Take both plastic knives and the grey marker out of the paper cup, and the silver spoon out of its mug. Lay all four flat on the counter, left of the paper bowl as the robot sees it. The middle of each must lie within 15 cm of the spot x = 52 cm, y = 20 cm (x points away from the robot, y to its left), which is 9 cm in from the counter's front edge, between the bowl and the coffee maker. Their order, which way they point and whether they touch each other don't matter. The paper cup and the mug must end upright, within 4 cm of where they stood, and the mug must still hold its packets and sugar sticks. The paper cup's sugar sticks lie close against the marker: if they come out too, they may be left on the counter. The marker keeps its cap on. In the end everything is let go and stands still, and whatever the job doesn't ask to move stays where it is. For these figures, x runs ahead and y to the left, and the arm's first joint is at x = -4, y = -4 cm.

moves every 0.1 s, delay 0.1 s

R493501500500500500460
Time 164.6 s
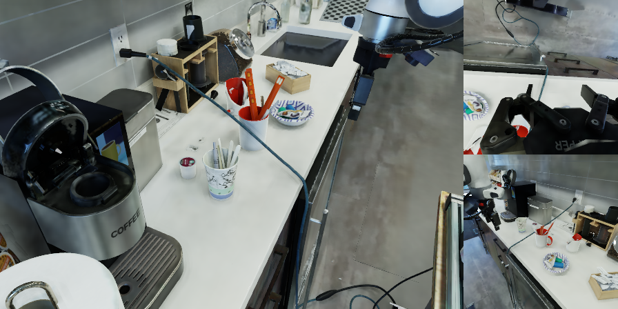C536 R571602429487599492468488406088e680512373

R485501499500500501460
R466503499499501502460
R449503498499501504460
R428504497497502507460
R413506498496503510469
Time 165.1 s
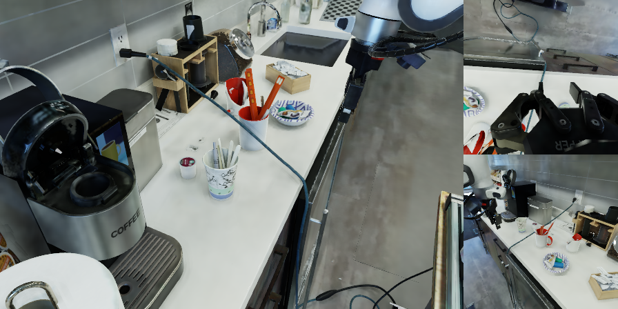C536 R562603428483598492469487406043e675511376

R405507499493505514479
R402509500492506517489
R403509501491505519500
R406508502491504521500
R418506504492504519500
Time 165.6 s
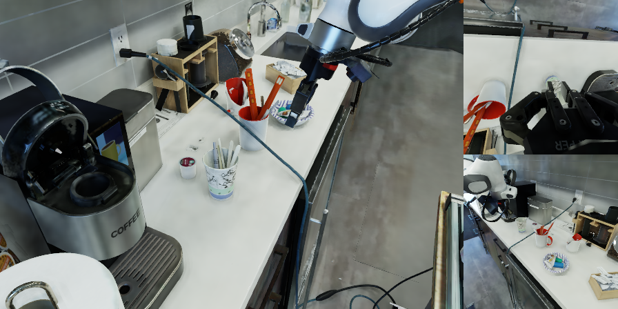C536 R526606424459590484467469411022e655508385

R428504506494503518500
R446502506496502513500
R460500506498501510500
R474498506499500506500
R483496506500500504500
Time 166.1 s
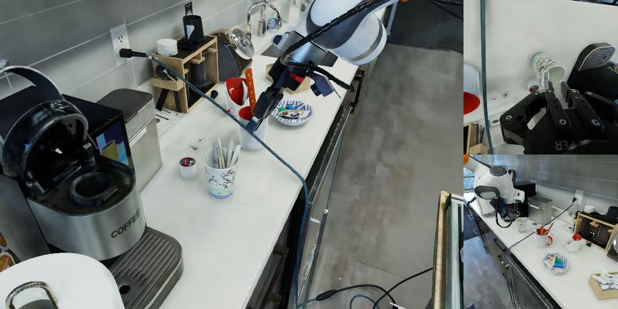C536 R512609424448583480469460414022e643509388

R489495505500500503500
R492495504
R493495503
R493496503
R494497503
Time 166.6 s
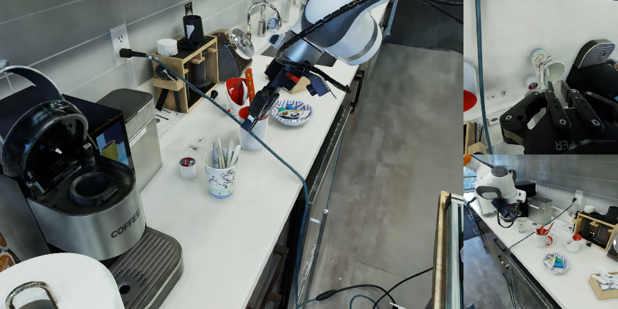C536 R510608425446582480470459414022e641509388

R495499502
R497500501
hold
hold
hold
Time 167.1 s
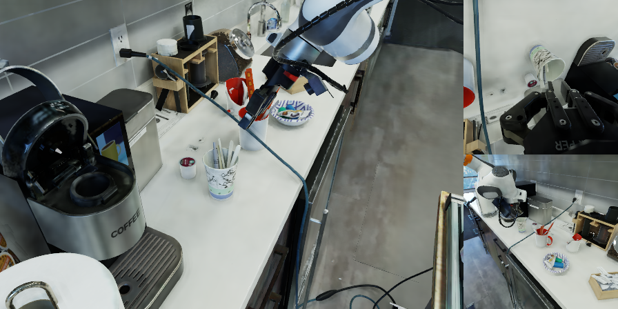C536 R509607426445581480470459414022e640509389

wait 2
R500504500
R500508499
R498518497
R496527496
R495535494
R495540493501499499500
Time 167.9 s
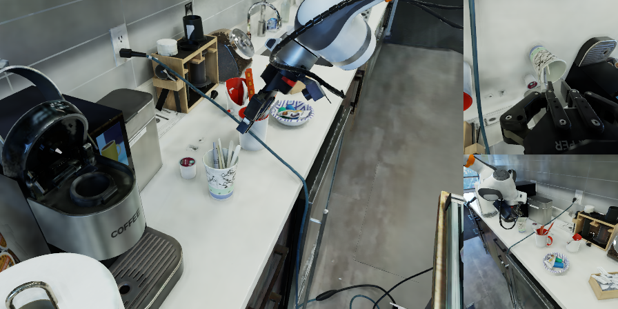C536 R507612425445581480471458414022e637510389

R495535493
R496529494
R496518495
R497510496
R497504498
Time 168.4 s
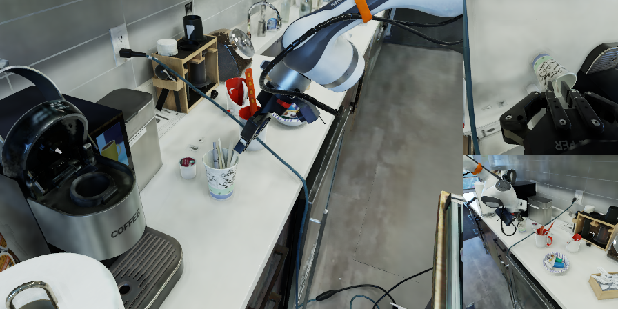C536 R506624423446582480471460413022e630512389

R497501498
R498500498500500500495
R498499498500500500495
R499499498500500500480
R499499498500500500483
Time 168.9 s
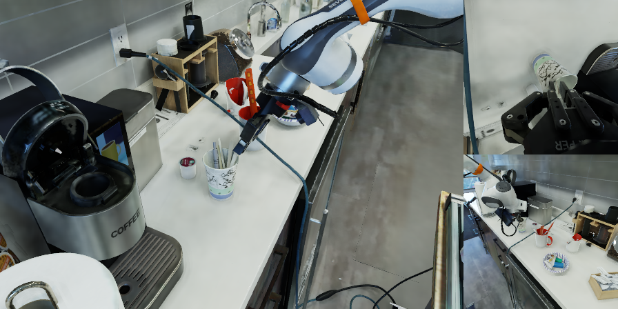C536 R506624423446582480471459413013e629512389

R500500499500500500487
R500500500
R501497501
R502495502
R503485503
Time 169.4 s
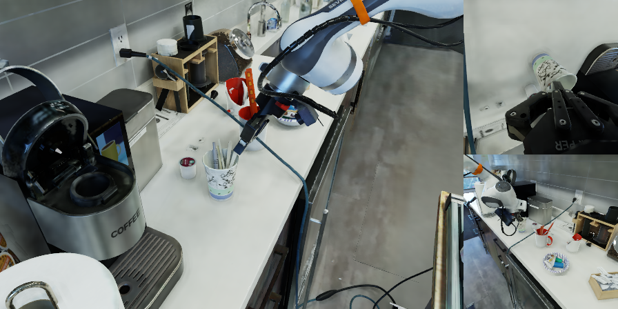C536 R505623423446582480471460413003e630512389

R504476503
R506460503
R508447501
R511434499
R513426497497499499497
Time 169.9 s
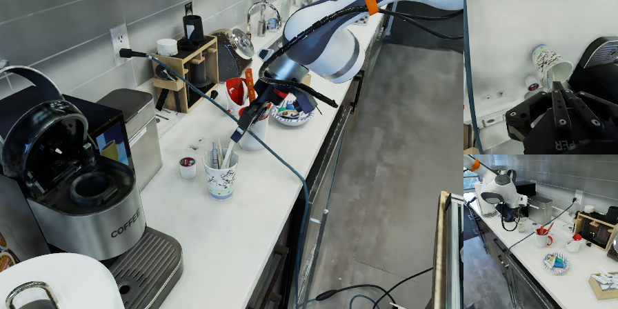C536 R503612425444581483471461413003e635511389

R515429496497499498497
R515435496497499497497
R515452497498500497497
R514467497498500496497
R513484497498500496497
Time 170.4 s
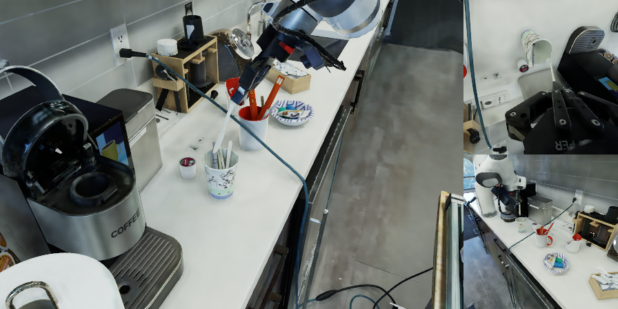C536 R504588425442580482472460413003e645509388

R512495497499499495497
R511500498499499495497
R511501498499499495497
R510501498499500496497
R510500499499500496497
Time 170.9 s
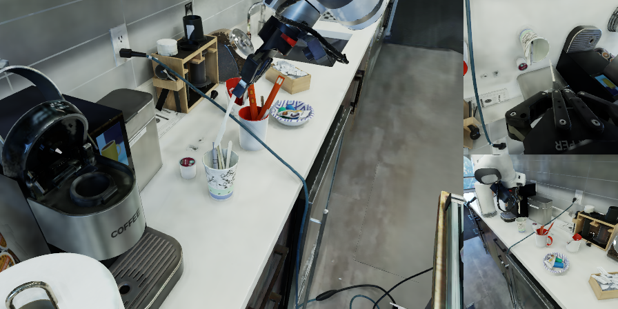C536 R505587425443580481472460413003e646508387

R509499499499500497497
R507498499
R504498498
R502499498
hold
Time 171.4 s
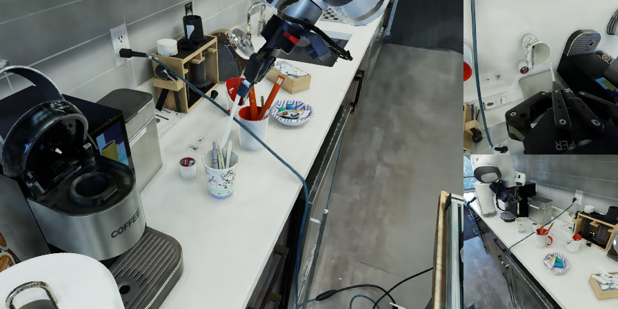C536 R507586424446582481471460413003e647508387

hold
hold
R501502500
R501502500
hold
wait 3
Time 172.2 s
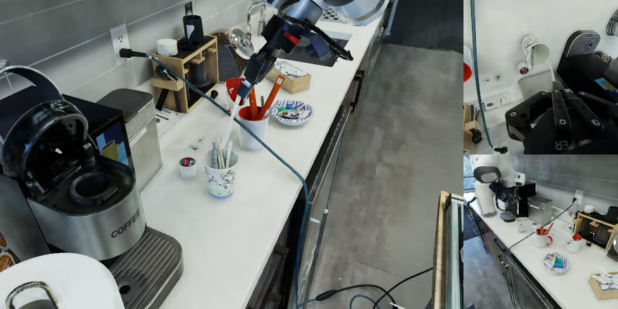C536 R507587424446582480471460413003e647508387

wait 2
R499501495501497498497
R498503490503494495497
R498508476505486490497
R496511465507480485497
R494519455507472480497
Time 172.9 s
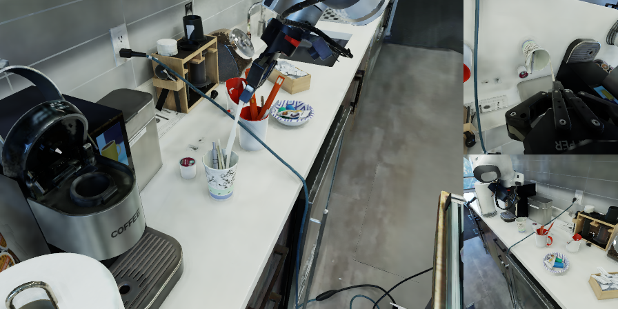C536 R509589419454586479478466409003e645509387

R491527450507467476497
R489541452504462474497
R487551456502459474497
R486560464499459475497
R485565469496460477497
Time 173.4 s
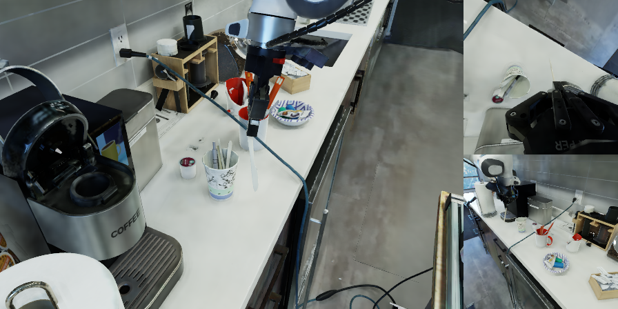C536 R512604398499596472515472405003e628514388

R481563475495466481497
R478559478494471484497
R472548481495480490497
R467539482496487494497
R463530482498492497497
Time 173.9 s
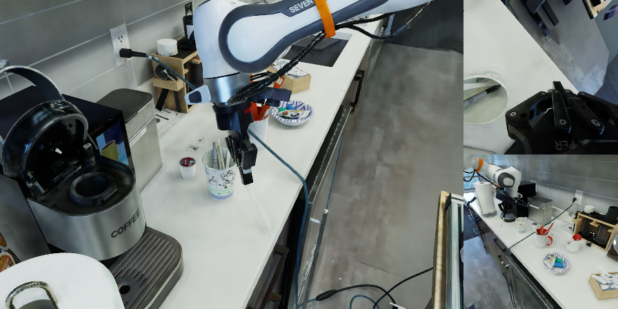C536 R509624390522593470533464413003e608524389

R461524480499494498497
R461523477499496499497
R462528475499497499497
R464534474
R466538474
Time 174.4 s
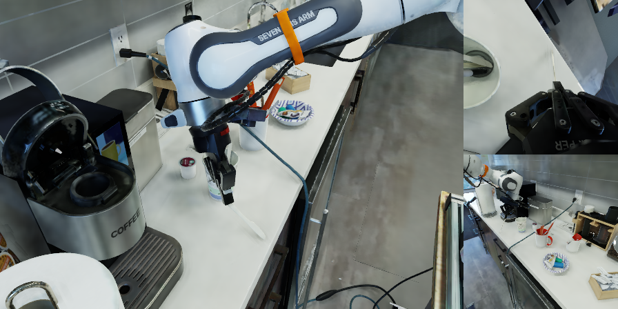C536 R499630383524592470537463415003e597533388

R470541475
R473541477
R476540480
R477537482
R479533484
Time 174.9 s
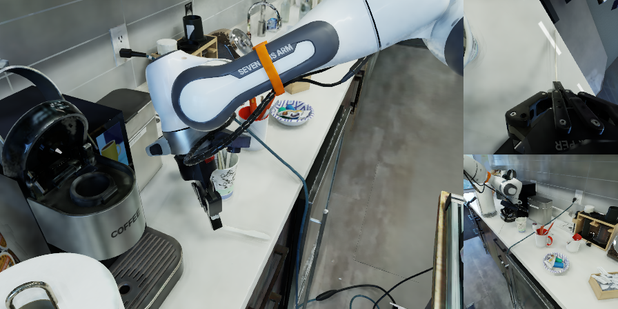C536 R494641376527592470537462415003e590540387

R480529486
R482524488
R483520490
R484515492
R485512493
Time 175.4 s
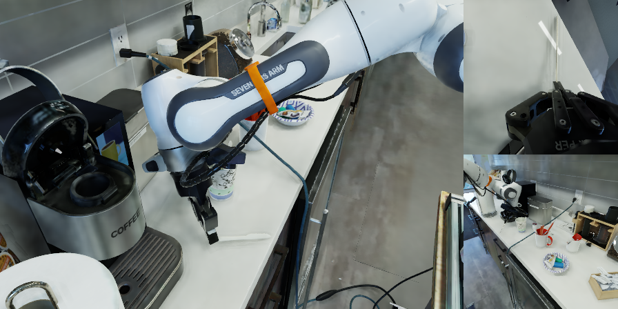C536 R493647373527592470537462415003e587544386

R485510493
R485510493
R486510493500501503519
R486510493500501503519
R488509493499501502517
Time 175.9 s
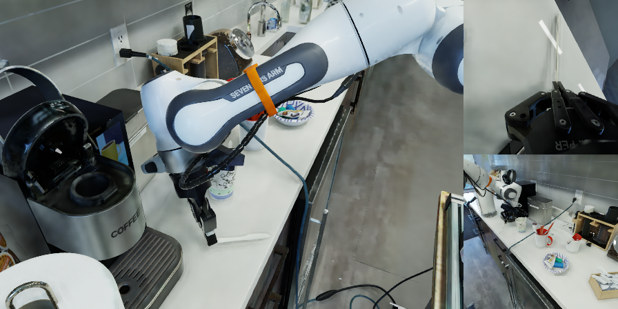C536 R491648373525592471537463415014e587545386

R493505495499500501507
R496501497
R498497500
R500496501
R502496501
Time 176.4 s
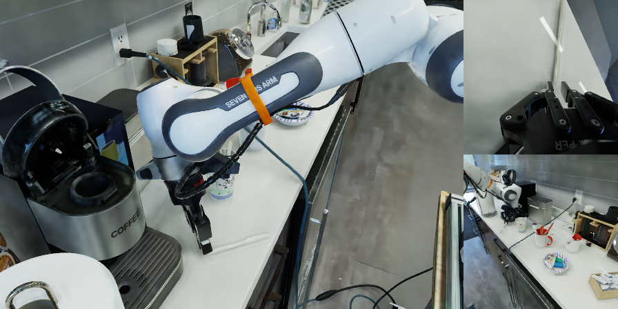C536 R488650371524592470538463415022e585547385

R503498501
R504499501
R504499501
R504499500
R504499500
R504499500
R504499500
R504499500
R504499500
R503499500
R503499500
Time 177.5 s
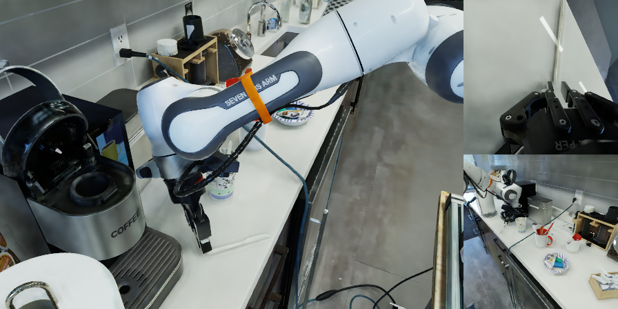C536 R488650372524592470537462415022e585547385

R502499500
R502498500
R501498500
R501498500
hold
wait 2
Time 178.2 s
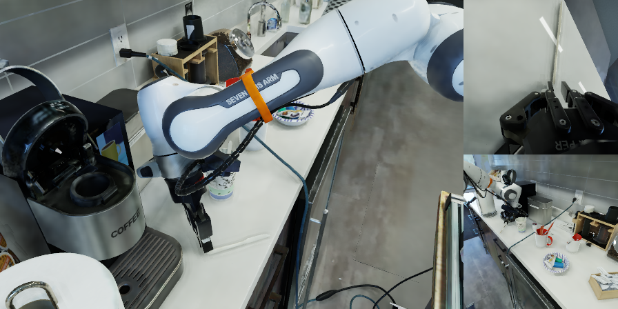C536 R489649372525592470538462415022e586546385

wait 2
R499495500
R499490500
R500477505499501502500
R500466510499502503500
R502453523497504508500
R504445534495506512500
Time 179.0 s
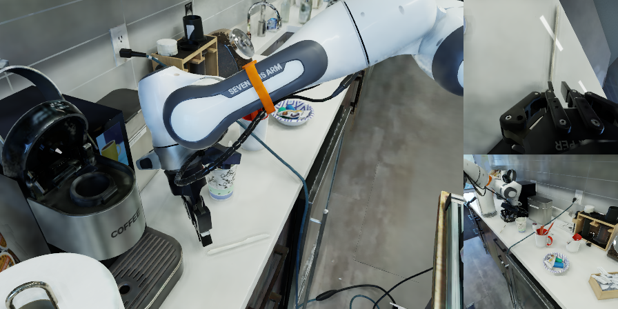C536 R488642374522593469538463415022e589542387

R507442549493508516500
R507443559492509520500
R511449565492509521500
R513454567493509520500
R516462568494508518500
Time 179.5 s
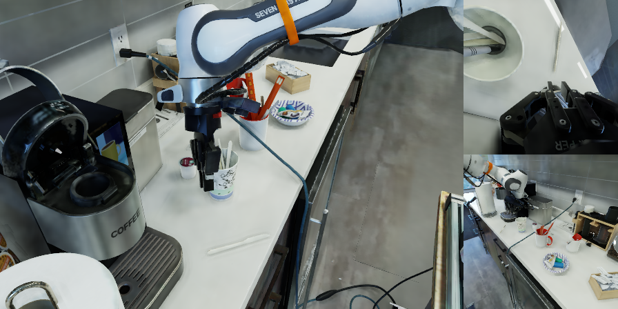C536 R490620395499591458537462416022e602528393

R517468568495507516500
R519479568494507517500
R519488567493508519500
R518499560492509520500
R517506552492509520500
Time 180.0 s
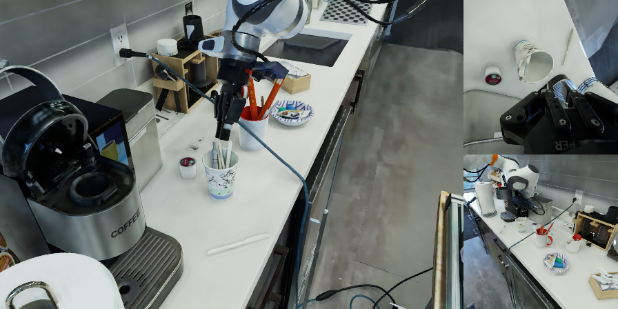C536 R498610422476583449538460416022e614521399

R512509536495507516500
R507509523497506512500
R501506511500504507500
R497503504501502504500
R495501501502501502500
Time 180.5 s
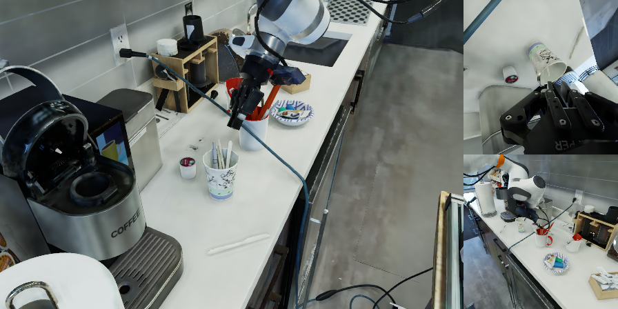C536 R503612431462574445538458417022e619519403

R495500502502501502500
R494501502502501501500
R495501502
R495502502
R497502502
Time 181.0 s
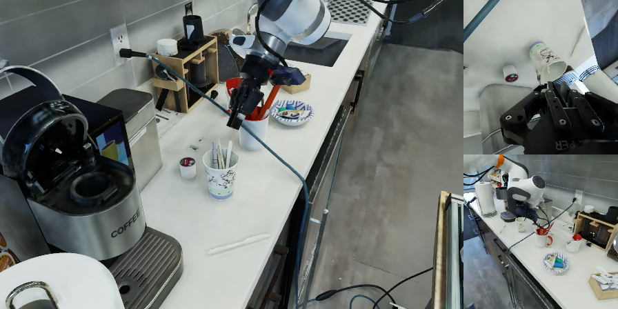C536 R502612431461575446538460417022e619519402

R499502502
R500501502
R500501502
hold
hold
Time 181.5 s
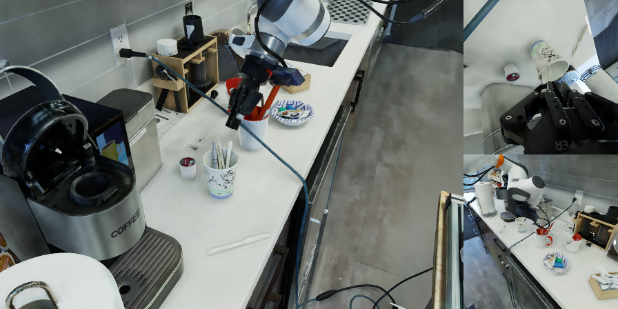C536 R501612432460575447538460416022e619519403

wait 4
R500504500
R499507499
R498514496
R497521494
R496526493
R496528492
R496524493
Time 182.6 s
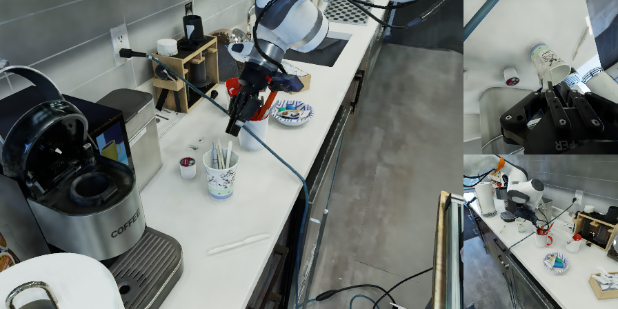C536 R501619430462576447537460416022e618520403

R495519494
R495512495
R495507496
R495504496
R496503497
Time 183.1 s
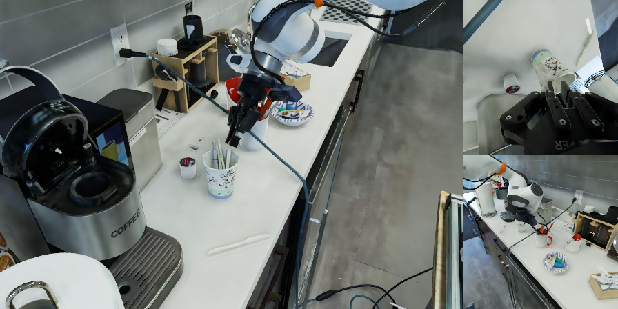C536 R501623429462576447537460416022e616521404

R496502497500501503495
R496502498500501503495
R496501497499500502480
R497500497499500502483
R497500498499500501487
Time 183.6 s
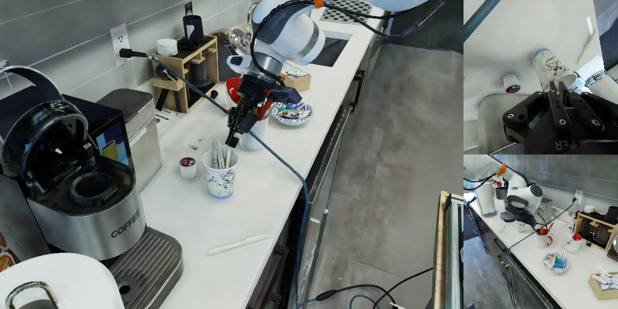C536 R500623428461575447537460416003e616521403

hold
R499498502
R500495503
R501486504
R501476505
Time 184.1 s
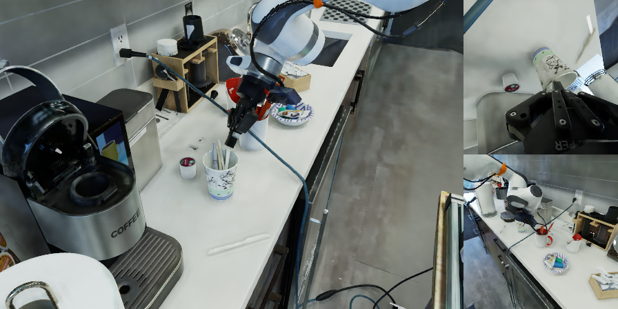C536 R500623428460575447537460416003e617521403

R501459505
R502444504
R505431502
R508424501
R510427501500499496497
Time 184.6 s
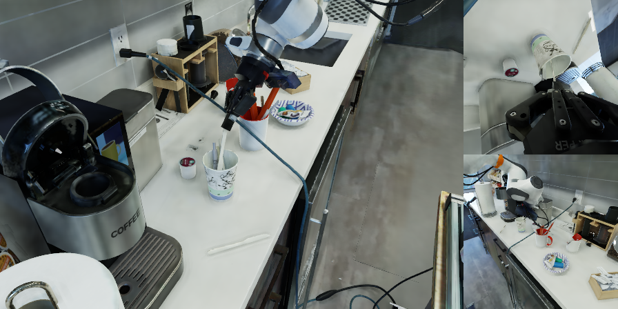C536 R498603430457573447539462416003e621518401

R510434501500499496497
R510451501500499495497
R510465501500499494497
R510481502500500494497
R509491502500500494497
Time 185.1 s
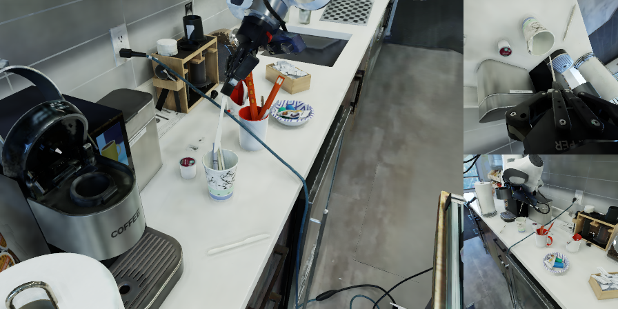C536 R498587429456573447539463416003e625516399

R510496502500499494497
R510498502500499494497
R510497502500499494497
R509497502500499494497
R507497502500500496497
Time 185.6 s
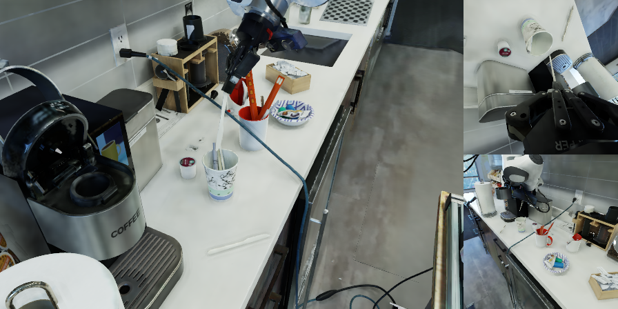C536 R499587429458574447539462416003e625516399

R504497502
R502499502
hold
hold
hold
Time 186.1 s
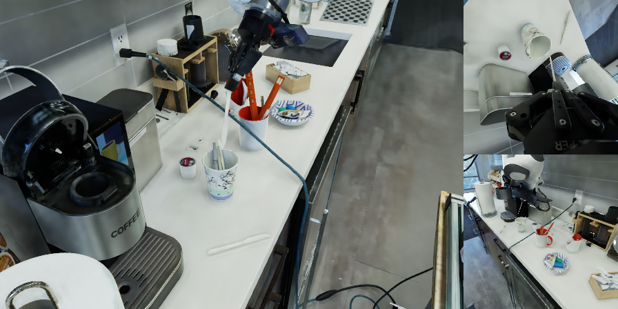C536 R501586430460575447537461416003e626515399

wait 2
R502501492501500500497
R504502485502500499497
R510505469507501497497
R516507454512503495497
R522513437521506493497
R527517426528508491497
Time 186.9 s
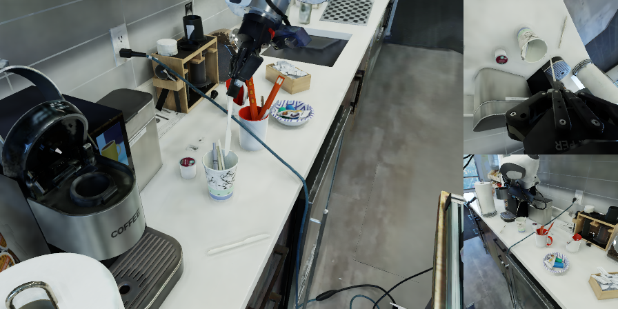C536 R502589421465582454535466413003e630513394

R530527423535509490497
R532535425539510490497
R530546432542511490497
R527553440541510491497
R518542460530507496497
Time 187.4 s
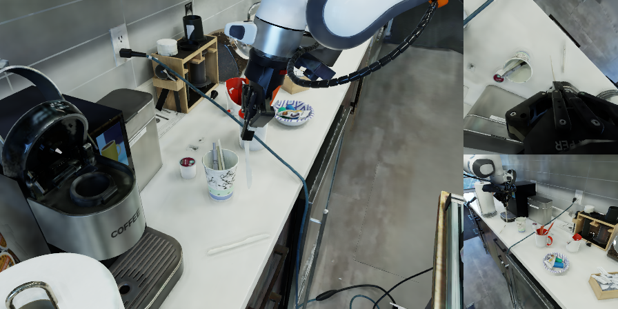C536 R512601394481598504522508403003e640509382

R512543463528506497497
R508546464530507496497
R503551464528507495497
R497555460524505494497
R483548470514503495497
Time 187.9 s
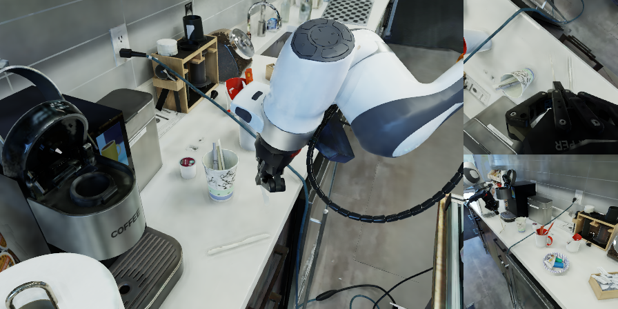C536 R517617381488589543515545412003e633511379

R472541482507502497497
R462534492502501498497
R459530497
R458529499
R459531498
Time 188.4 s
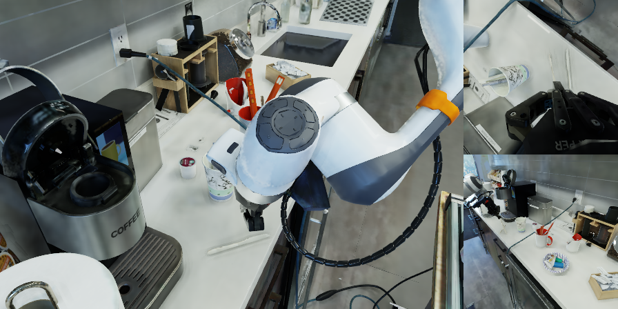C536 R506627379490586550513551415003e616518381

R462536499
R465541498499499497497
R470545499499499497497
R474547499498499497497
R480547499498499497497
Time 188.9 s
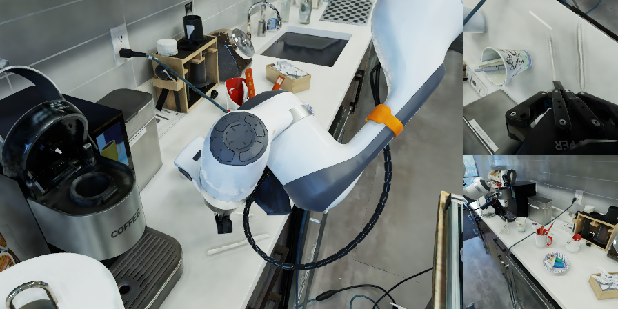C536 R493635383490585551513552415003e604526384

R484544498498499497497
R486539496498499498497
R487534494497499499497
R489527491497498500497
R491522489497498500497
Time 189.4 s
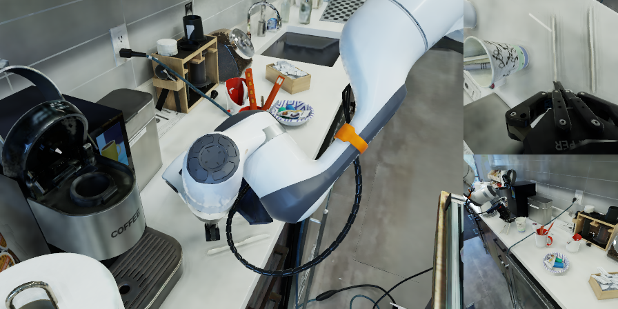C536 R489645388493586551513552415003e597532385

R493518487498497501497
R494515486498497501497
R495513485498497501497
R495512485497497501497
R495511485497497501519
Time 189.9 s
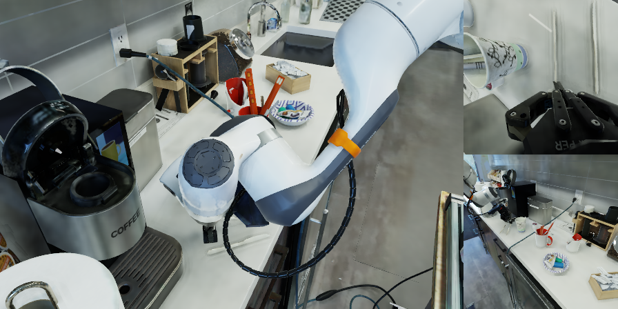C536 R489646388493586551513552415003e595534385

R495512485497497501519
R497510487498498500517
R499506492499499500507
R499501497
R499497500
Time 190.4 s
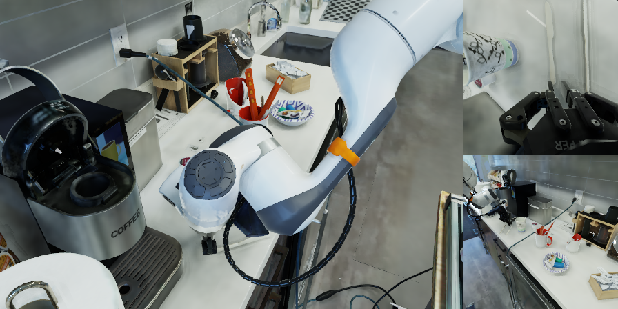C536 R488650384491586550514550415022e594535384

R500496502
R501497501
R503498500
R503499500
R503499500
R503499500
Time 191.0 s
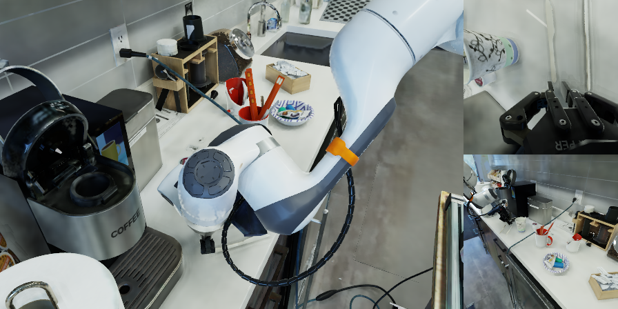C536 R487649384491586549514550415022e594535384

R503499500
R503499500
R503498501
R502498501
R502498501
R502499501
R503499501
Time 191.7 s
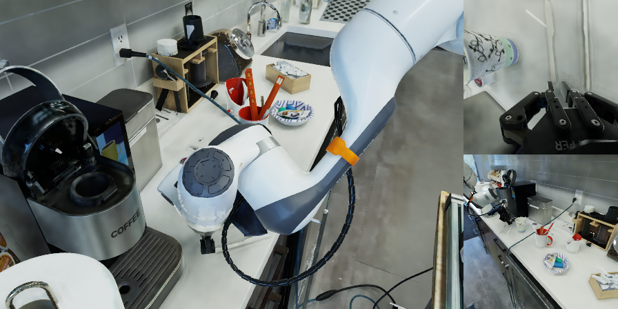C536 R487649384491587549514550414022e594535384

R503500501
R503500501
R502500501
hold
hold
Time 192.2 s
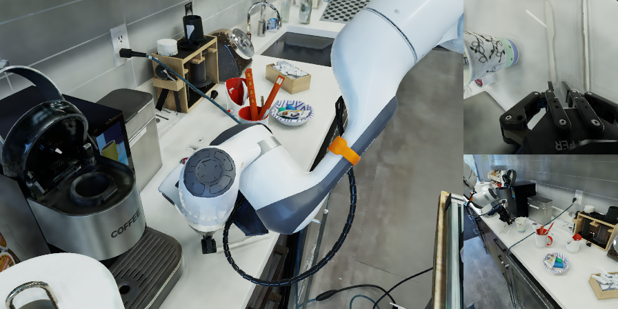C536 R488649384492587549514550415022e595534384

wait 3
R503496499498499499500
R506492499497497499500
R521490494493494498500
R535489489490491498500
R554493480487488498500
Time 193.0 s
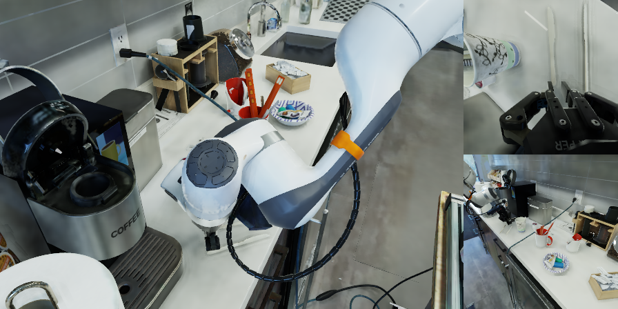C536 R491647384492589545519545413022e599531385

R569496476486485498500
R565502485488487498500
R556507497491489499500
R536509506495493500500
R520510507497496501500
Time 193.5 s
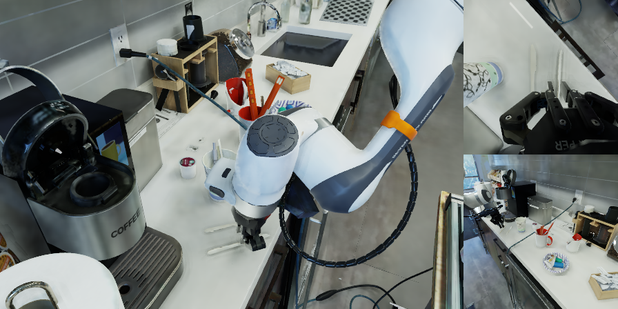C536 R511649380491595531532532411022e611521387

R506507506498498501500
R497504506
R492501509
R489500511
R488496512
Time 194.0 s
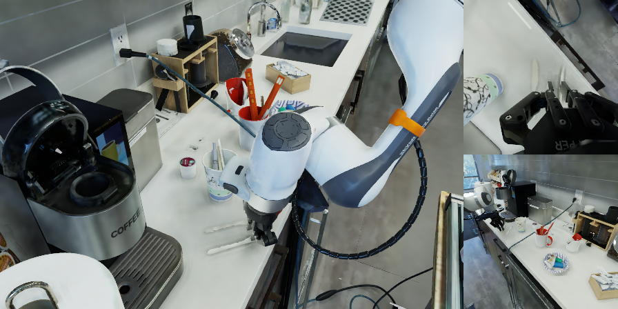C536 R514651384491595530533531411022e614519388

R487492511
R487482508
R487473506
R488466503
R491462502
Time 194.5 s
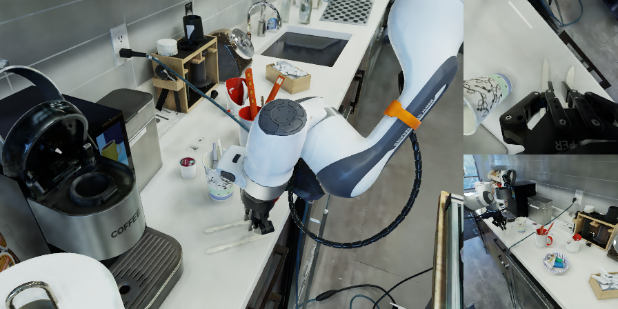C536 R512646388490595528533530411022e616518388

R494471501
R496481500
R497491498
R498497498
R498499498
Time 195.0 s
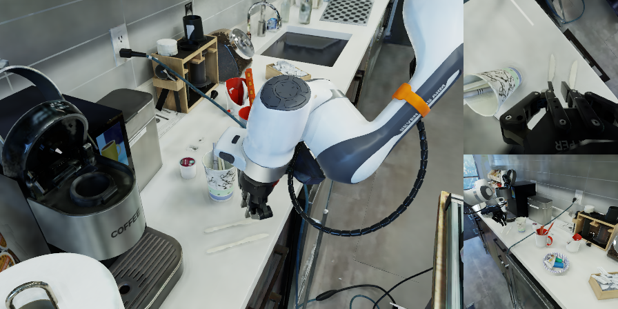C536 R511639389488595529533531411022e620516387

R498499498
R497499498
R496499498
R496500499
R496501499
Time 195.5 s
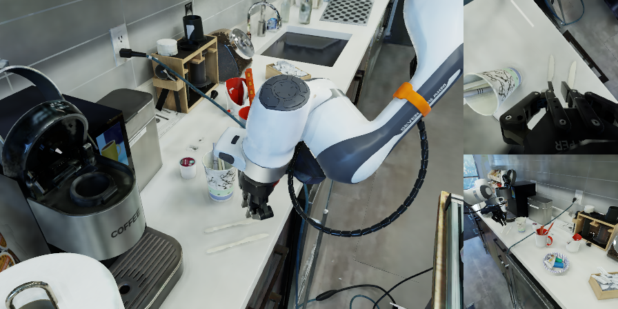C536 R511638389489595529534531411022e620516387

R497503500
R498503500
R498503500
hold
hold
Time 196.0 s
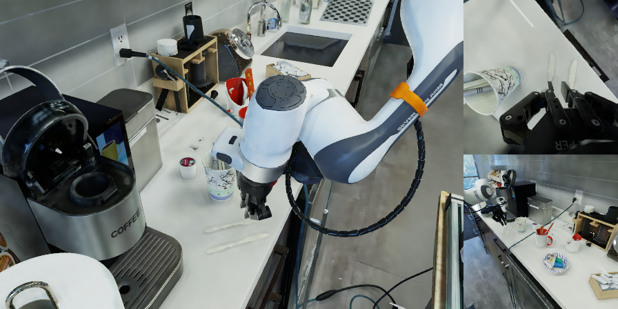C536 R510639389490595529534531411022e619516387

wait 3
R501494500
R501488500
R502477506
R504467512
R508457528500501501500
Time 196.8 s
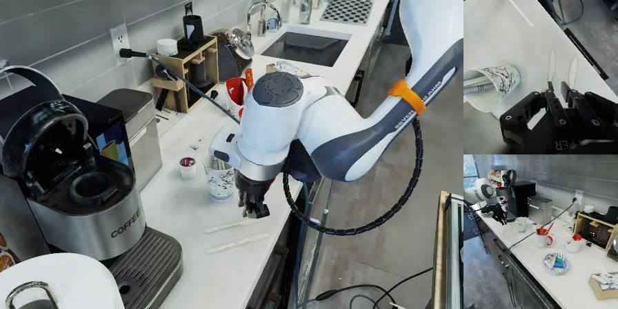C536 R509636389490595528534530411022e620516387

R511451541
R515451558500502501500
R517454569
R518459575498504502500
R518463577496505503500
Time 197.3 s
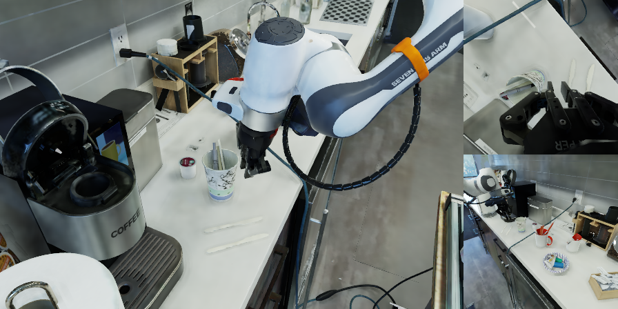C536 R511620409489596527532529410022e628512387

R517470578492510504500
R515474578488515506500
R513482579482522507500
R512487579477527507500
R509491581473531506500
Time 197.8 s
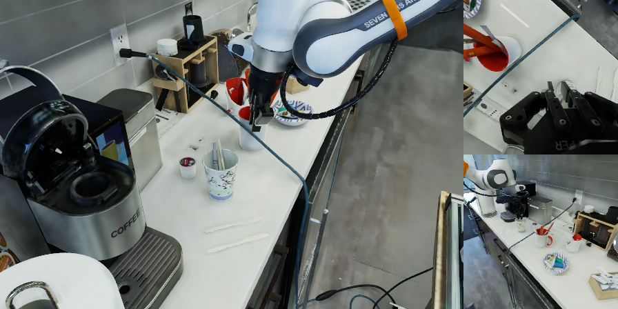C536 R517611439487598512510513401022e632512392

R505495582471533505500
R502500583470533502500
R500504584469534500500
R499510583469533498500
R499514583469533495500
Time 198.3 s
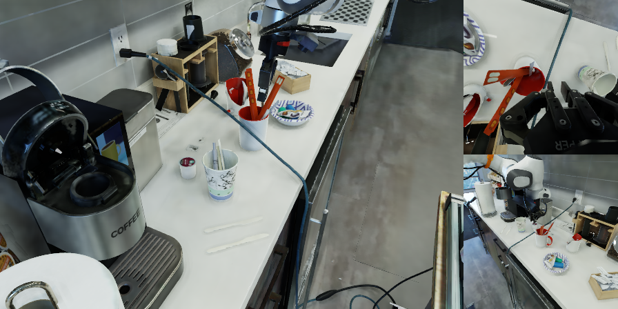C536 R522609468482596480470475408022e626519407

R498517574473530493500
R497518566476527492500
R495515549483520493500
R494510536488515494500
R493505523493510495500
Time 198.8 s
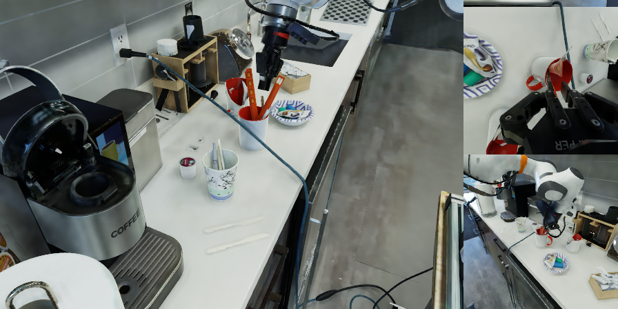C536 R524615489479588457446453430022e618534427

R494501514497507496500
R496499509499506497500
R498499507500505497500
R499499506500505497500
R500501505500505497500
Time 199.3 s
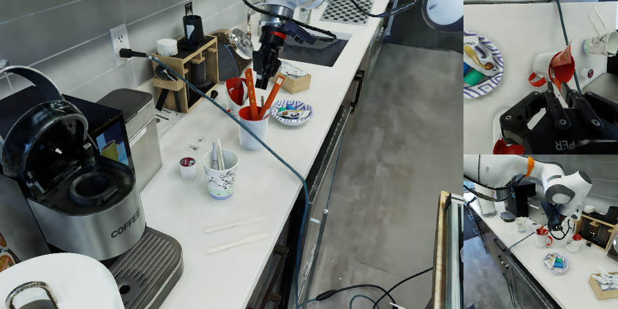C536 R523614491479587456443452433022e615539431

R500502505500504497500
R501503504500503498500
R501503503
R501501502
hold
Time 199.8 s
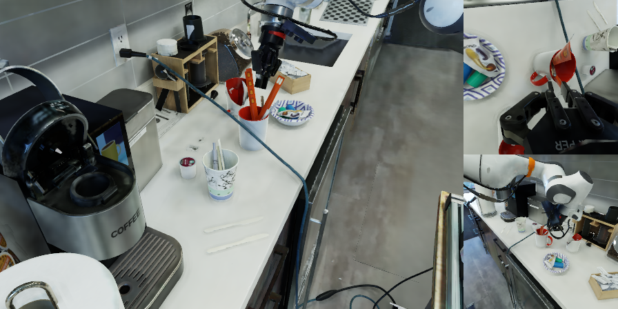C536 R523615492479587456439453436022e615540432

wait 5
R502502496
R503504494
R504510489500499500500
R505515484
R505519481
R505520480
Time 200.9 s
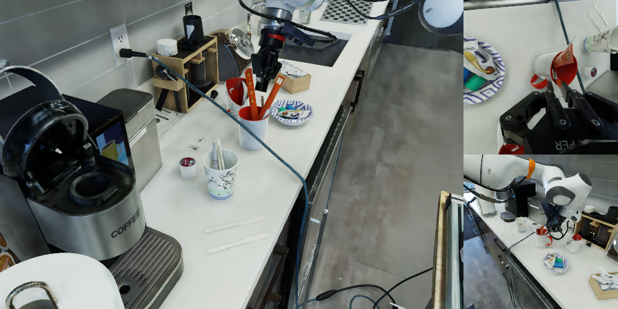C536 R523618490481587455439453436022e614540431

R505517483
R505513485502499502500
R505509489502499502500
R505506492502499503500
R504503494503499503500
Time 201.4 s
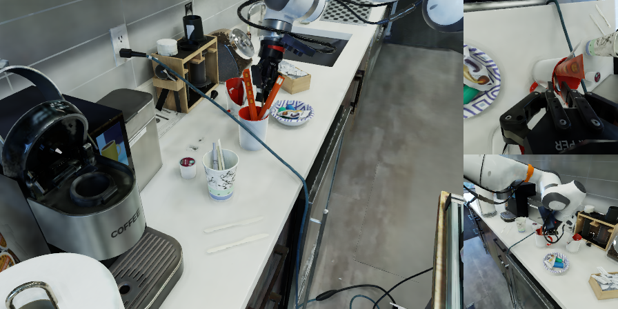C536 R524624485481587454438453437022e615538430

R503502495503499503500
R503501496503499503495
R503500497503499503495
R502500497503499503480
R502500497503499503483
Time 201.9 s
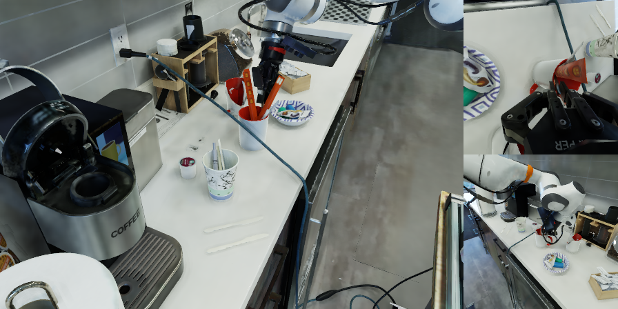C536 R523624485480587455439453436011e615537429

R503501496502499502487
R504502495501499500490
R503501497500500500490
R502499499499500499490
R502491504
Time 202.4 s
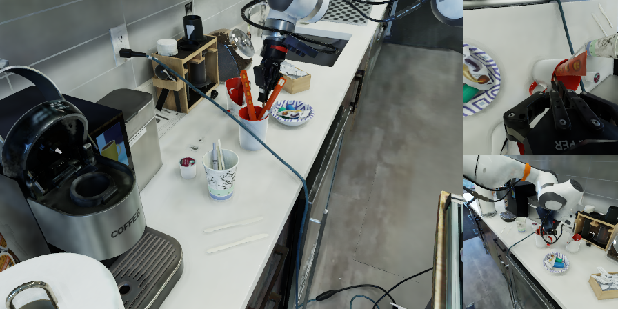C536 R524622485479588457440453435010e617535427

R502484508
R502474513499500500490
R503466517
R503459519499500501490
R503456520499500501490
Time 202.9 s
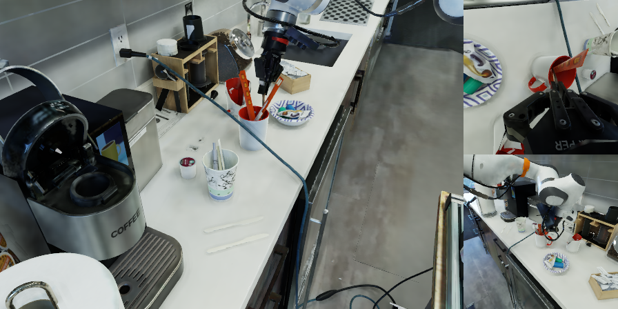C536 R524614489477588458442453434009e617534427

R502455520500500503490
R500454520500500504490
R500458518500500505490
R501462517500499505490
R502472513499499504490
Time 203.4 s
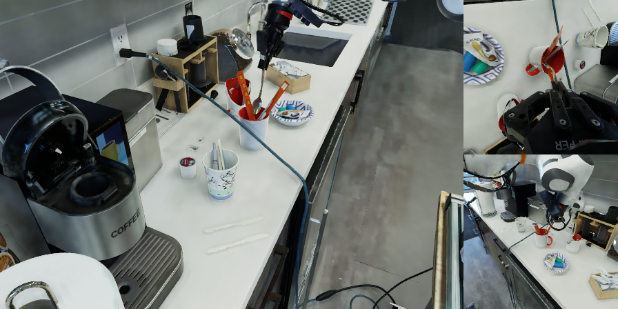C536 R523598495470588462444452432009e619533428

R502480509498498502490
R502489505498498501490
R502495503497498499490
R502499502497498499490
R502500502497498499490
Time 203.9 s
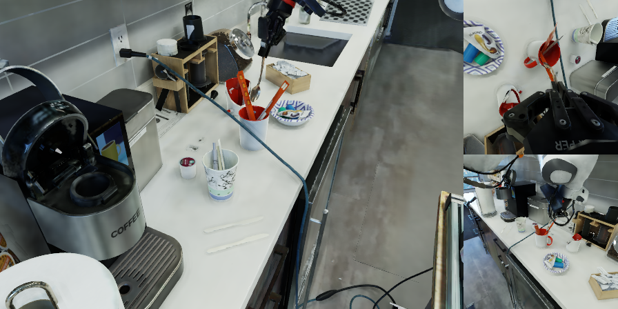C536 R523592497467587464446451431009e620533428

R502501502497499499490
R502501502497499499490
R501501503497499499490
R499499505
R497496505
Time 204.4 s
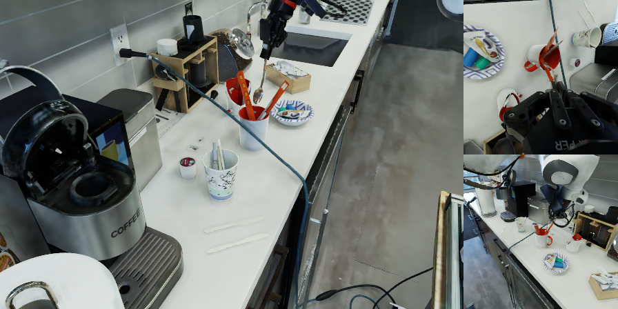C536 R525594497469586460446450432009e620534429

R495493504
R496493502
R498494500
R499497500
hold
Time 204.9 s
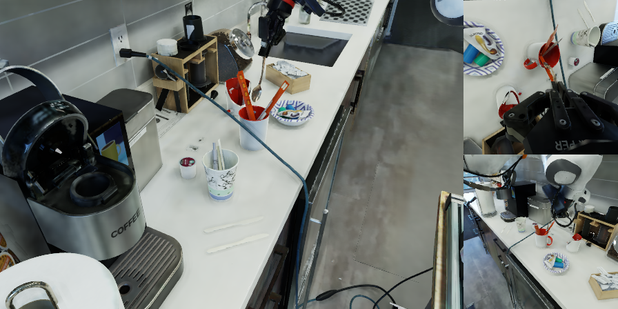C536 R524592498468586460447449432009e619536431

hold
R501502499
R501501499
hold
hold
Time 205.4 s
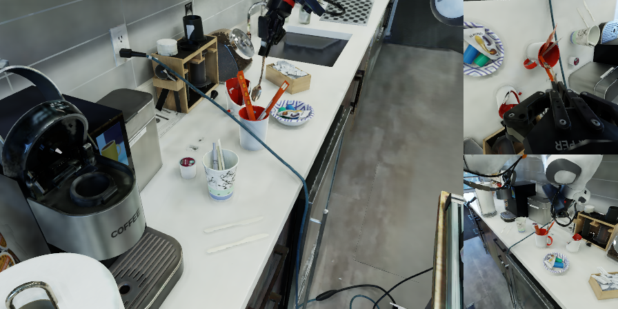C536 R524593498469586460446449432009e619535430

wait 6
R500500492
R499499484
R495497466
R493494450
R489493432506498500490
R488494418509496500490
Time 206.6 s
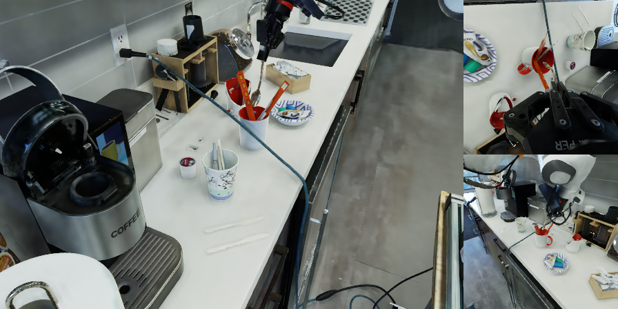C536 R521593487470586458448449432009e621530424

R491500409516490499490
R496507407522485497490
R501516410529477495490
R503522413534471493490
R504527417534467492490
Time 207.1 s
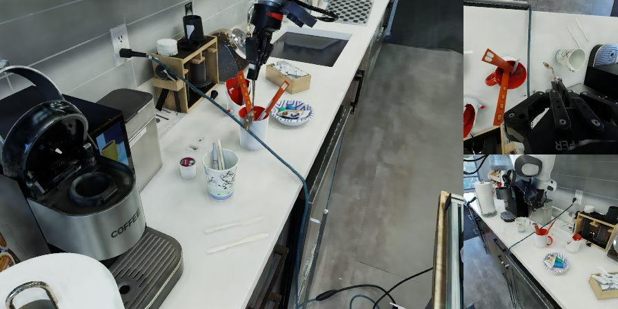C536 R514595452482595473462468413009e625518405

R504530421533465491490
R503532425529466490490
R502533428527468489490
R499533431524470488490
R496533432522471488490
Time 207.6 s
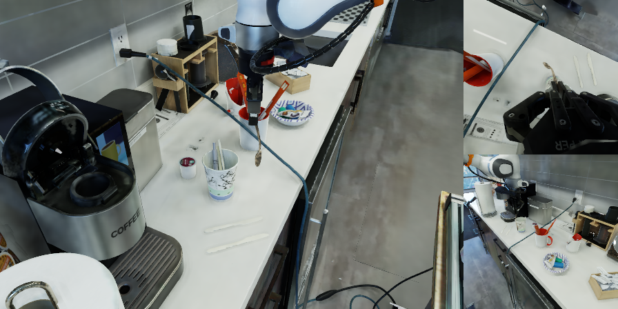C536 R515608417505600507506507400009e626514391

R490534441518475489490
R487536450515478489490
R480537467510485491490
R473535480507490493490
R463531491504495496490
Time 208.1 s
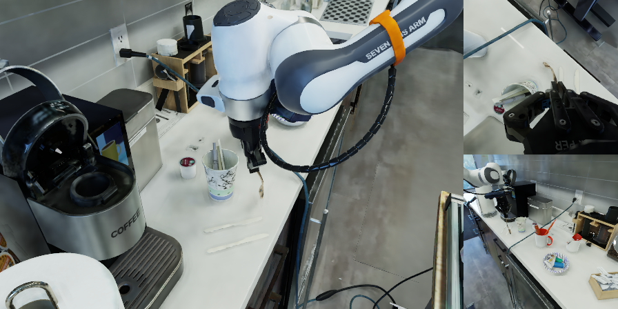C536 R513621398512597523528519406009e618517388

R456527496503497498490
R453526498
R453529498
R455535499
R457539500
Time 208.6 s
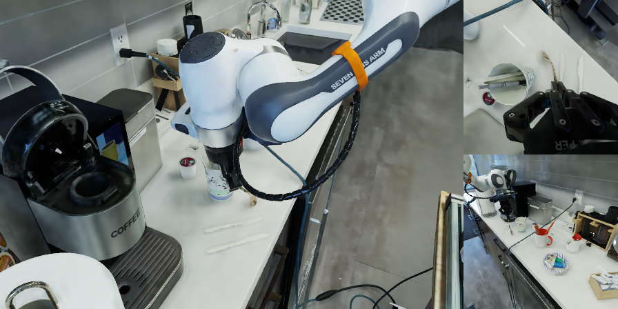C536 R500630395512596524530519407008e605525390

R462540502
R465539503
R469535504502499500493
R471531504502499500495
R475526504
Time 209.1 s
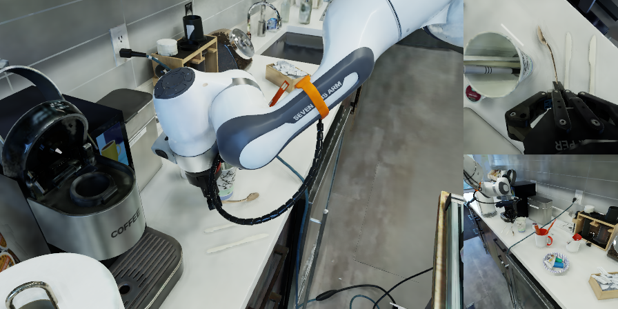C536 R492643396515596523530518406003e595536392

R478523504502498501500
R481518504503498501496
R483515503503498502496
R485510502503498502496
R487507502503498502496
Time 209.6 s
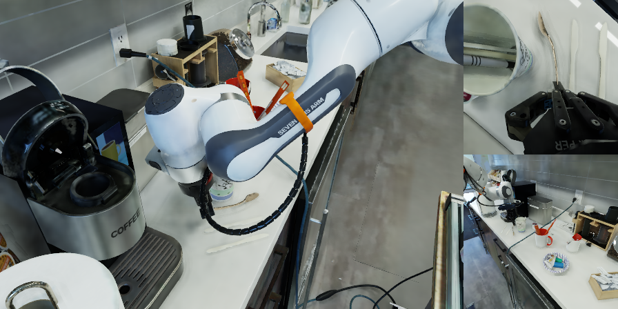C536 R489649396516596523530518406003e590541392

R487504502503498502496
R488502502503498502496
R488502502502498502518
R489502501502498502518
R491502501502498502517
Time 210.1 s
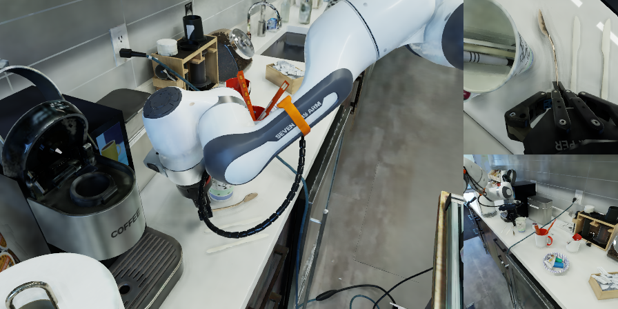C536 R488650396515596524530519407015e590542392

R492501502502498502506
R493501501
R495501500
R497500500
hold
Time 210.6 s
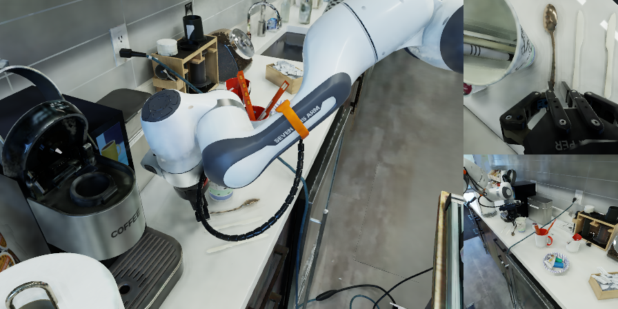C536 R486650396513596526531521407021e589542391

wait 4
R501495500
R501490500
R499477503499501500500
R497465506
R493449514496502500500
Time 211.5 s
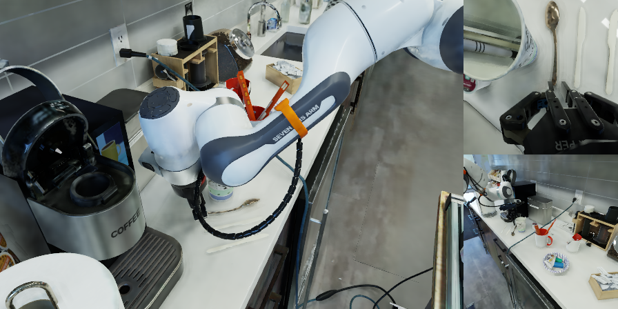C536 R483647397511596526530522407021e589542391

R492438521494503499500
R492434531488507500500
R493435538483510501500
R501441545476514502500
R509447549471517503500
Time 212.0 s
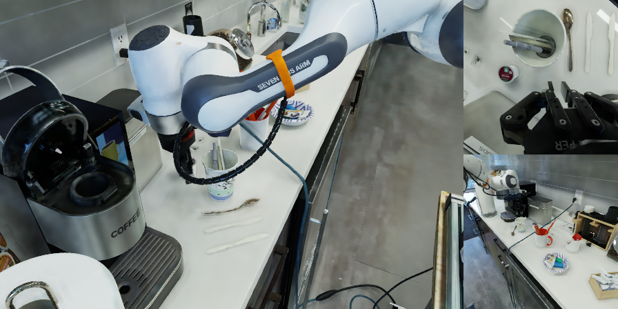C536 R477626410509598515520513403021e591541396

R520458548466520503500
R528466545462521502500
R531477535464519501500
R529484526466517500500
R522490511473512499500
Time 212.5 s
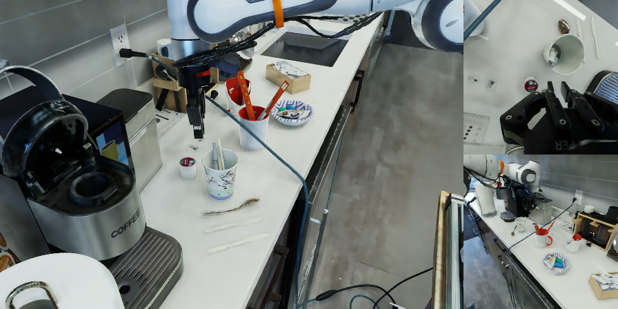C536 R485615432503597475492475403021e596542411

R514494500479508499500
R507495491486503499500
R503494486490501500500
R501492485493499500500
R502491487494499500500
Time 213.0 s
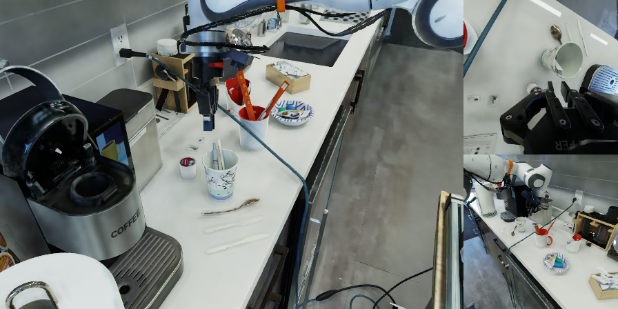C536 R488616435501592462485462409021e599543417

R503491489494499499500
R503492491494500499500
R503493493495500500500
R502496497497500500500
R502498498
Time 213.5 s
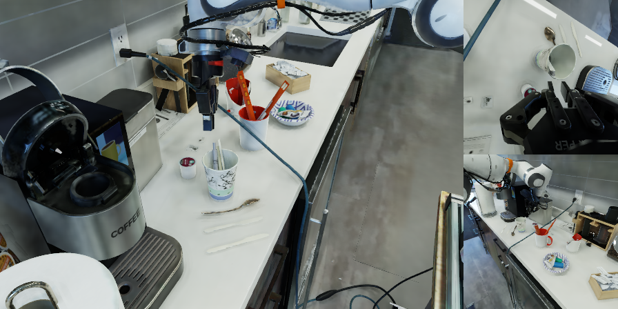C536 R488614433501591458485459410021e599543417

R501500499
hold
hold
hold
hold
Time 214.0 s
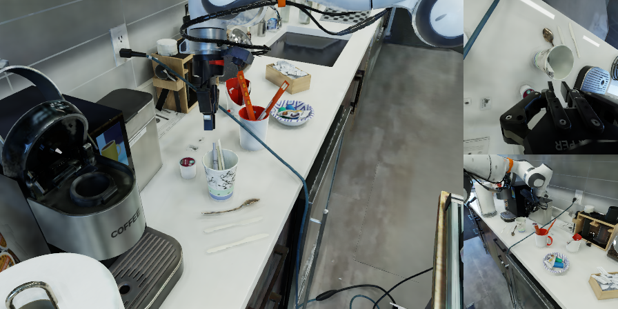C536 R488614432501590457485458411021e599543417

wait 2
R500503499
R501506498
R502513495
R502519492
R503524490
R502526489
R501523491502501502500
R502519493
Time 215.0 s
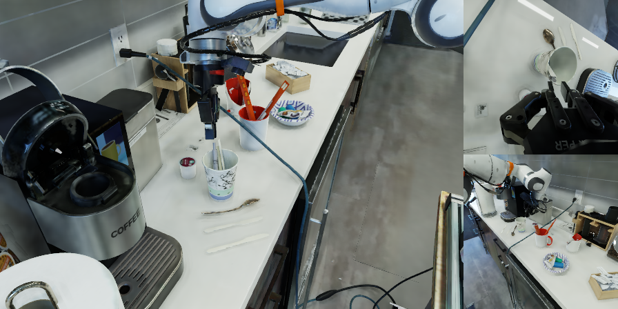C536 R489621429503590456485457411021e599543417

R502513495502501502500
R503508496
R503505497
R503503498502501502500
R503502499502501502495
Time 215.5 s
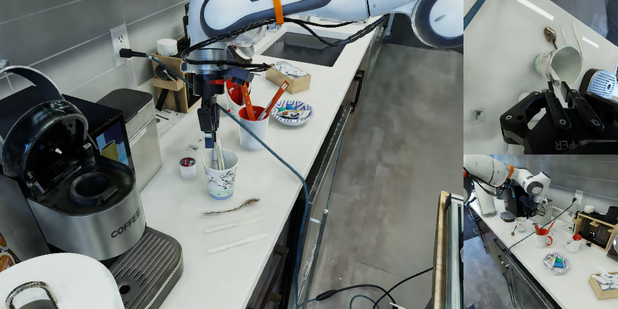C536 R489624428503590456484457411021e599543417

R503500499502501502495
R503500500503500502480
R503500500503500502483
R505500499502500501487
R507502498
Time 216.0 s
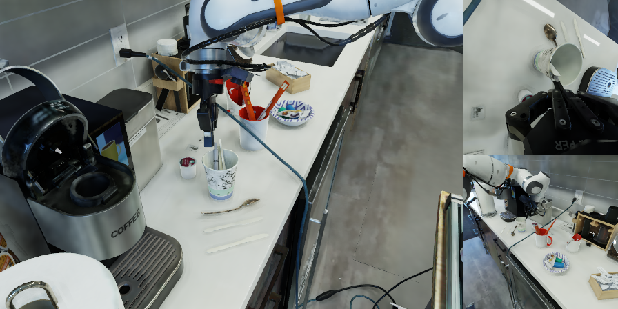C536 R488623428500590457485458411000e600542417

R509502498502500500500
R509502498502500501500
R510496496504500505500
R512489495506501508500
R515478493508501510500
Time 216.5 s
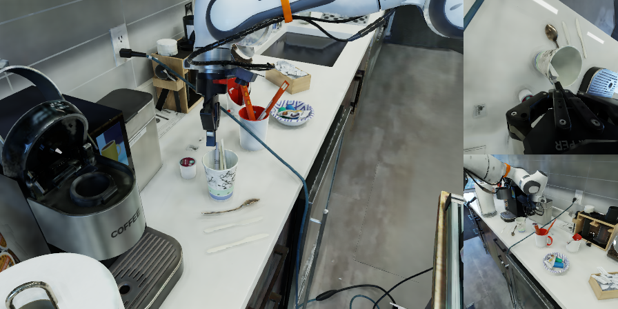C536 R489622428495592461486461409000e604535414

R519469491509500510500
R519458490507500508500
R516450491505500506500
R511443492503499504500
R506439495
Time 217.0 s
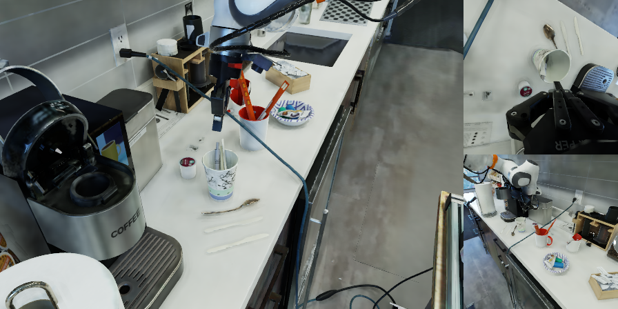C536 R494606427484594470489468406000e615523406

R503442494
R502446494498499498500
R499458496497499497500
R497469497497500497500
R496483498497500497500
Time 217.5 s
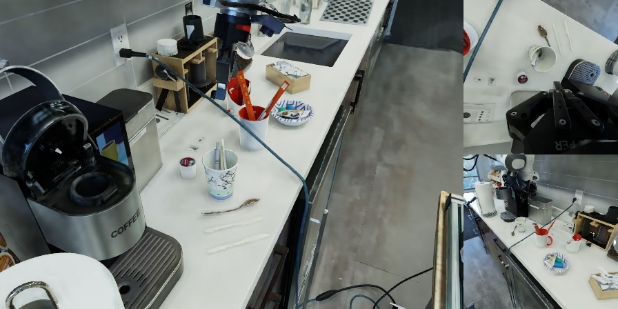C536 R495588426482594472491470405000e620519402

R496492498497500497500
R497496497497500496500
R497498497497500496500
R496497497497500496500
R496498498497501497500
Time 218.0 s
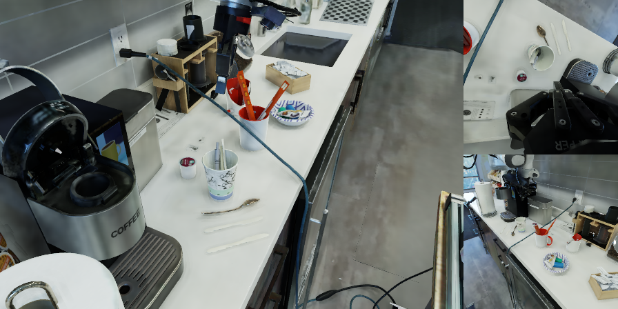C536 R496586426483594472491470405000e620519402

R494497499497501498500
R492496500
R492495501
R494494502
R497494502
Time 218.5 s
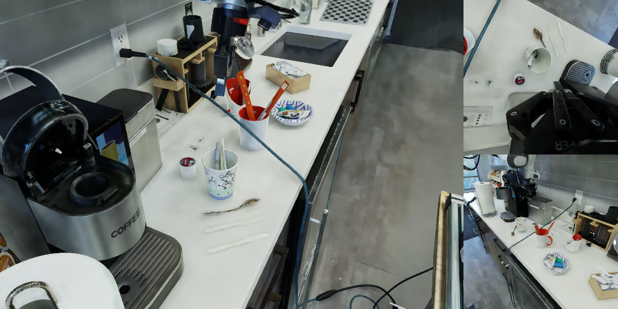C536 R494587425485594468489467406000e618520404

R500496502
R501498501
R502500501
R502501501
R503502501
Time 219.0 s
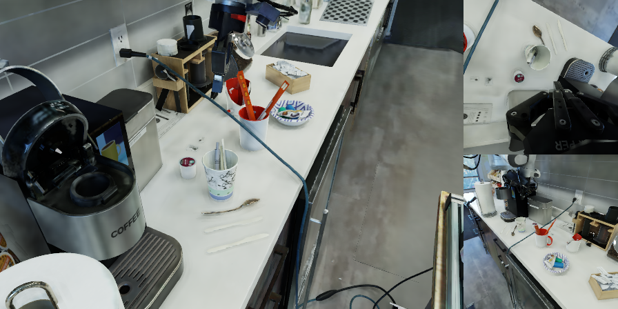C536 R494585426484594469490467406000e617521404

R503502501
R503502501
R502501500
R502501500
R502501499
R502501499
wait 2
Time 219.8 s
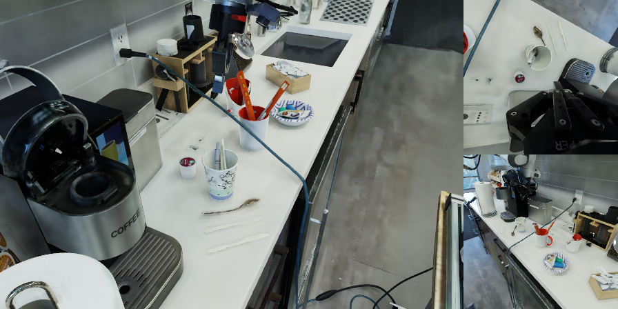C536 R494586426485594469490467406000e617521404

hold
hold
hold
R500505502500500499522
R499512504499501498522
R497527509496503495518
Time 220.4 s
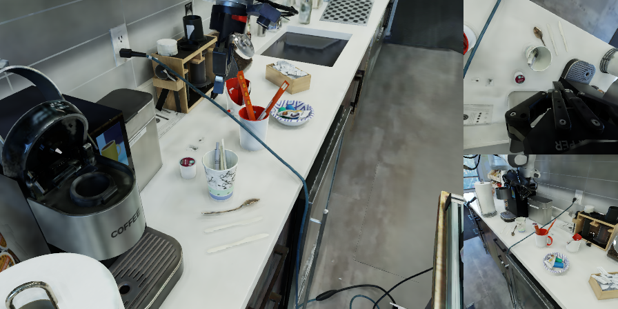C536 R495586426485594469489467406013e617521405

R494541513494505493508
R491557517492507491500
R488568519490507490500
R485569516491506491500
R483565511492506493500
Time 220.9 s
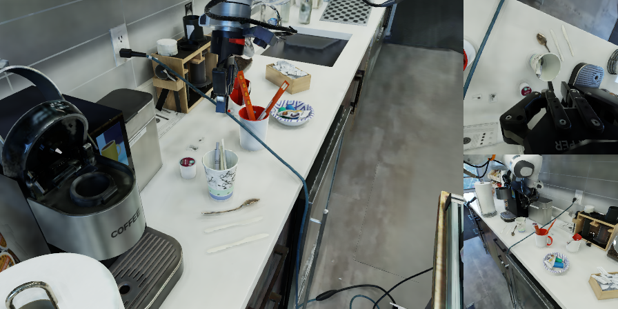C536 R496605430493593463479462410021e612526409

R483553504494504496500
R483543499497503498500
R483530496
R484522495
R486516497
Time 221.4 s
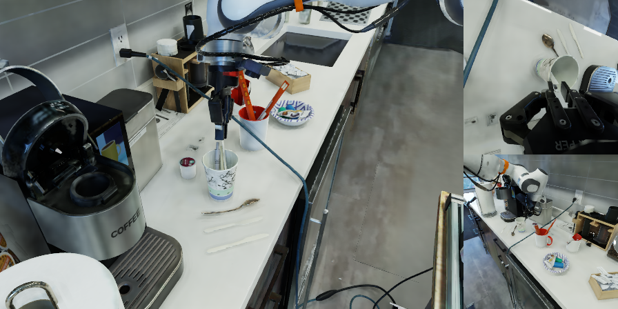C536 R495620430497591458474458413021e607533414

R488513499
R490511500
R490509501
R490508502
R490508502
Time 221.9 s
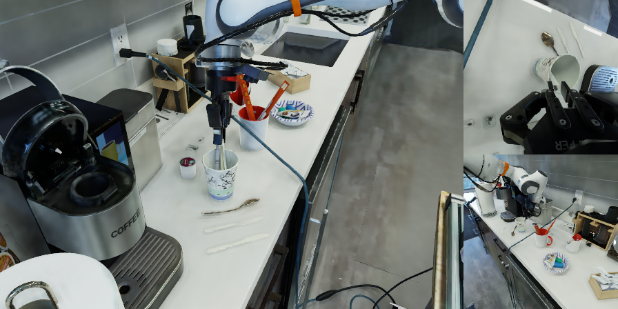C536 R494622429497591458474458413021e606534414

R490508502
R490508502
R491507501
R493504500
R495501500
R496498500
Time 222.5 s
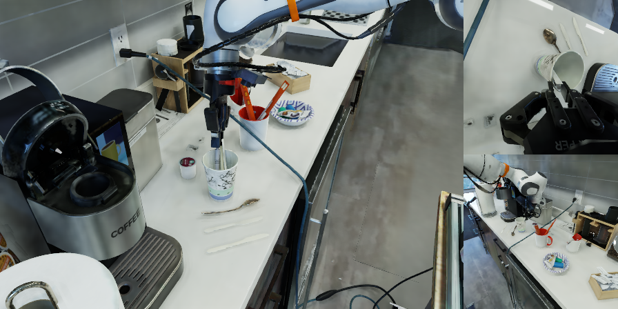C536 R493624429496591459474460412021e605534414

R497497501
R498497500
R499498499
R500499498
R501500498
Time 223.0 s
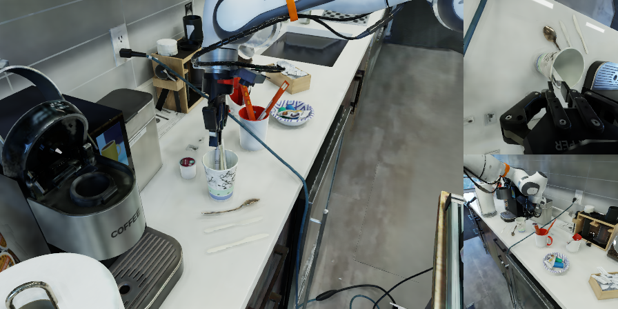C536 R491624430495591459474459413021e604535414

R502500498
R502500499
R502499499
R502499499
R502499499
R502499499
R502499499
R502499499
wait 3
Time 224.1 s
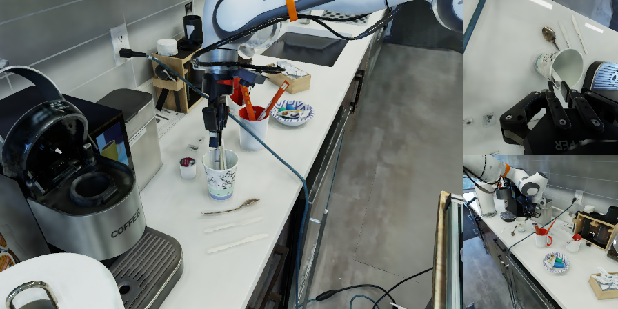C536 R492624429495591458474459413021e604535414

hold
R501500498
R502501497
R502501497
R502501497
R502501498500500500494
R502501498500500500494
R502501498500500500480
R502502499500500500484
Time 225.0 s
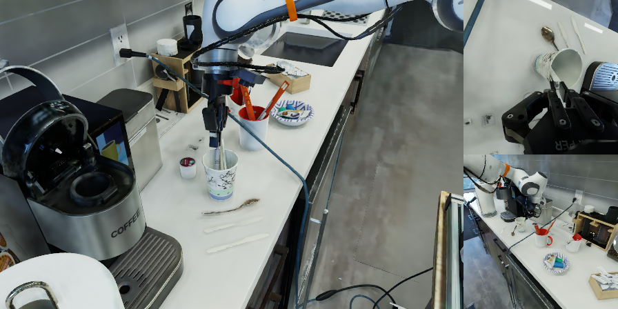C536 R492624429495591458474458413011e604535414

R502501499500500500488
R502501499500500500494
R504498500500500502494
R505496501501500504494
R508488503501500507494
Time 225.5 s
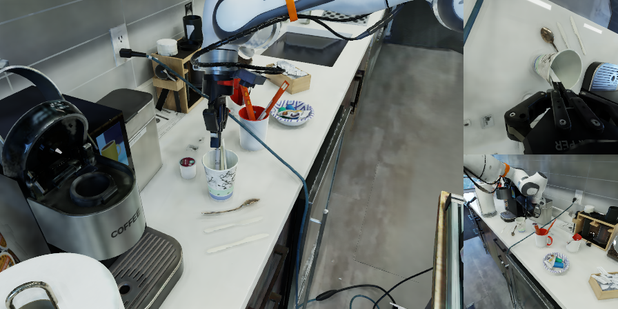C536 R492624428495590457474458413006e606533413

R509479506501500511494
R511464507501500512494
R512452507502500512494
R510439506502500509494
R506431504502500507494
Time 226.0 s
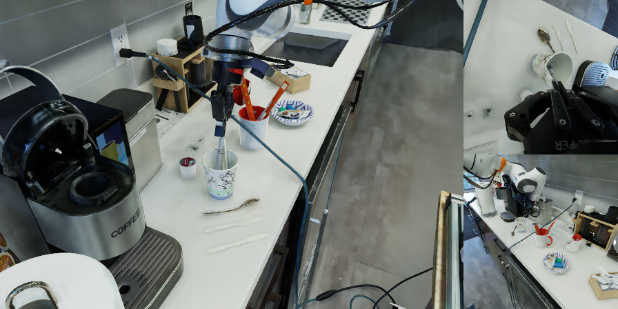C536 R495612430485589457478455414006e612527411

R505432502502499504494
R503436501
R500450502
R498462504
R497479505
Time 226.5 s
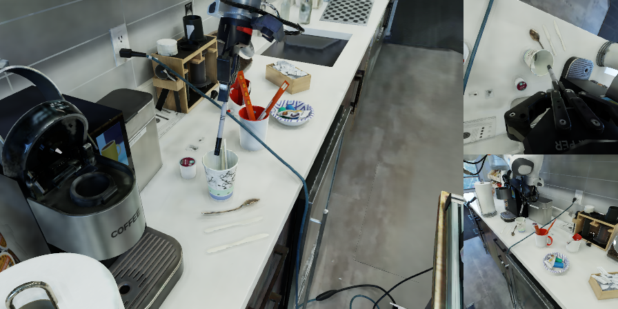C536 R497590429482590459481456412006e618521406

R497490505
R497495505
R496497505
R496497505
R496496505
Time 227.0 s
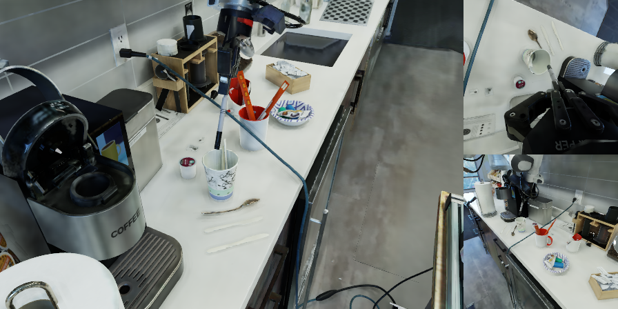C536 R497588429482589459481456412006e618521407

R496497505
R496499504
R496500502
R497501501
hold
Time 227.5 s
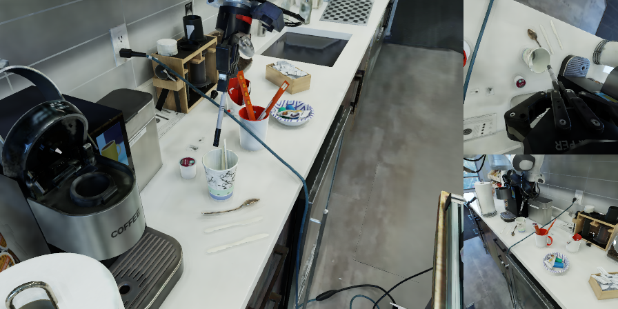C536 R496587430482589458480455413006e617522408

hold
hold
R502500501
R502500501
R502501501
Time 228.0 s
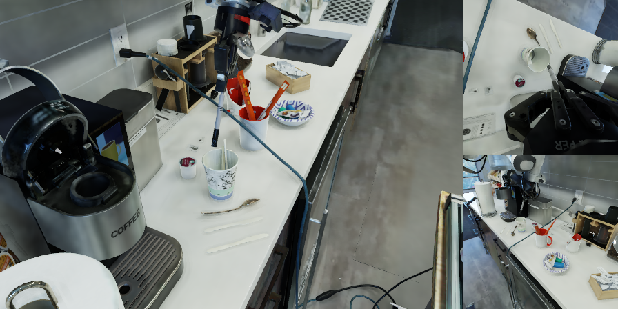C536 R495587430482589458481455413006e617523408

R502500500
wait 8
R505501493501499499494
R509502487502498499494
R517507472506494498494
R525512458510491497494
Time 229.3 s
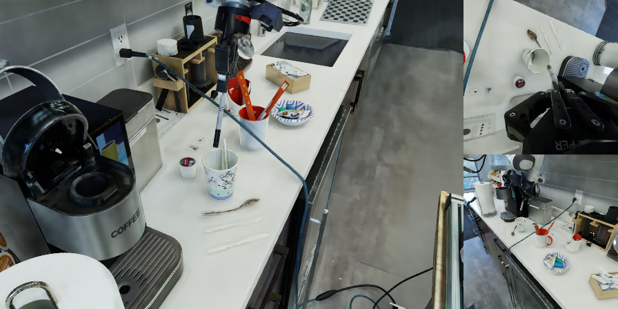C536 R497588428484590459482456412006e618521405

R532522444517484496494
R536531437522479495494
R536544436525473494494
R535553439526470492494
R530560447524469491494
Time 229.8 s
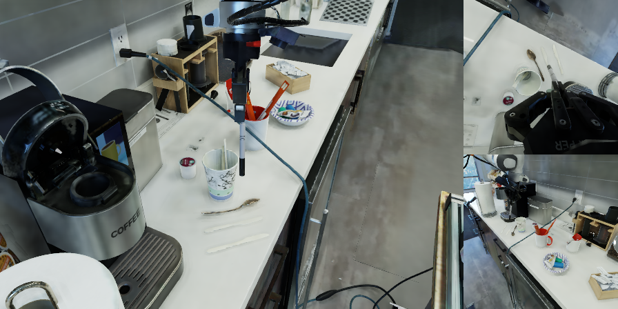C536 R510600403506598483506483402006e622516394

R524564454521469489494
R512561464516474491494
R500558471511480493494
R482551478506488496494
R470545484502493499494
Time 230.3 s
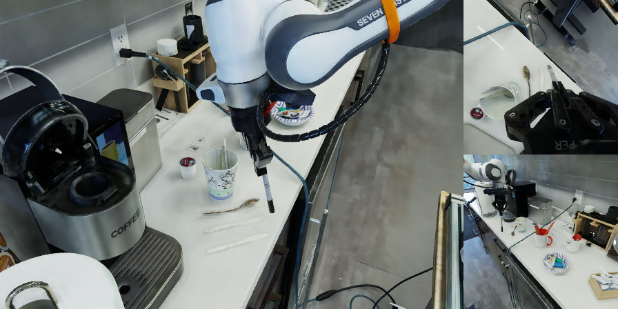C536 R517617390520598507531500405006e619517390

R459539486500497501494
R452534486498498502494
R450533485498499502494
R451537484
R455544484
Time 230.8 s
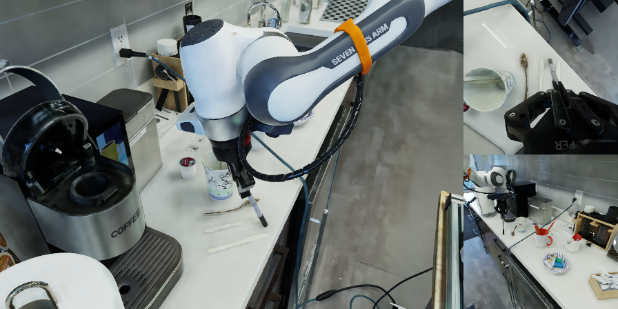C536 R506626386520598509534502406006e607524392

R458550485
R464553487
R468553489
R471548490
R474543491
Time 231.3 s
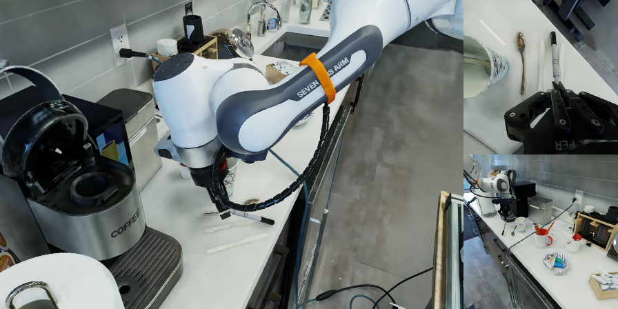C536 R498640383521597508534500406006e597534393

R477537492
R479533492
R481527493
R483523494
R485518494
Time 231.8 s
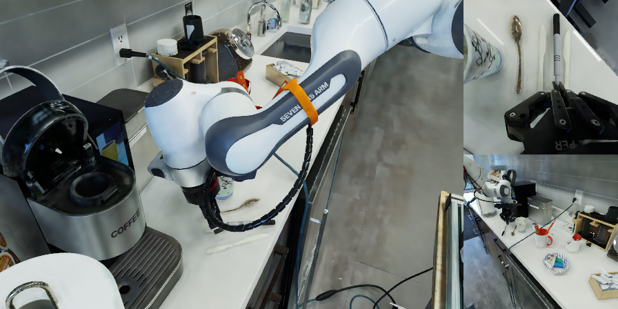C536 R495648382522597508534500406006e592539393

R486515495
R487512495499499503494
R487511495499499503494
R487511495499499503516
R489510495499499502516
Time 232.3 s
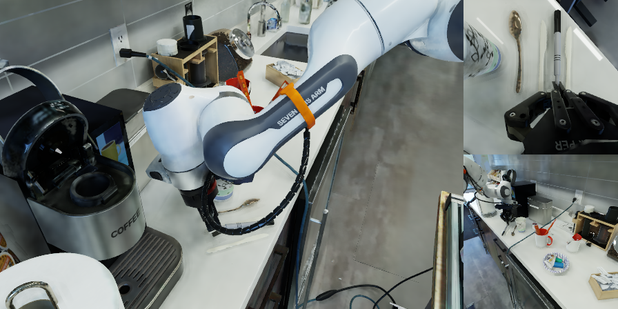C536 R493649382521598507534500406007e591541393

R493508496499499501515
R497504498499500500505
hold
R501496501
R502495500
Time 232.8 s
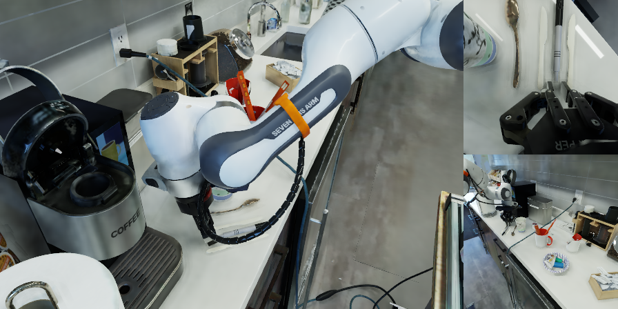C536 R490652381519598507534500406022e589543393

R503496500
R504497499
R504498499
R504498499
R504498499
R504498499
R504498500
R504498500
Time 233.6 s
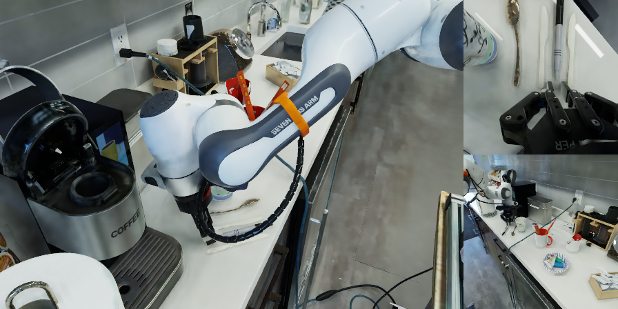C536 R490652381519598506534500406022e589543393

R504498501
R503498501
R503499501
R502500501
R502501500
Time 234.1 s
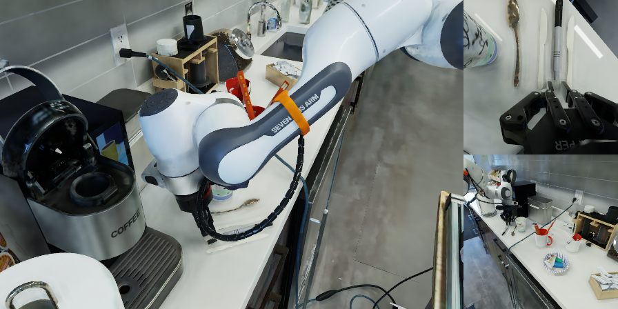C536 R491651381520598506534499406022e589543393

R502501500
hold
hold
hold
hold
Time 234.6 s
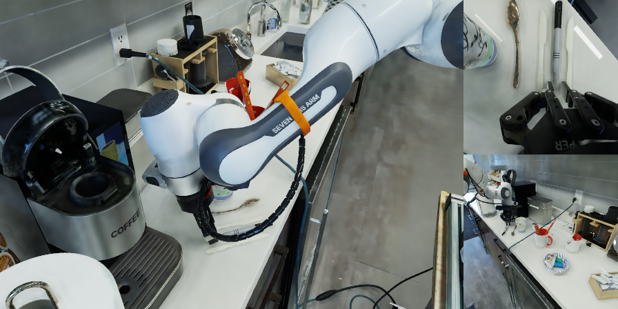C536 R491651381520598507534499406022e590542392

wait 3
R499495500
R499488500
R502472497500500502500
R506457495499499503500
R515438489499499505540
R524424485498499506540
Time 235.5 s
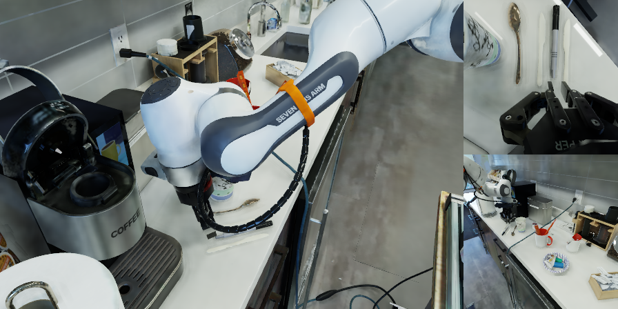C536 R491639379516599505534499406030e596535391

R529422484498499507540
R531425485499499507540
R527443490500499505540
R521459494500500503533
R514480497500500500524
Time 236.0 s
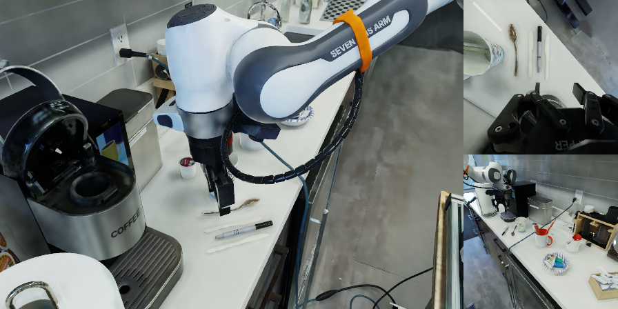C536 R498615374507600503534500406074e608523388

R508494500500499499514
R503501500499499499505
R501503500
R499502499
R498500499
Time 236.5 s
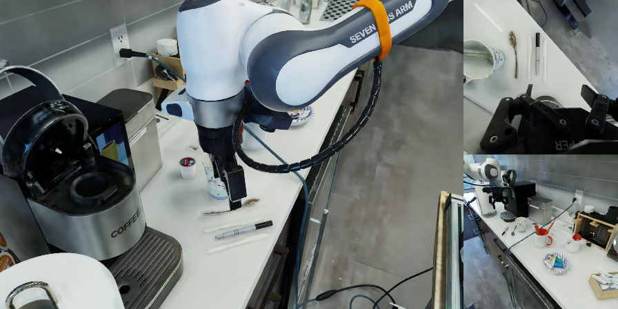C536 R500614374508600503534500406088e612520387

R497500498
R497500498
R497501499
R498501500
R498501500
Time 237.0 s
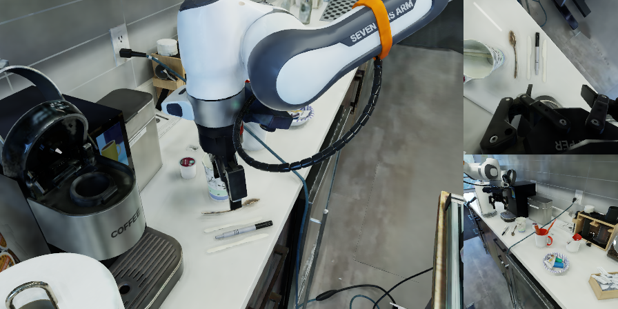C536 R500614374508600503534500406088e612520388

R498501500
R498501499
R497501499
R497500500
R497499500
R498499500
hold
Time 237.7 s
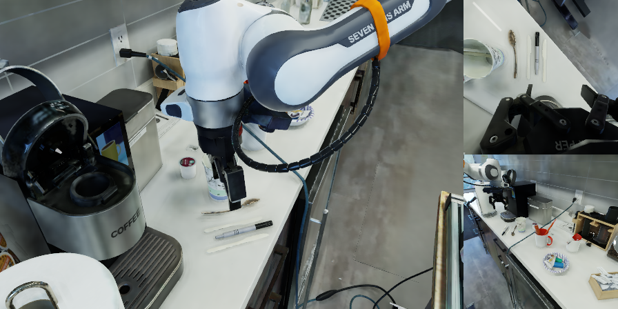C536 R500614374508600502534499406088e612520388

hold
hold
hold
hold
hold
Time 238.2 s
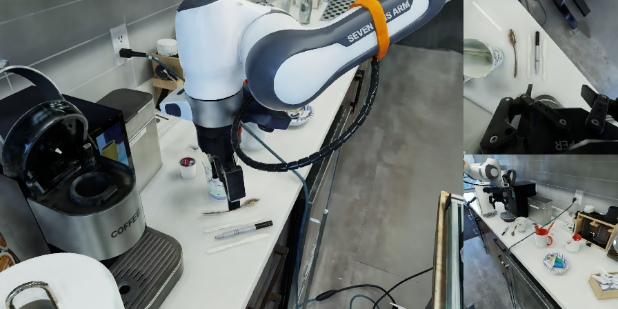C536 R500614374508600502534499406088e612521388

hold
hold
hold
hold
hold
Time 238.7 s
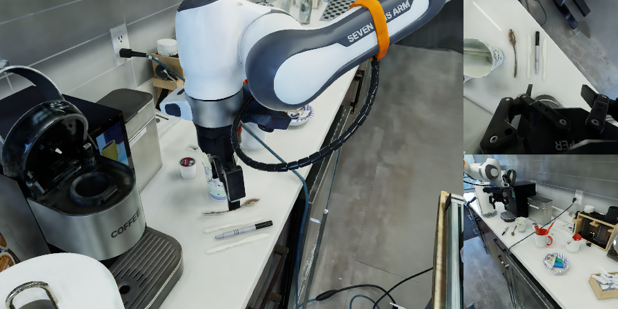C536 R500614374508600502534499406088e612521388

hold
hold
hold
hold
hold
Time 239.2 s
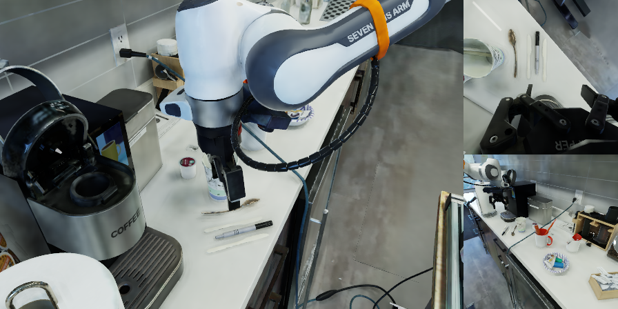C536 R500614374508600502534499406088e612521388

done
